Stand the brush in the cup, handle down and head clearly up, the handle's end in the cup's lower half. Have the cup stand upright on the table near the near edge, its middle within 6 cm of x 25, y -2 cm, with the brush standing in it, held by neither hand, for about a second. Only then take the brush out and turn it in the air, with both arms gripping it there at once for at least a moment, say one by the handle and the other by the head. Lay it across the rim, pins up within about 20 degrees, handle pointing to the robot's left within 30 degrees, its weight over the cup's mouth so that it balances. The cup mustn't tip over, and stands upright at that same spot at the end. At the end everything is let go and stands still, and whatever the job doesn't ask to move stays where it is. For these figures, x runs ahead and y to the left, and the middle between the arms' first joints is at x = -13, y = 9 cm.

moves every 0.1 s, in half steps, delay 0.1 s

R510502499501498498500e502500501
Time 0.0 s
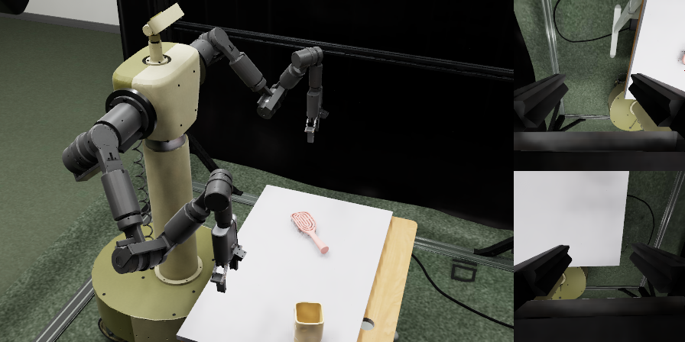C535 R482797533502600499467500406078e434761524 L556798729502600498471498404079e521764760

R535502499503494495500e506496501
R565506496504490489500e511492501
R592510488505486482500e512492502
R609514482505482480500e516488504
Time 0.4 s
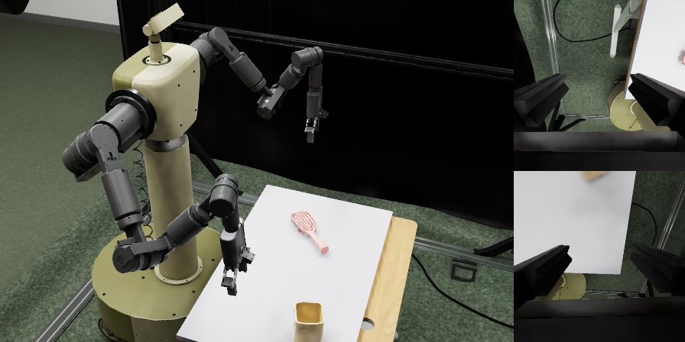C535 R492799531508600502473504404078e435760524 L556798729502600498471498404079e521764760

R620516476501482478500e519486504
R623518467500482477500e520484505
R616520458497482477500e520484505
R605520454491484479500e518484505
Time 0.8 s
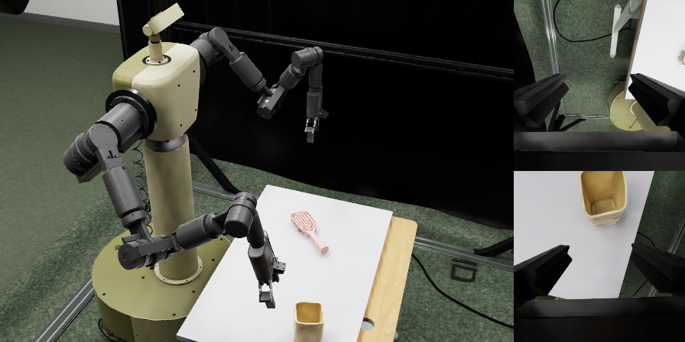C535 R521804523526596505490507401078e439757525 L556798729502600498471498404079e521764760

R590518455489486482500e516484504
R574516459490488485500e516486504
R553512468493492489500e511490504
R531506483496496495500e508492502
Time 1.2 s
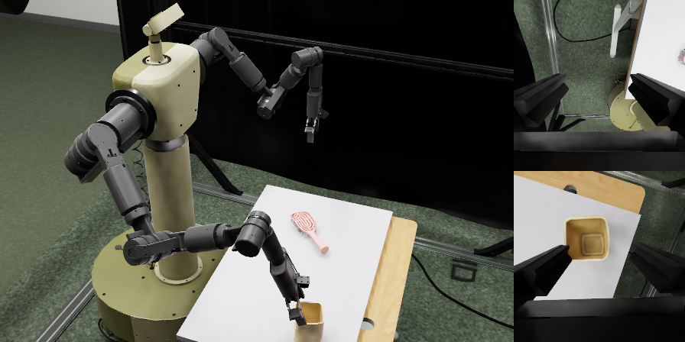C535 R535808514535594501499501400078e441754525 L556798729502600498471498404079e521764760

R514500496e503496502
R505496503
R502496504
R502496504
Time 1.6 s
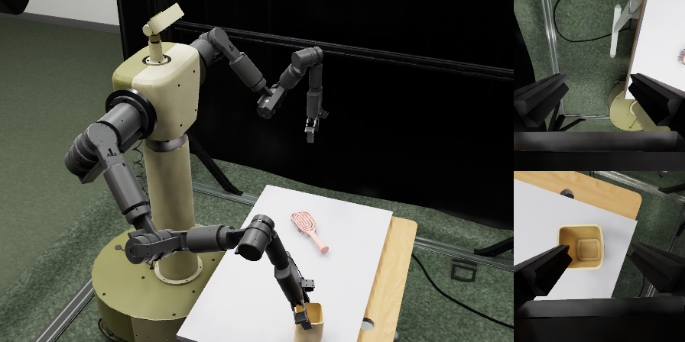C535 R538808512536593500500500400078e442753525 L556798729502600498471498404079e521764760

R501498505
R502498504
hold
L502504492498502499500e499502497
L509514468497508498500e498506492
L515528437493516496500e495508485
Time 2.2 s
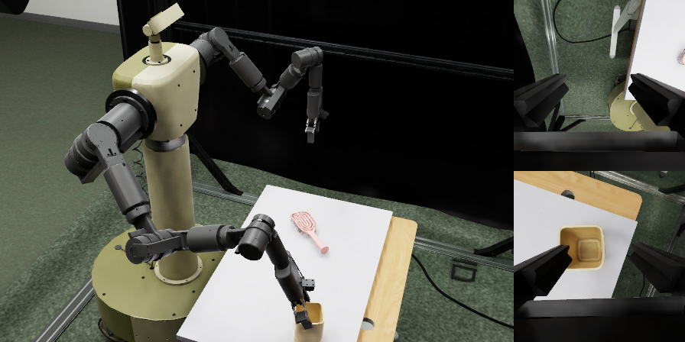C535 R538808512537593500500500400078e442753525 L557799727502600497469498405079e521765760

L519538407488522493500e490514478
L520548385485526489500e485520473
L517554365485532487500e481522468
L514556351481536485500e480522463
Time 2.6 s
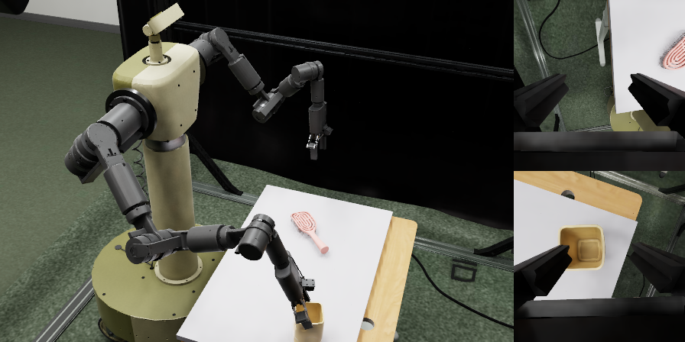C535 R538808512537593500500500400078e442753525 L562809701509598485449491415079e518768754

L507554343480538482500e475522463
L497550339482540478500e476522461
L488542339481540477500e474520460
L480534346481538477500e473518462
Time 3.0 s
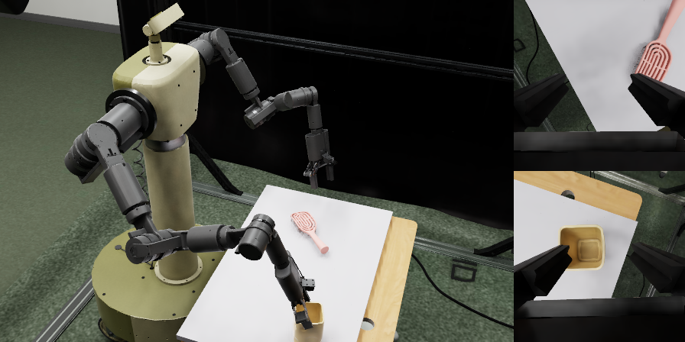C535 R538808512537593500500500400078e442753525 L562819671516594469426490433079e513772747

L471526357482536478500e474516465
L469516374484534479500e478512469
L468508394485528482500e482510476
L472504424489520487500e485508482
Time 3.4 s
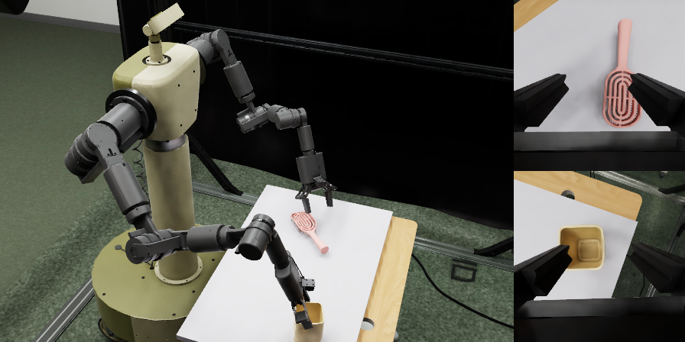C535 R538808512537593500500500400078e442753525 L557824641520586453410497456079e508775740

L483502458495510493500e491504488
L495500485e498502496
hold
hold
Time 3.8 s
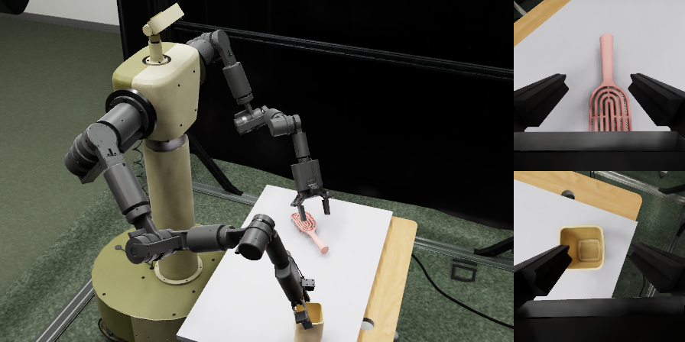C535 R538808512537593500500500400078e442753525 L554824633520583448407500463079e507776737

hold
hold
R501500498501498498476 L499504495500500500490
R505500496500498500476 L498506492500500500490
R508502493500498500472 L495506485500500500484
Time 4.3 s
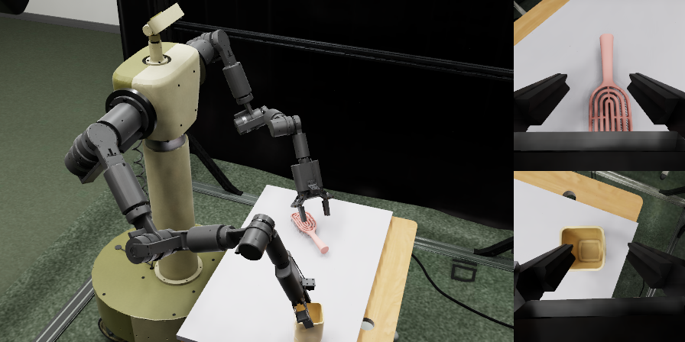C535 R538808512537593501501500400061e443753525 L554825633521583448407500463073e506776737

R510500490500496500490 L493510480500498500493
R507506492 L494510478500498500488
R505512496 L493510480500498500491e506494494
R501516498 L496512484500498500493e508494498
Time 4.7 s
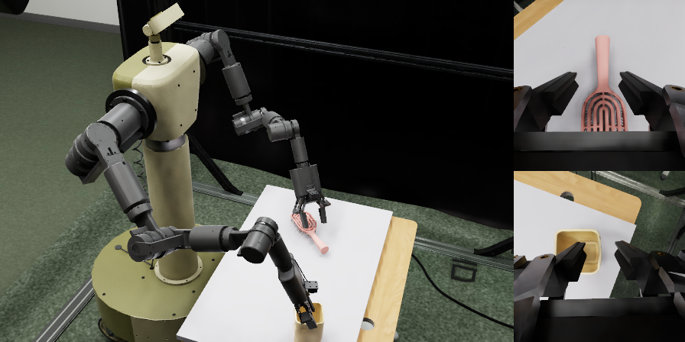C535 R540809511537593501503500400042e444752526 L551827628521583449408499461051e505776734

R500516500 L496514486
R500518500 L498518492
R500518500 L499522497
R498518499 L500524500
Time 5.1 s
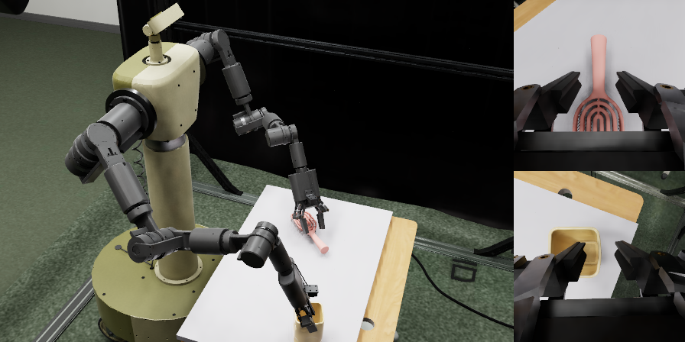C535 R540813511537593501503500400042e443753526 L551831626521583449408499461050e505776733

R498516499 L500524500
R500514500 L500522500
R500512500 L500518500
R500508500 L498512499
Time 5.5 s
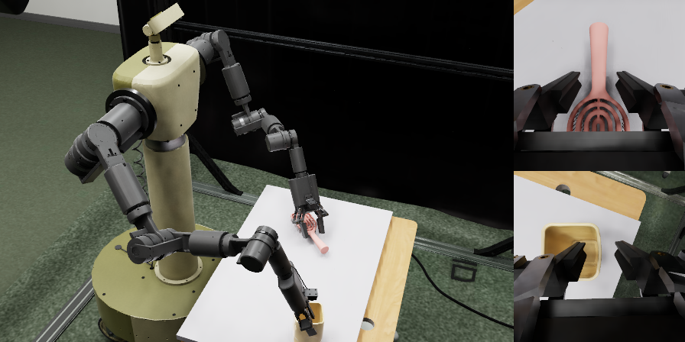C535 R540815511537593501503500400042e443754527 L551835626521583449408499461050e504777734

R501506498 L500508500
R501504498501498498460 L500504500500500500460
R500500500501498498460 L500500500500500500460
R500500500500500500472 L500500500500500500462
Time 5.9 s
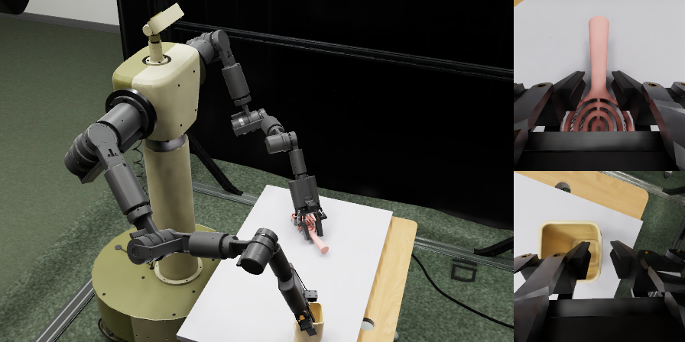C535 R540817511537593502504500400009e443754527 L551837626521583449408499461025e504777734

R500500500500500500491 L500500500500500500476
R500500500500500500494 L500500500500500500476
R500500500500500500494 L500500500500500500476
R500500500500500500494
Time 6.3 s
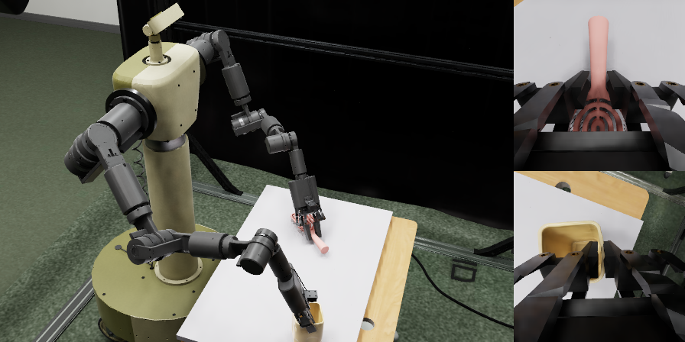C535 R540817511537593501504500400007e443754527 L551837626521583449408499461025e504777734

R498480499 L500482500
R498460499 L500466500
R500434500 L500442500
R503412499 L500424500
R503426499 L503438499
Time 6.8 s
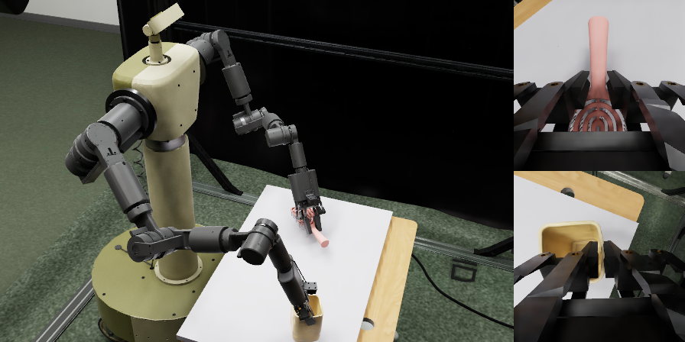C535 R539805511536593502504500400007e444750525 L551826626521583449408500461025e506775733

R503446499 L501456498
R503474499 L500478500
R503492499 L500494500e509494505
Le508496507
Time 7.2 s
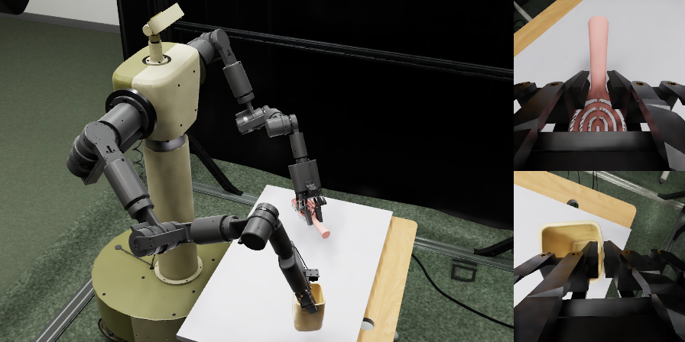C535 R540798511536593502504500400007e446746524 L551820626521583449408500461025e509773732

hold
hold
hold
R500502504e497504501
R496506519499502502494e500508504
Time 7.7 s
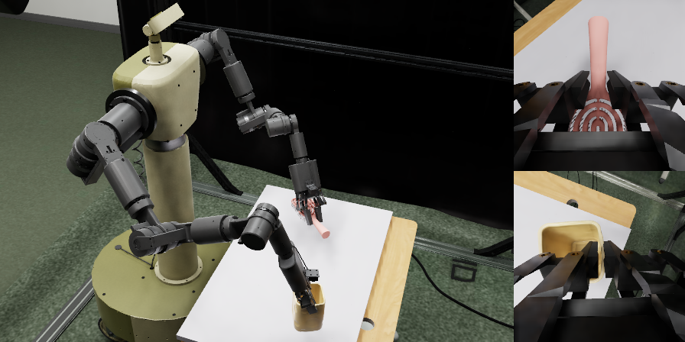C535 R540798511536593501504500400007e447746525 L551820626521583449408500461025e509772732

R493512537499504506494e502512513
R490518554498504508494e505516519
R485522570498506508494e503522523
R480524583498508508494e506524526
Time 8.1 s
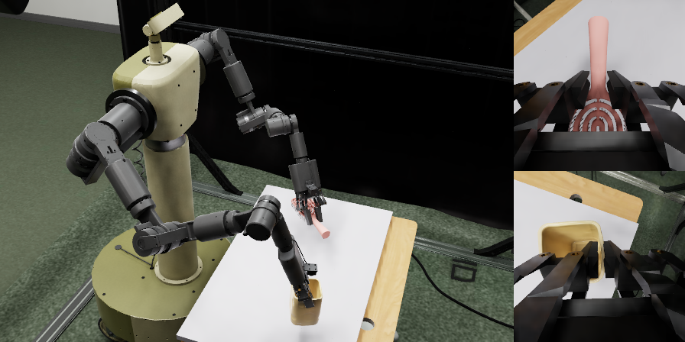C535 R538801522532595499498499400007e447749528 L551820626521583449408500461025e509772732

R477524593495508509494e505526531
R472524601495508509494e507526536
R466522607494510506494e506528538
R460520611495510504494e502530540
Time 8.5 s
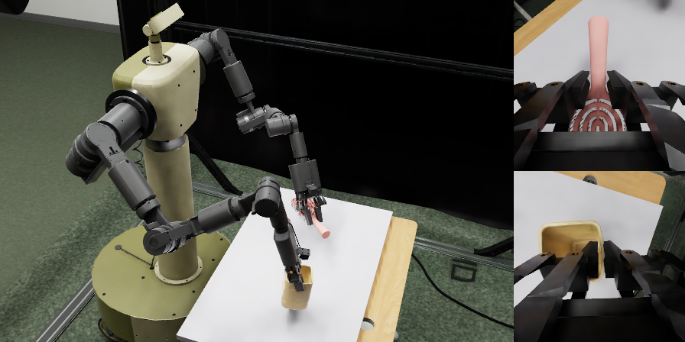C535 R531806544526596493490495401007e448755536 L551820626521583449408500461025e509772732

R454516612495510501494e501528542
R450514612496512500494e501528542
R449508609498510496494e501526542
R448504604499510495494e499524541
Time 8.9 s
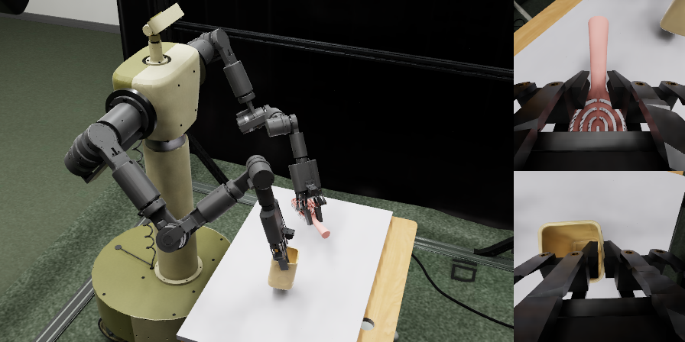C535 R521809568525596487480492402007e449760545 L551820626521583449408500461025e509772732

R447500596500510493494e499522541
R447498589500510491494e498520540
R448494579502508492494e498516536
R452492567502508492494e498514531
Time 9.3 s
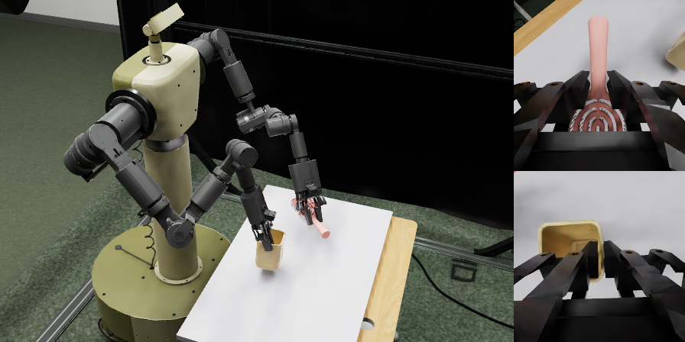C535 R509808587530594486471494404006e448765553 L551820626521583449408500461025e509772732

R460492558504508493494e498512529
R468494544504504493494e497510521
R476496530503504495494e497508514
R486498517e500504509
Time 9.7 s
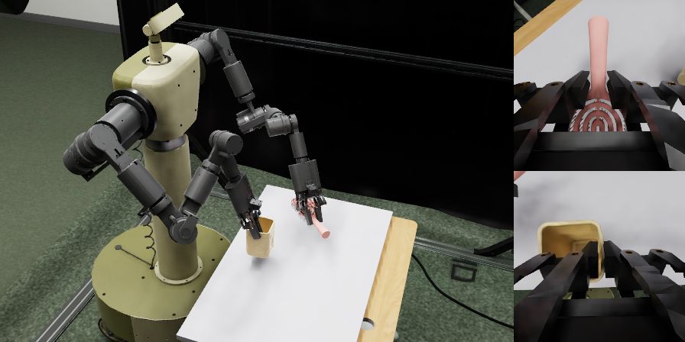C535 R502807597534593486466498406006e448767557 L551820626521583449408500461025e509772732

R496498507e501502503
hold
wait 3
R500506500 L498498499497494505490
R500510500 L497496498496490511490
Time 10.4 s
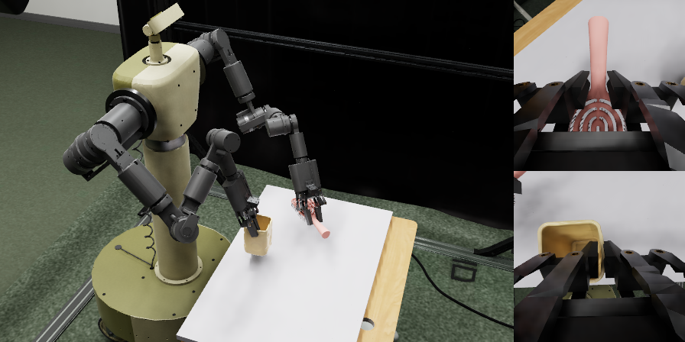C535 R501807598534593486466499406006e448767558 L551820626521583449408499460025e509772732

R500516500 L492496498494482519490
R500522500 L490494494491476525490
R498524499e495500481 L490492494491476525490e503496499
R498524499e496498479 L489492496492476526490e509492500
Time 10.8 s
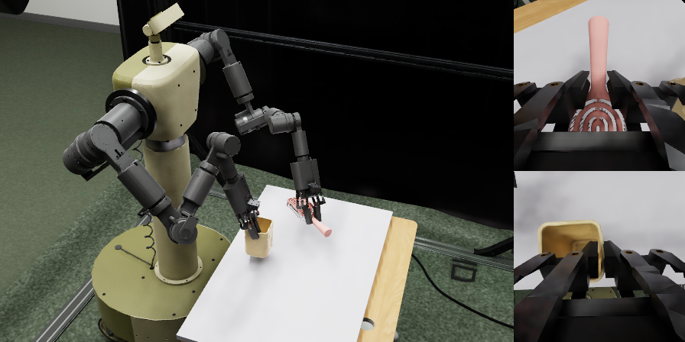C535 R502810598534593487466499406006e446768558 L550818625516583446417482447025e508773730

R501522498 L490492497493476524490
R500522500 L490492494492474526490
R500518500 L490494494494476527490
R500514500 L489492496496476528490e513488501
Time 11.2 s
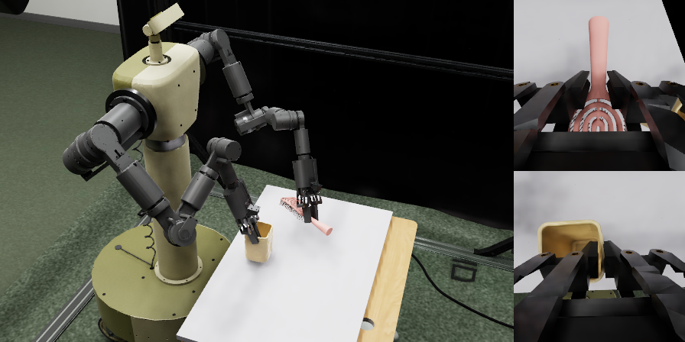C535 R502815598534593487466499406006e445769555 L548816624511582444434464434025e508772729

R500508500e502492485 L489492496496476528490e518488505
R500506500e505488482 L491492495495476525490
R501502498501500498532 L490492494497476526490
R501500498500500500532 L489492496497476526490e509492500
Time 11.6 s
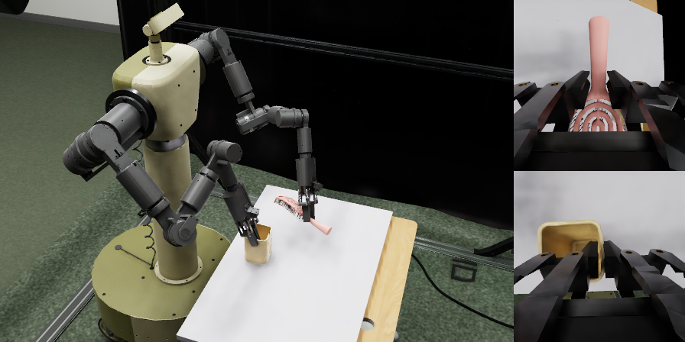C535 R501817598534593487466499406009e445768553 L545815623505582443457450425025e509771728

R500500500500500500527 L490492494496476528490e515490506
R497500501500500500508 L491492495497476526490
Re508488491 L489492496499476527490
Re510486487 L489492496499476527490e512490500
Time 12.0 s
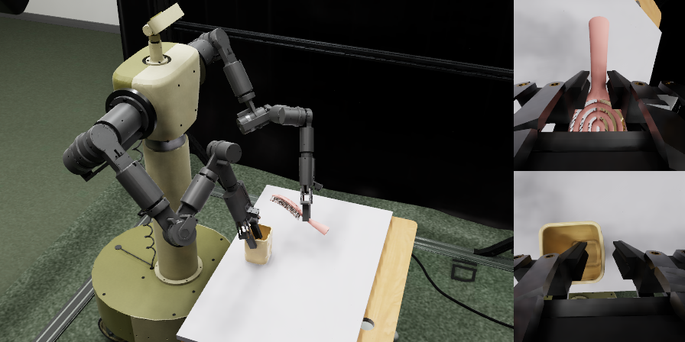C535 R501817598535593487466500406037e446767553 L543813622498581441487441420025e510769728

R501488498 L490490494500476528490e518486505
R500478500 L491486495500478528490
R499460497502500501505 L483476493500478528490
R497444494503500502505 L478468490500476528490
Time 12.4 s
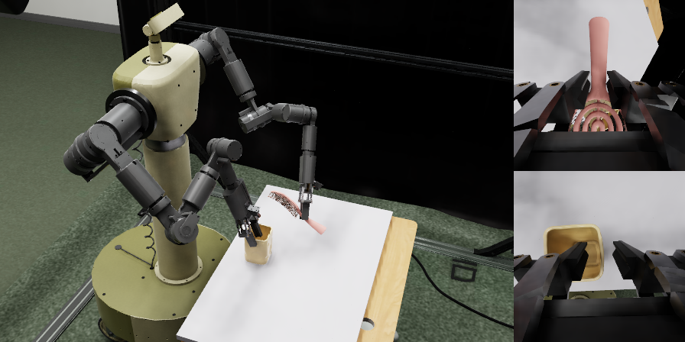C535 R502813598534593487465500406037e447765551 L540811621492580440512441420024e511768727

R495446481509500505510e521460468 L477468487500476528490e516482500
R494454471515500511508e511460449 L478468490500478528490e525478505
R493460459517500514511 L482468492503480527490
R490462457520500514508 L478468490505478528490
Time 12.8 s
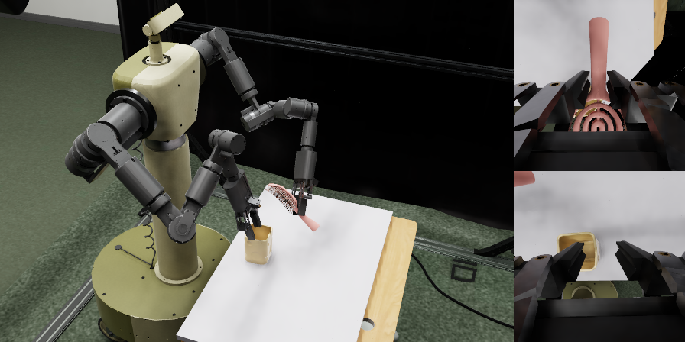C535 R500802592528596497466507406047e450758544 L535803618485578439543449425024e513764725

R489464455520502514511 L476468489503478527490
R488464456521502516508 L478468490503478527490e519480504
R488464456521502516511 L478468490505478528490e527474509
R489462459520502514508 L482468492506478526490
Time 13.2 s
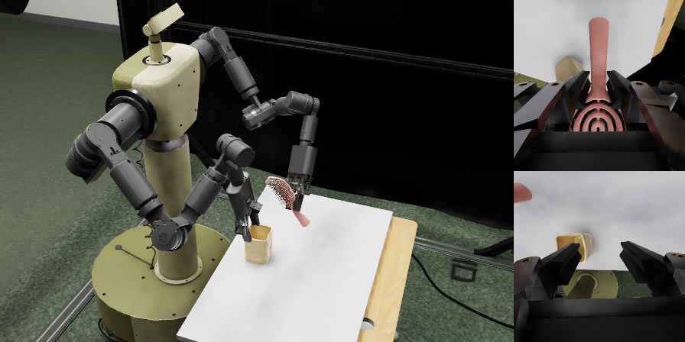C535 R498794583516598512465518408058e447754534 L530796616479576438566464434024e514761722

R489462459520502514511e487466451 L479468488505478528490
R487462458521500516508e487466454 L479468488505480528490
R488460456521500516511 L478466490506480529490e522472501
R489460459522502515508 L476466489507480527490e527470509
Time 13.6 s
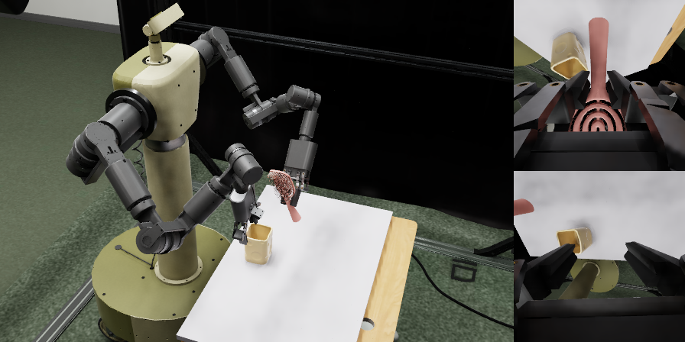C535 R496788575507596525463526411068e445750526 L526789614474573437580481444024e516758720

R491462460520502514509 L482468492507480527490
R491462463517502514506 L480472491509480528490
R494470474513502510500 L486480492506484522490
R497480485509502508500 L491484495503490515490e519482511
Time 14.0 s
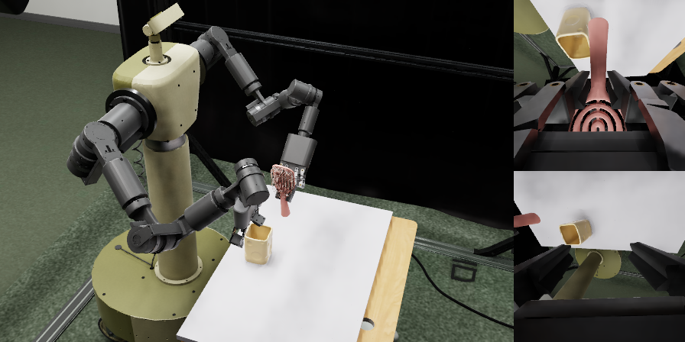C535 R494780565497592539459535415075e444745522 L522782611468571437591504458024e519753720

R497488494504502505500 L494494499502496508490e520482514
R500492500
R502494501
R501494503
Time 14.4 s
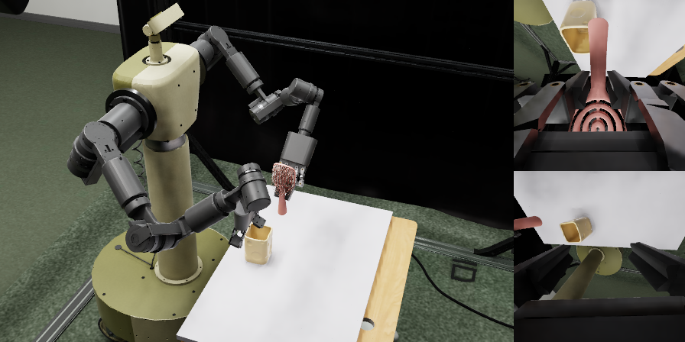C535 R493779564495591541458536416075e444744521 L521782611467570437591508460024e521752721

R501496503
R500496500
hold
hold
hold
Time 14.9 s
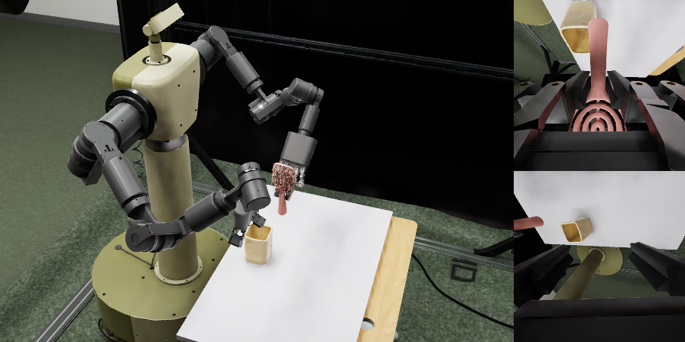C535 R493779564495591541458536417075e444743521 L521782611467570437591508460024e519753720

hold
L463522481503498502490e478520483
L394550444505494507490e434554455
L379544438501494510490e425558455
L436518470e461528480
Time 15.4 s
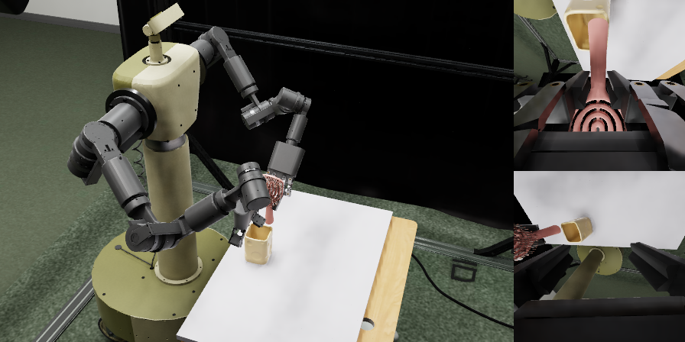C535 R493778564495591541458536417075e444743521 L504789603465570438592513463024e513758716

L490504494
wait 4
L499504502
L499508502
L500516500
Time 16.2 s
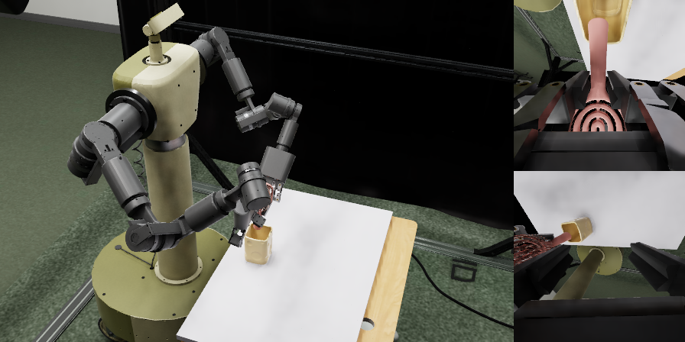C535 R493778564495591541458536417075e444743521 L502790602465570438592513463024e509761714

L500520500e515498518
L499524502e519498523
L501526505
L500526504
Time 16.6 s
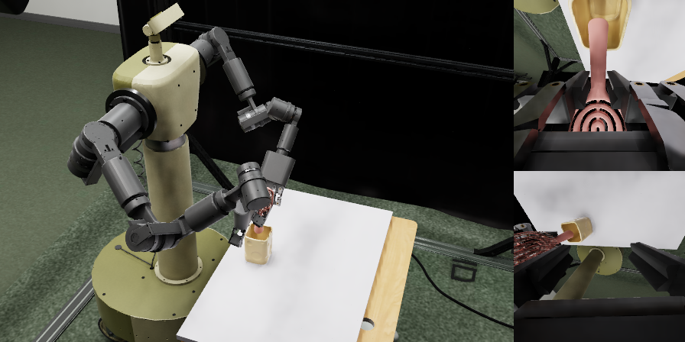C535 R493778564495591541458536417075e444743521 L503795602466570437592513464024e511762717

L499526502
L499524502
L499524502e508502514
L499526502e510502515
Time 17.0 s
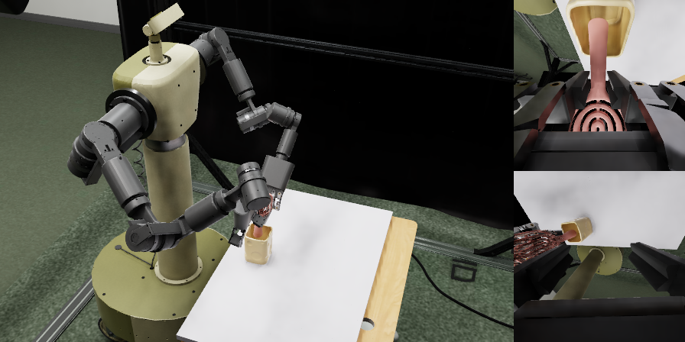C535 R493778564495591541458536417076e444743521 L502800602465570437592513463024e510764719

L501526503
L498526503
L498526503
L499526502
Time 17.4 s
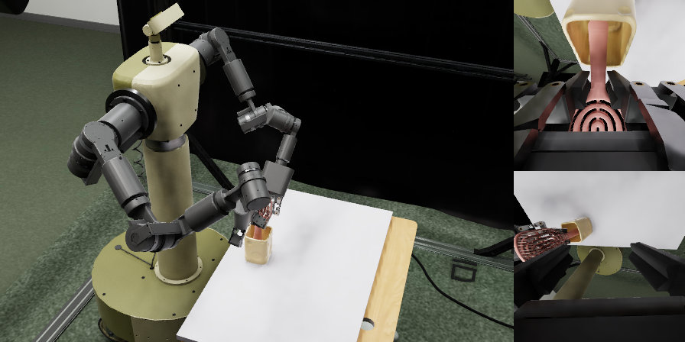C535 R493778564495591541458536417075e444743521 L502805603465570437592513463024e510765721

L499526502
L499524502
L499524502
L499526502
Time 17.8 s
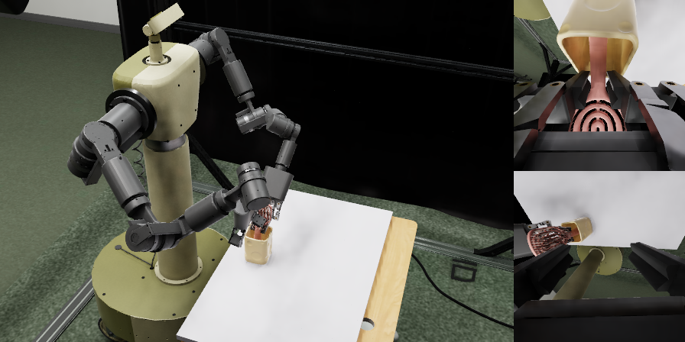C535 R493778564495591541458536417076e444743521 L502811603465570437592513463024e509767722

L498526503
L498522503
L499522502
L500518500
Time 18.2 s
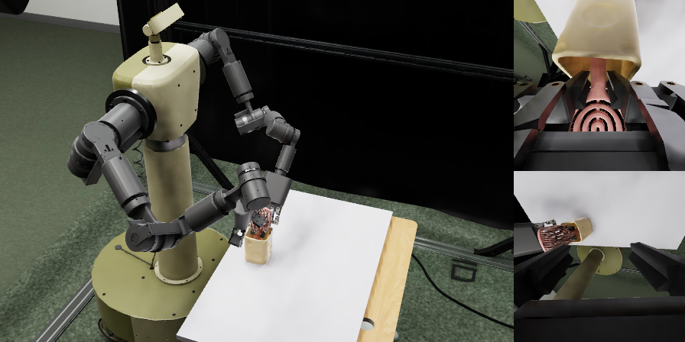C535 R493778564495591541458536417076e444743521 L502816604465570437592513463024e508769723

L500512500
L500508500
L500504500
L500502500500500500514
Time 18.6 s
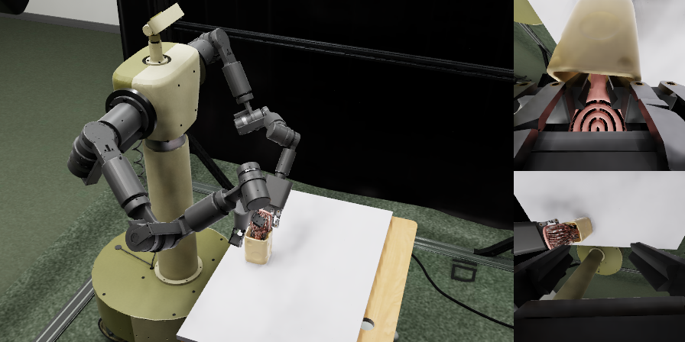C535 R493778564495591541458536417076e444743521 L502818604465570437592513464024e507769723

L500502500500500500508
L500500500500500500507
hold
hold
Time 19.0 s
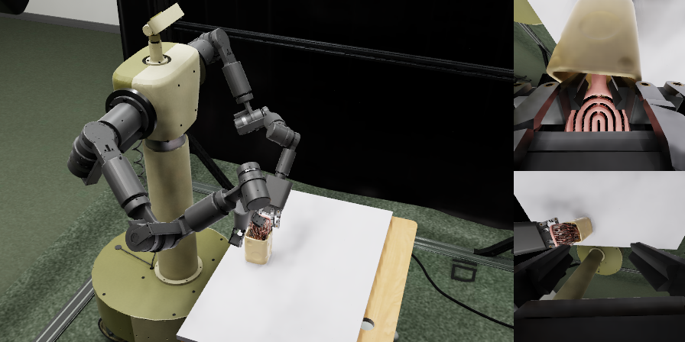C535 R493778564495591541458536417076e444743521 L502818604465570437592513464030e507769723

hold
L503496506
L506490510
L511480520500500500505
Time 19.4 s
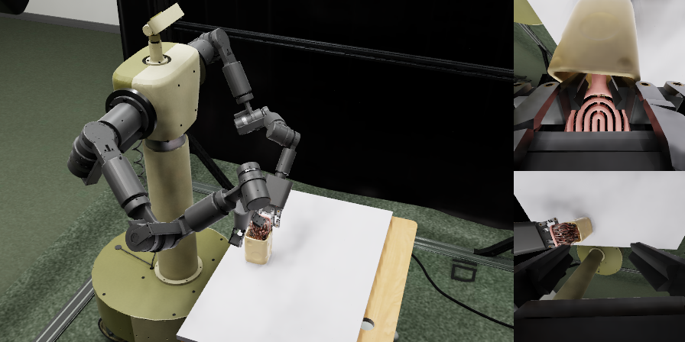C535 R493778564495591541458536417076e444743521 L502818605465570437592513463030e508769725

L515472530500500500505
L523464541500500500528
L529458551501500498526
L534452561501500498536
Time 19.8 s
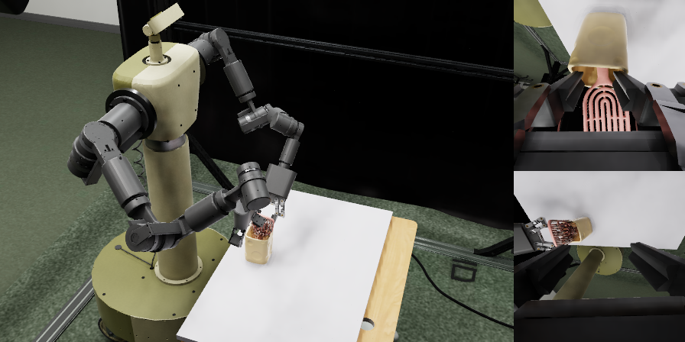C535 R493778564495591541458536417076e444743521 L507810613466570437592513463056e512769730

L539450568500500500522
L530464552500500500513
L520476534
L509488517
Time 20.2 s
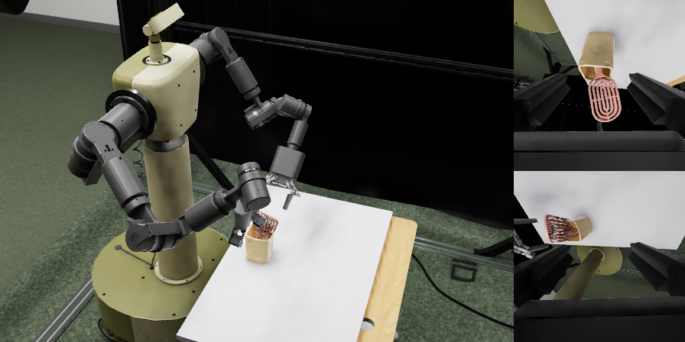C535 R493778564495591541458536417076e444743521 L513801625466570437592512463077e516767738

L502498504
hold
hold
R512500516e510498510
R537502551501498503500e540492539
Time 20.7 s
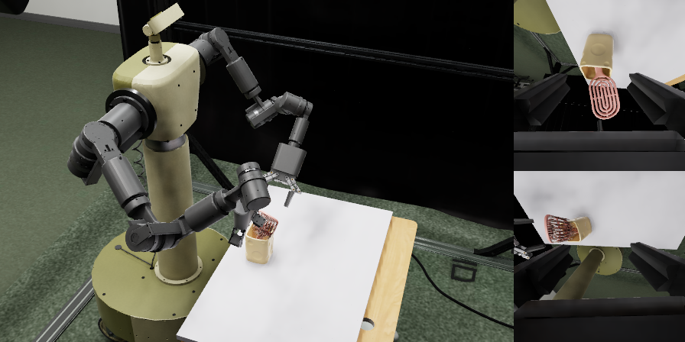C535 R494779565495591541458536417076e447742524 L514801625466570437592512464077e517767739

R563502591500496504500e567480573
R570504619494494506500e579466596
R562506621490490506500e576458605
R544504601486490504500e558460596
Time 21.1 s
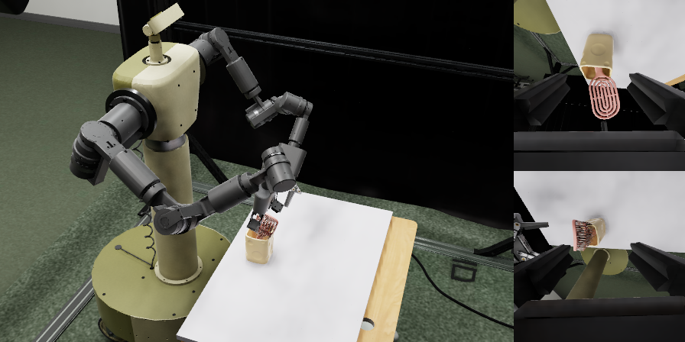C535 R508780588489592538459530414076e458738538 L514801625466570437592512464077e517767739

R523502564489494503500e533472563
R509500524e512488523
R502500504
hold
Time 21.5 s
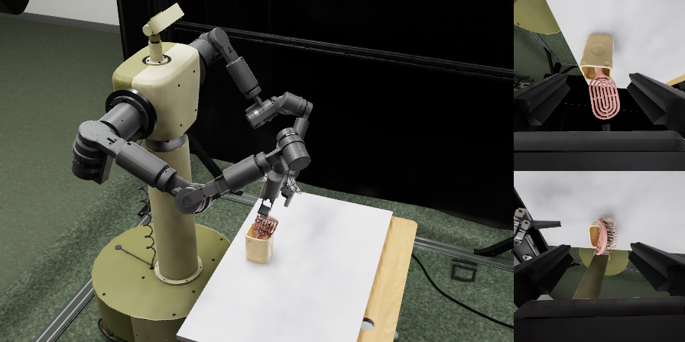C535 R511780596487594533462526411076e464733548 L514801625466570437592512464077e517767739

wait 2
R500506500500506500500 L500500500498504496500
R500510500502510501500 L500500500494508494500
R499516497504514505500 L498500499490512490500
R499522497506518506500 L500500500487516486500
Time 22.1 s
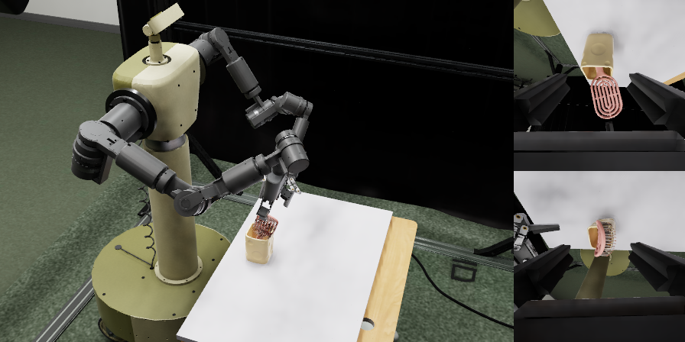C535 R511782596488593534457526414076e464735547 L514801625466569437591507459077e517767739

R499524502505512503500 L500500500488518484500
R497524505 L500500500488516484500
R498522508500502500495 L500500500486516485500
R497522510499502502495 L500500500486516485500
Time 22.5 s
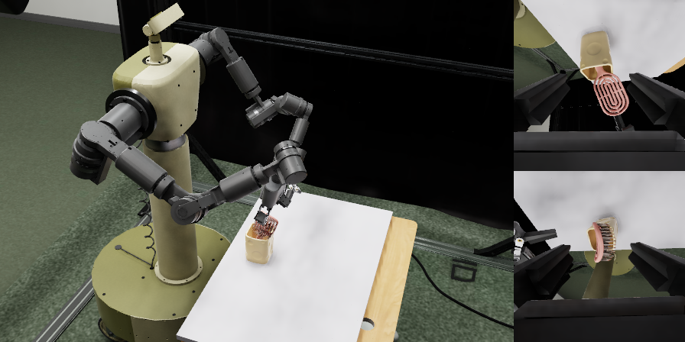C535 R511787596489592537450527418075e462740546 L514801625466567435584492447077e517768741

R497522510500500500493 L500500500488516484500
R497522510 L500500500488516484500
R498520508 L501500498487516483500
R499518506 L500500500487516483500
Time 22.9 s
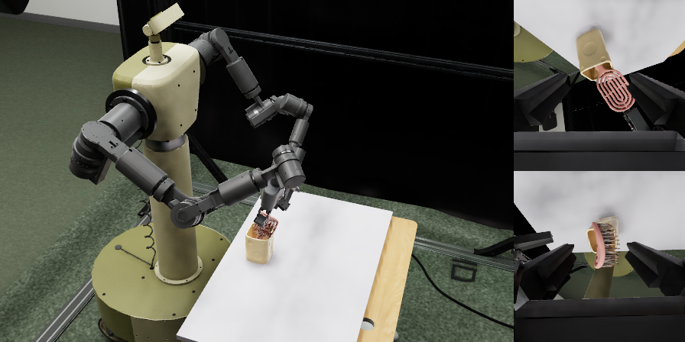C535 R510792598489592538450527418069e461743547 L514801625466565432573473438077e517769744

R500512504 L500500500486516485500
R498508503 L500500500487516483500
R499504502500500500460 L500500500488516484500
R500502500500500500460 L500500500487516483500
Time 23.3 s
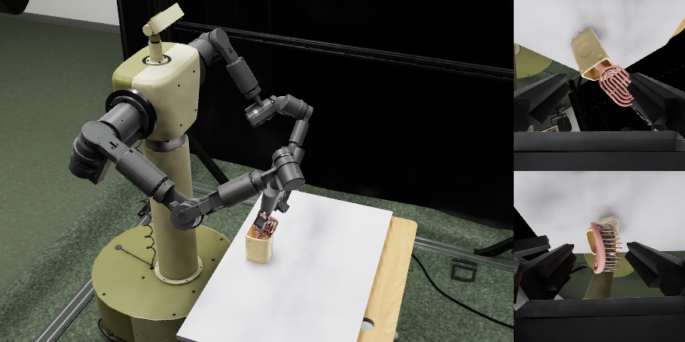C535 R510793599489592537450527418063e460744547 L514801625465562430562460433077e516770746

R500500500500500500460 L500500500487514483500
R500500500500500500463 L500500500487514483500
R500500500500500500468 L501500498487514483500
R500500500499500502469 L500500500487514483500
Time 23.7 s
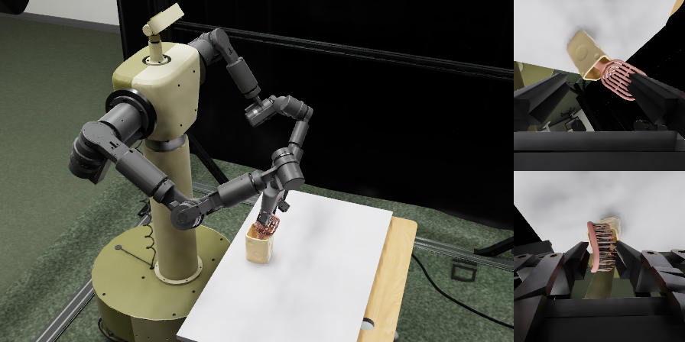C535 R511793599490592538450528418032e460744547 L514801625465560428545443431077e516770748

R498498499501498498469 L500500500487516483500
R497494498500494496490 L500500500487514483500
R492488498500490491490 L500498500487514483500
R491482500502488488490 L500498500488514481500
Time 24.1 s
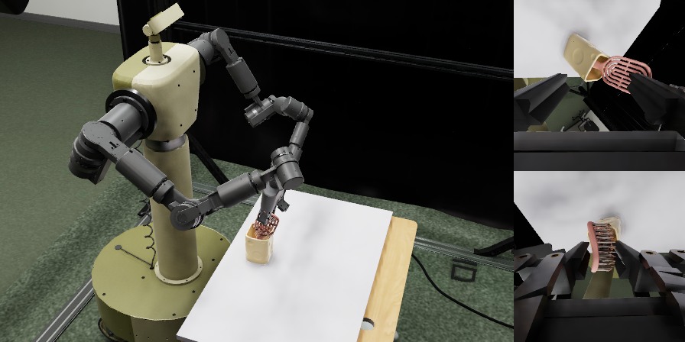C535 R510792599491592538453529417031e460745546 L513801625464557426530432433077e515771750

R489476499503484486490 L500492504488512481500
R486472497503480483490 L501486510486514480500
R486468492504476481490 L500482512485514482500
R485464489505474480490 L499478513487512483500
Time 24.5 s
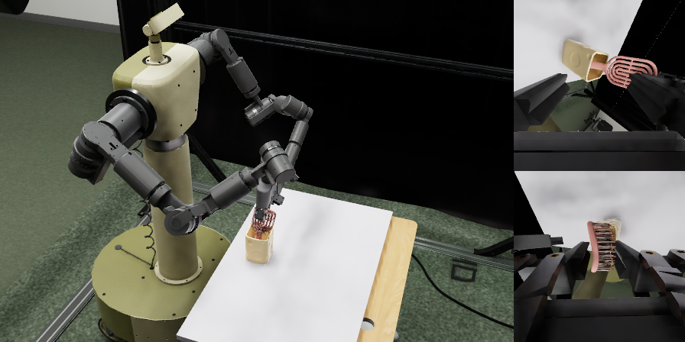C535 R507787598496592538469535412031e457746542 L514799626464555424512422438077e515771752

R484460488505474480490 L500478516488512481500
R482460487506474478490 L500476516488514481500
R484460488506474478490 L500476516488514481500
R484460488505472480490 L500478516486512480500
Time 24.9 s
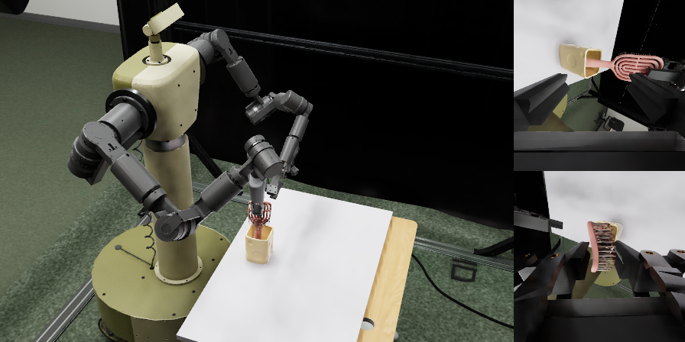C535 R503779596504591542494542409031e454746536 L513793629464552422494416446077e516771757

R484460488506472478490 L500478516486512480500
R484460488506474478490 L498478515488512481500
R488466489506472481490 L499482513488512481500
R491470488505470482490 L500484512486512480500
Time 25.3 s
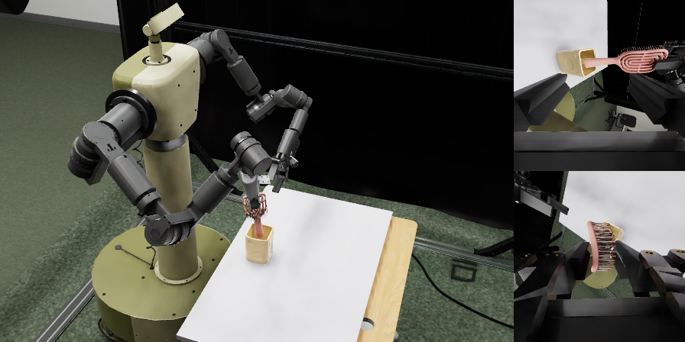C535 R499769593509588548526544414031e451745529 L513788633464549421474413458077e516771761

R493476489507472483490 L500490507486512480500
R496482491507472483490 L499496502486512480500
R498490492510474483490 L500500500486510480500
R500498493514476480490 L500500500488510481500
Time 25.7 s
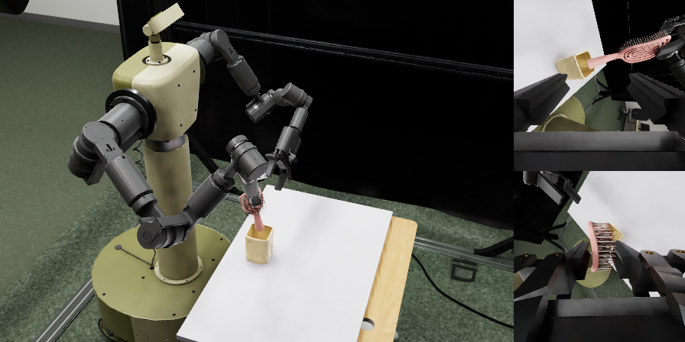C535 R498766591509584553547543423031e448745526 L513787634464546419458414470077e515772763

R499508495515478478490 L500500500488512481500
R500516496517480478490 L500500500486512480500
R499520497519482479490 L500500500486510480500
R499520497519482479490 L500500500487510479500
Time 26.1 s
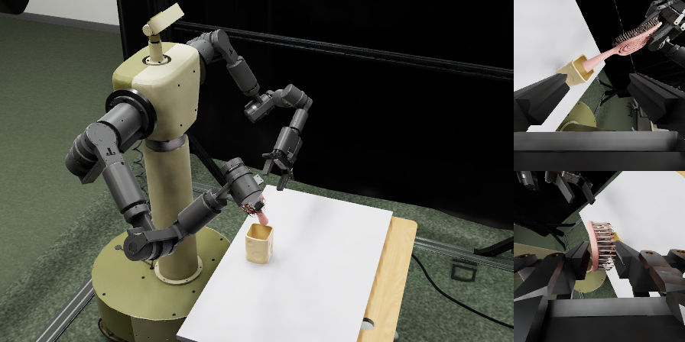C535 R498768590513575565567542439031e440752523 L513786634463543417443420483077e514773764

R500520496517482478490 L500500500487510479500
R500518496517482478490 L501500498486510480500
R499516497516482477490 L501500498488508481500
R498514499511484476490 L500498500488508481500
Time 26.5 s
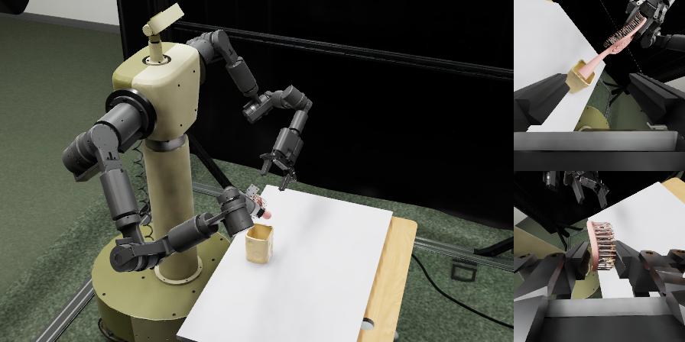C535 R498772590515564576583534456031e431761522 L513786634464540416430429496077e512774765

R498512499505488475490 L500498500487510479500
R498510499503488474490 L500500500487510479500
R498508499501488473490 L500500500486508480500
R498508499501488473490 L500500500486508480500
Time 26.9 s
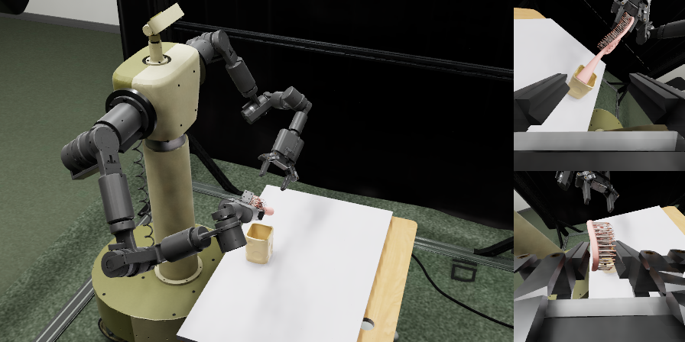C535 R497775589519557580593515467031e425766522 L513786634464537414418444510077e511775766

R498508499502488471490 L500500500487508479500e500500509
R498508499502490471490 L500500500487508479500e500498509
R498508499501488473490 L500500500487508479500
R498508499501488473490 L500498500487508479500
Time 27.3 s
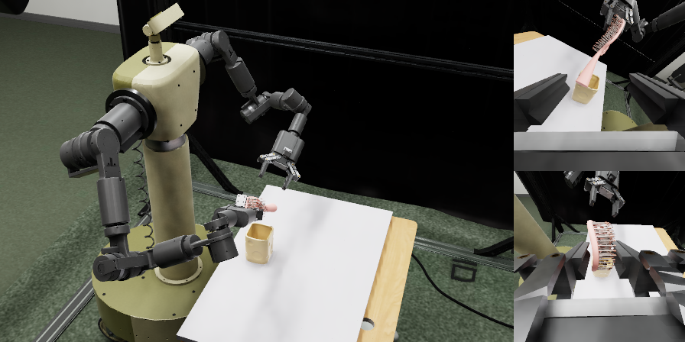C535 R496776589523552582597496476031e420770523 L513786634464534413411458520077e510776767

R500508500501488473490 L501498498487508479500
R498508499501488473490 L501500498486508480500
R498508499502488471490 L500500500487508479500
R498508499501490473490 L500498500487506479500
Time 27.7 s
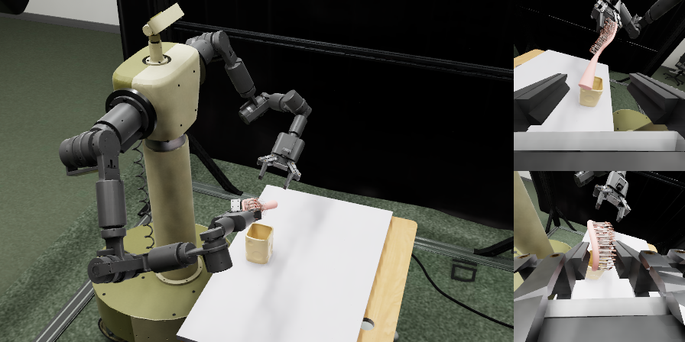C535 R496779589525546585595472487031e415774524 L513786634464532412407479530077e508777768

R500504500501496487490 L500498500493504489500
R500504500501494487490 L500500500494504490500
R500504500501490478490 L500500500489504482500
R500504500502494485490 L500500500491504488500
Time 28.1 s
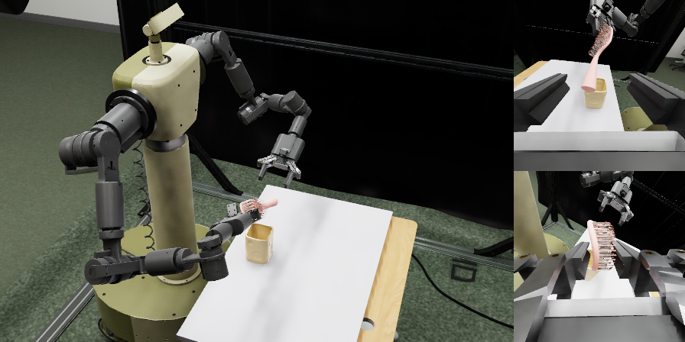C535 R495780589526542587590458493031e413776526 L513786634465529411406492535077e507778768

R500504500502494488490 L500500500495502493500
R500504500501492482490 L501498498497502494500
R501504498502494485490 L500500500497502494500
R501502498501496489490
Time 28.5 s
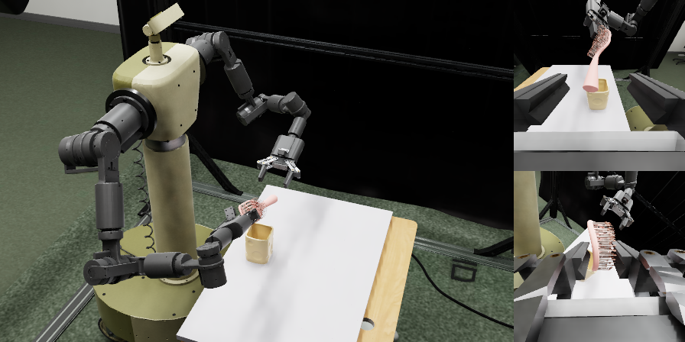C535 R495781589527539588586449497031e412777527 L513786634465528411407498536077e506779768

R500502500501496489490
R500502500501494487490
R498502499501494487490
R500502500502494488490
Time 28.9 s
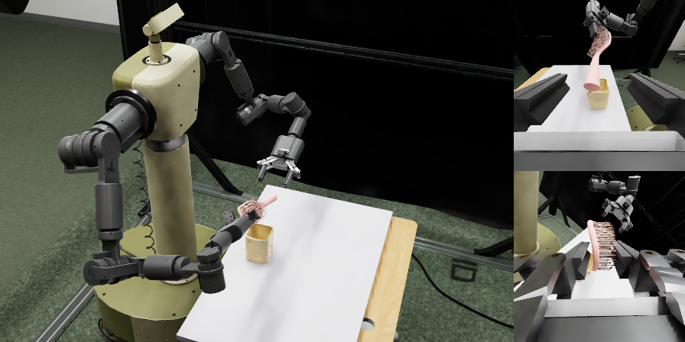C535 R495782589526535590580439500031e411778528 L513786634465528411407498536077e506779768

R500502500502496492490
R500502500500498491490
R500502500500496488490
R500502500500494488490 Le508494507
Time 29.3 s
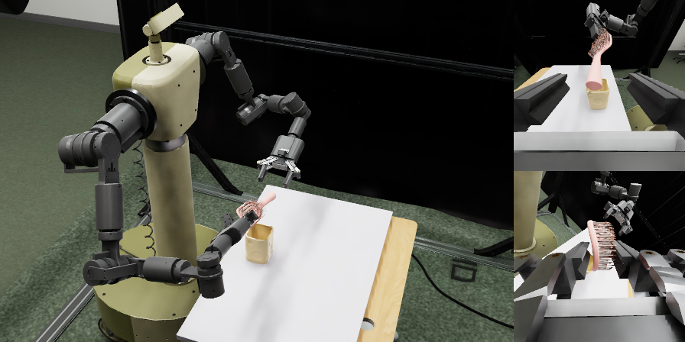C535 R495782589526533591575433503031e411779529 L513786634465528411407499536077e506779768

R501502498500494488490 Le508492507
R501502498501496489490
R500502500501496489490
R500500500501498494490
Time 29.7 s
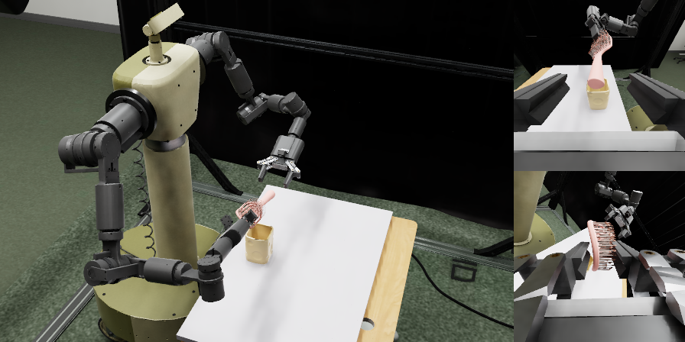C535 R494783588525531592568427506031e411779530 L513786634465528411407499536077e506778769

hold
hold
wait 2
L499502495498504499500
L499502490497506501500
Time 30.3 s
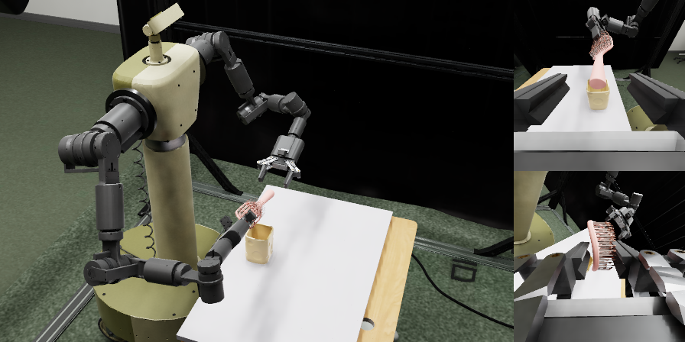C535 R494783589525530592568427506031e411779530 L514786634464528411407500537077e507778768

L496500484496506502500
L494502478497508501500
L492504477499504502491
L491504479500500500491
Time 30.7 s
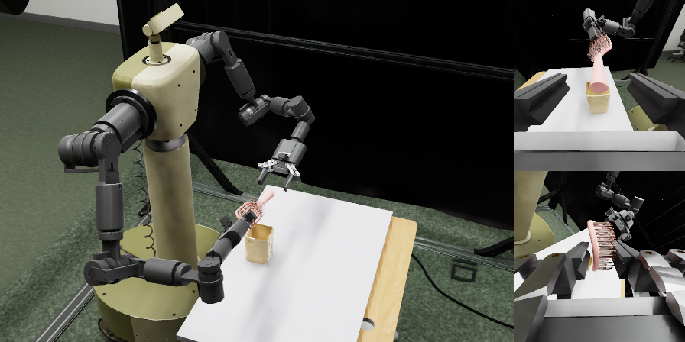C535 R494783589525530592568427506031e411779530 L513787630460526412409500541076e508778763

L489506480500502500487
L491506479500500500495
L490506481500500500492
L490506481500500500494
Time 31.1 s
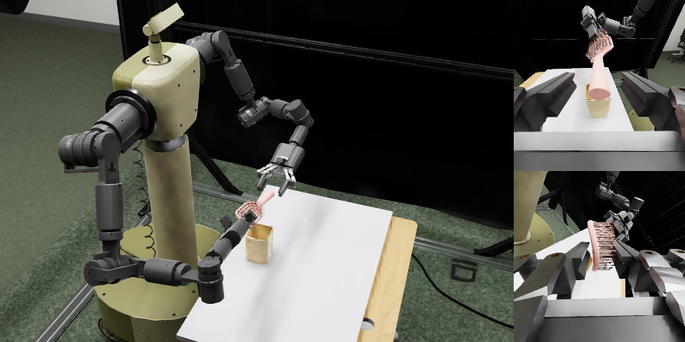C535 R494783589525530592568427506031e411779530 L511788626460526412409499542061e508778760

L490504481
L491504483
L495504488
L498502492
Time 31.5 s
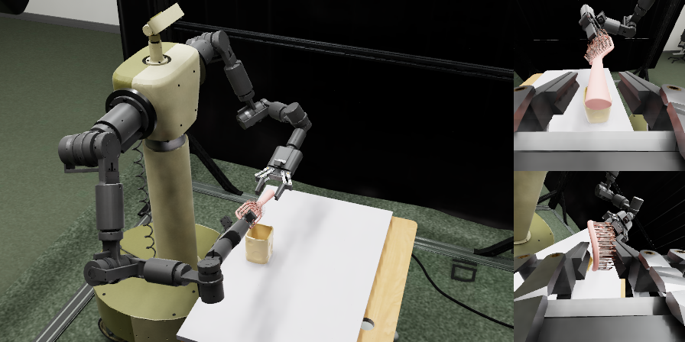C535 R494783589525530592568427506030e411779530 L509789622460526412409500542056e507779757

L499500497500500500460
L500500500500500500460
L500500500500500500460
L500500500500500500474
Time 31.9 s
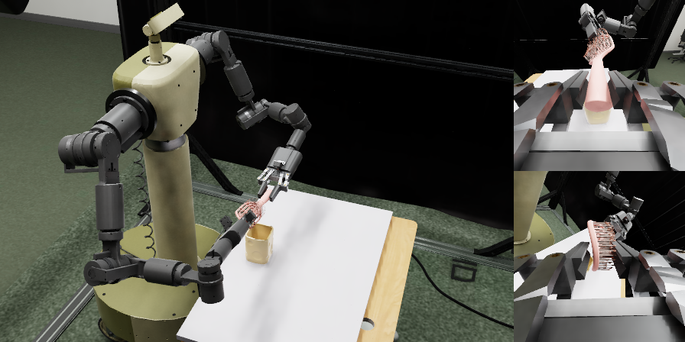C535 R494783589525530592568427506030e411779530 L508789621460526412409500542027e507779757

L500500500500500500474
L500500500500500500474
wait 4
R502500501500500500538
R502500501500500500538
R500500500500500500535
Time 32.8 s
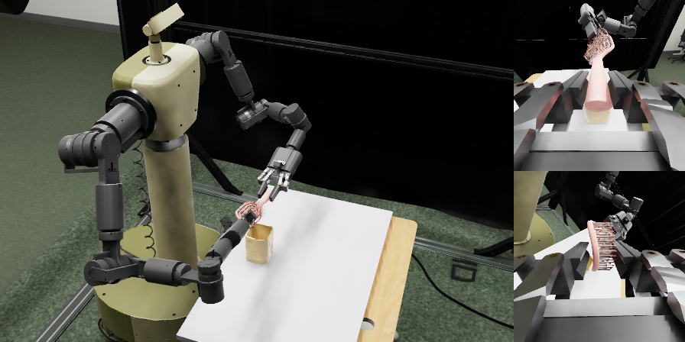C535 R494783589525530592568427506042e411779530 L508789621460526412409500542027e507779757

R500500500500500500516
hold
hold
hold
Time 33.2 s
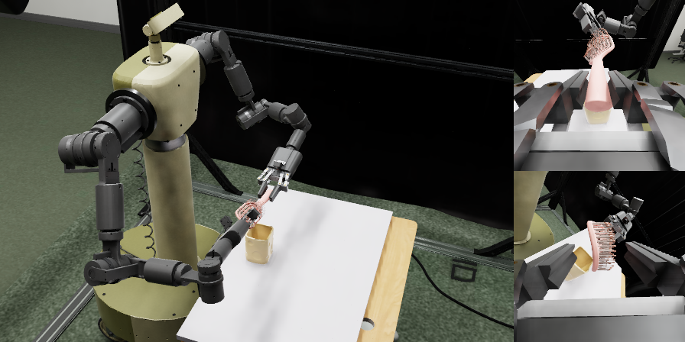C535 R494783589525530592568427506067e411779530 L508789621460526412409500542027e507779757

hold
R499500495
R497498489
R496496484 L499500502
R494494478 L501500503499500497490
R493492475 L503502506499498495490
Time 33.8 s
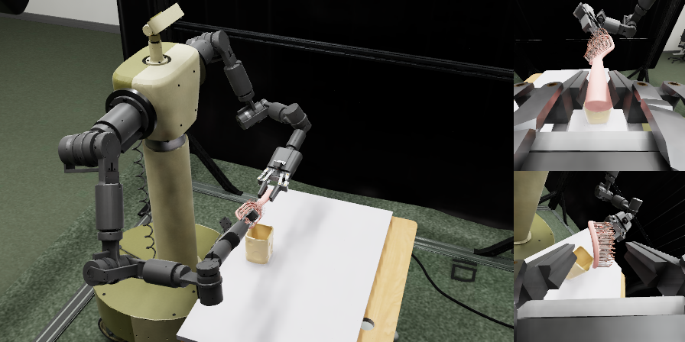C535 R494782586525530592568427505067e410779529 L509789621460526412409500542027e507779757

R493494475 L504502509497498494490
R495494476 L506506510496498491490
R494494478 L506508510497496489490
R494494478 L502514508495494485490
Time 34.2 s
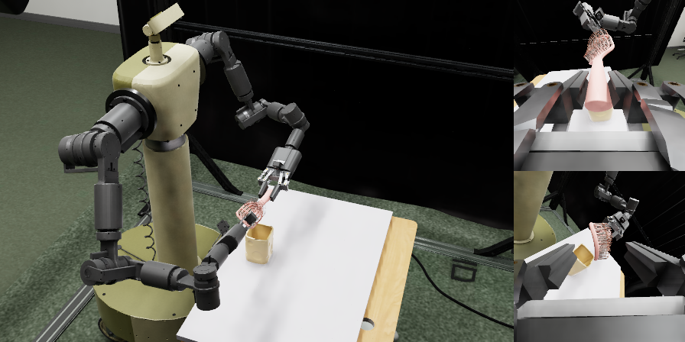C535 R492781581525530592568427505067e410777526 L510790623464526411408507539027e504781760

R494494478 L501518505494494483490
R496496484 L500522504494494483490
R497496489 L501524503492494482490
R498496492 L500526504494494483490
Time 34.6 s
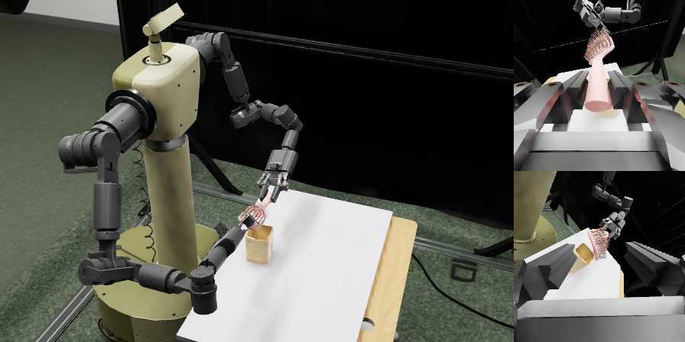C535 R491780577525530592568427505067e410776525 L510794624470526408408520535027e500784763

R500498493 L500524504495494481490
R500498493 L501526503493494480490
R498496492 L501526503492492482490
R497498494 L500524504494492483490
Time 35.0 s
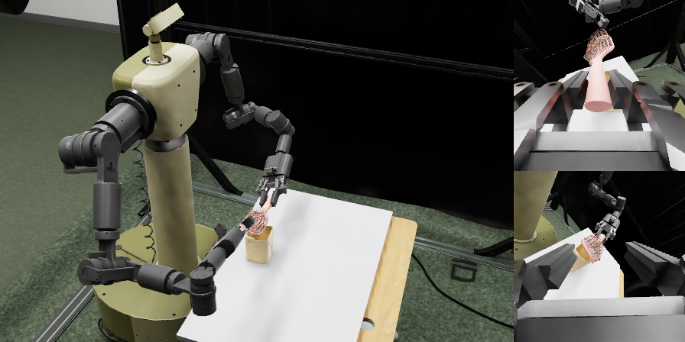C535 R491779575525530592568427505067e410775524 L510800625480525405411537528027e492788767

R497498494 L500524504495494481490
R498498492 L500524504493494480490
R498498492 L500524504492494482490
R498498492 L499524502493494484490
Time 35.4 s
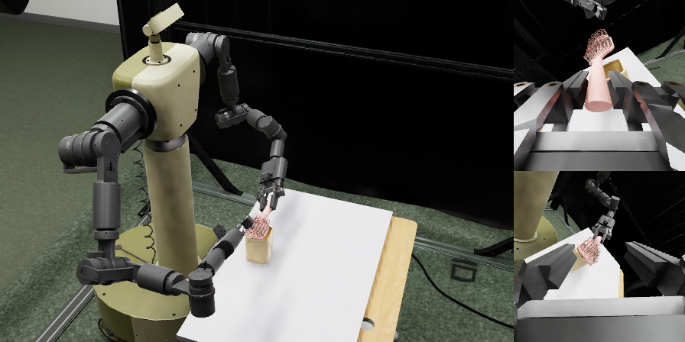C535 R490779574525530592568427505067e410775523 L510806626488522403417552522027e484790770

R498496492 L499524502495494485490
R500496493 L501524503497496489490
R500498493 L501522503497496494490
R498498492 L499518502
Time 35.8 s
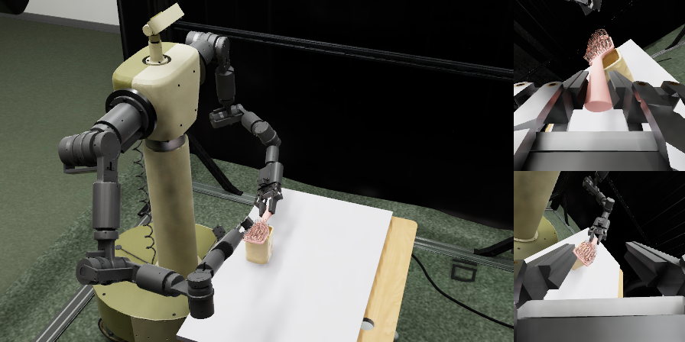C535 R490779572525530592568427505067e410774522 L510811626492521402421559519027e480792771

R498498492 L499518502e506498506
R498498492 L500514500e510496503
R498496492 L500510500
R498496492 L500506500
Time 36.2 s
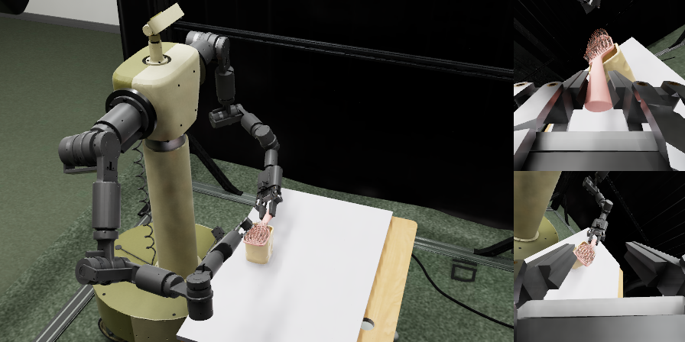C535 R490778570525530592568427505067e410773521 L510813626494519402421559516027e480792771

R497498494 L502504501
R497498494 L499502502501500498540
R500498493 L499502502501500498540
R500498493 L501502503500500500540
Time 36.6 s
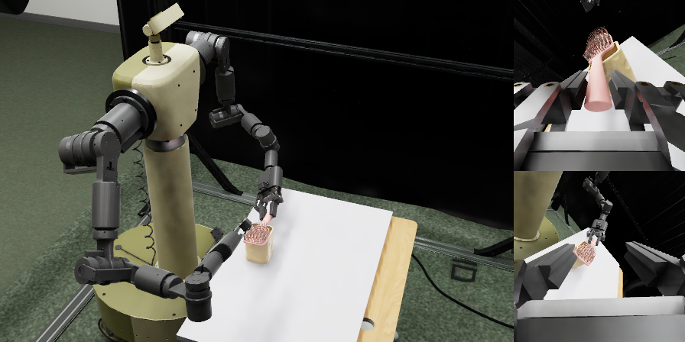C535 R489777569525530592568427505067e410773521 L511814626494519402422560517040e480792771

R499498495 L500498500500500500522
R498494496500500500511 L501494505502502501507
R499490497500500500511 L504490514502502504500
R500480493500500500508 L510480527502502508500
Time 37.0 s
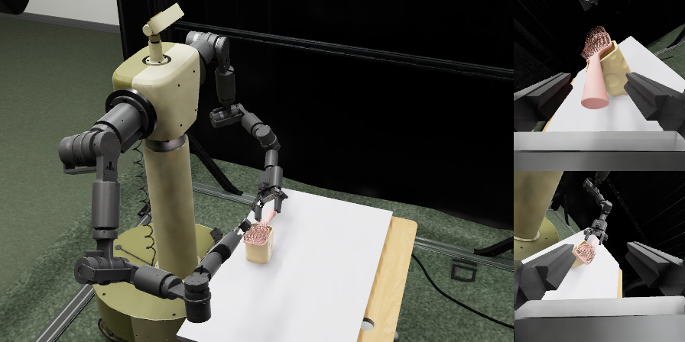C535 R489776568525530592568427505074e410772520 L510814627493520402420558518070e482791773

R497472489 L513472537505504512500
R497468489 L517464539506506517500
R497466489 L515462538508508518500
R497466489 L516456532508508523506
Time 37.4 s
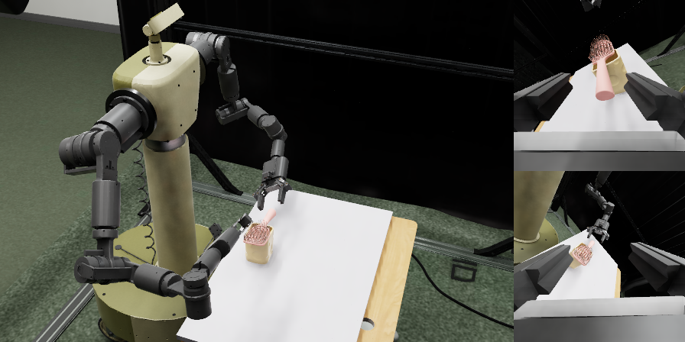C535 R488770566525530592568427505076e411770518 L513806635486524404415546524071e489786778

R498466487 L519450527510510527506
R498466487 L518450524512510528506
R497468489 L519450523510510527500
R498476492 L512464516507508520500
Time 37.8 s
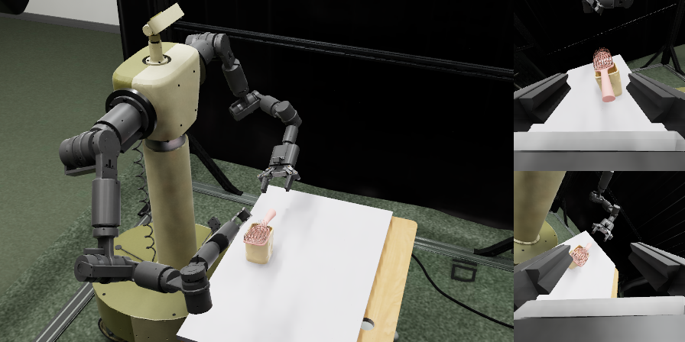C535 R488762563525530592568427505076e413767516 L517795641473526407409525533075e500780780

R499484495 L508476509504504514500
R499492497 L504490505501502505500
hold
hold
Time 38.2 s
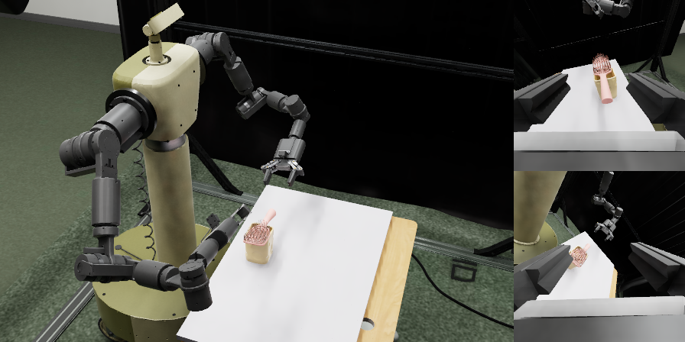C535 R488760562525530592568426505076e413766515 L518792642470526408408519535075e505777779

hold
hold
hold
hold
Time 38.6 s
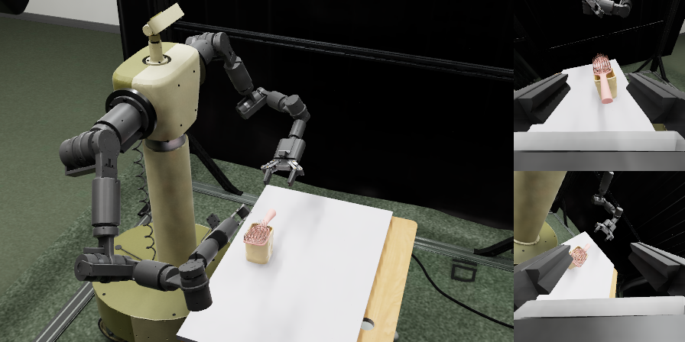C535 R488760562525530592568427505076e413766515 L518792642470526408408519535075e505777779

hold
hold
hold
hold
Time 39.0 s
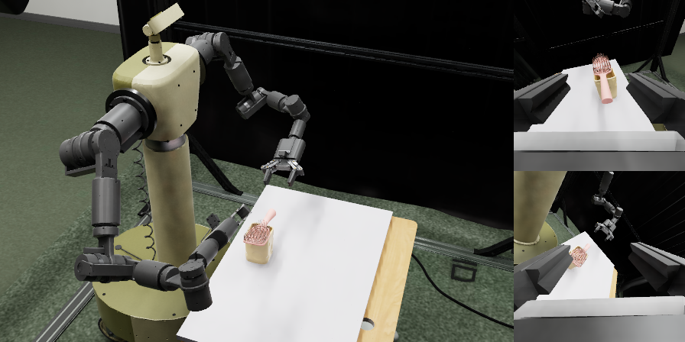C535 R488760562525530592568427505076e413766515 L518792642470526408408519535075e505777779

hold
hold
hold
hold
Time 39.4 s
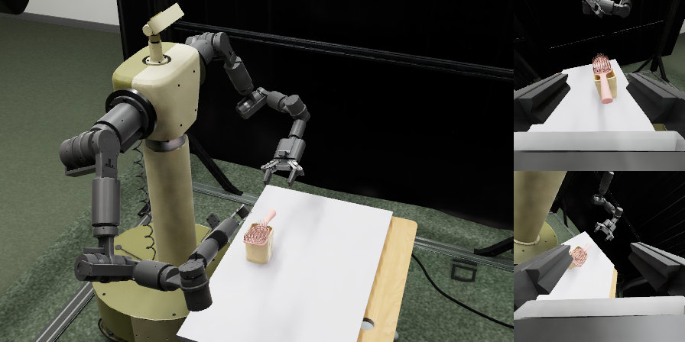C535 R488760562525530592568427505076e413766515 L518792642470526408408519535075e505777779

done
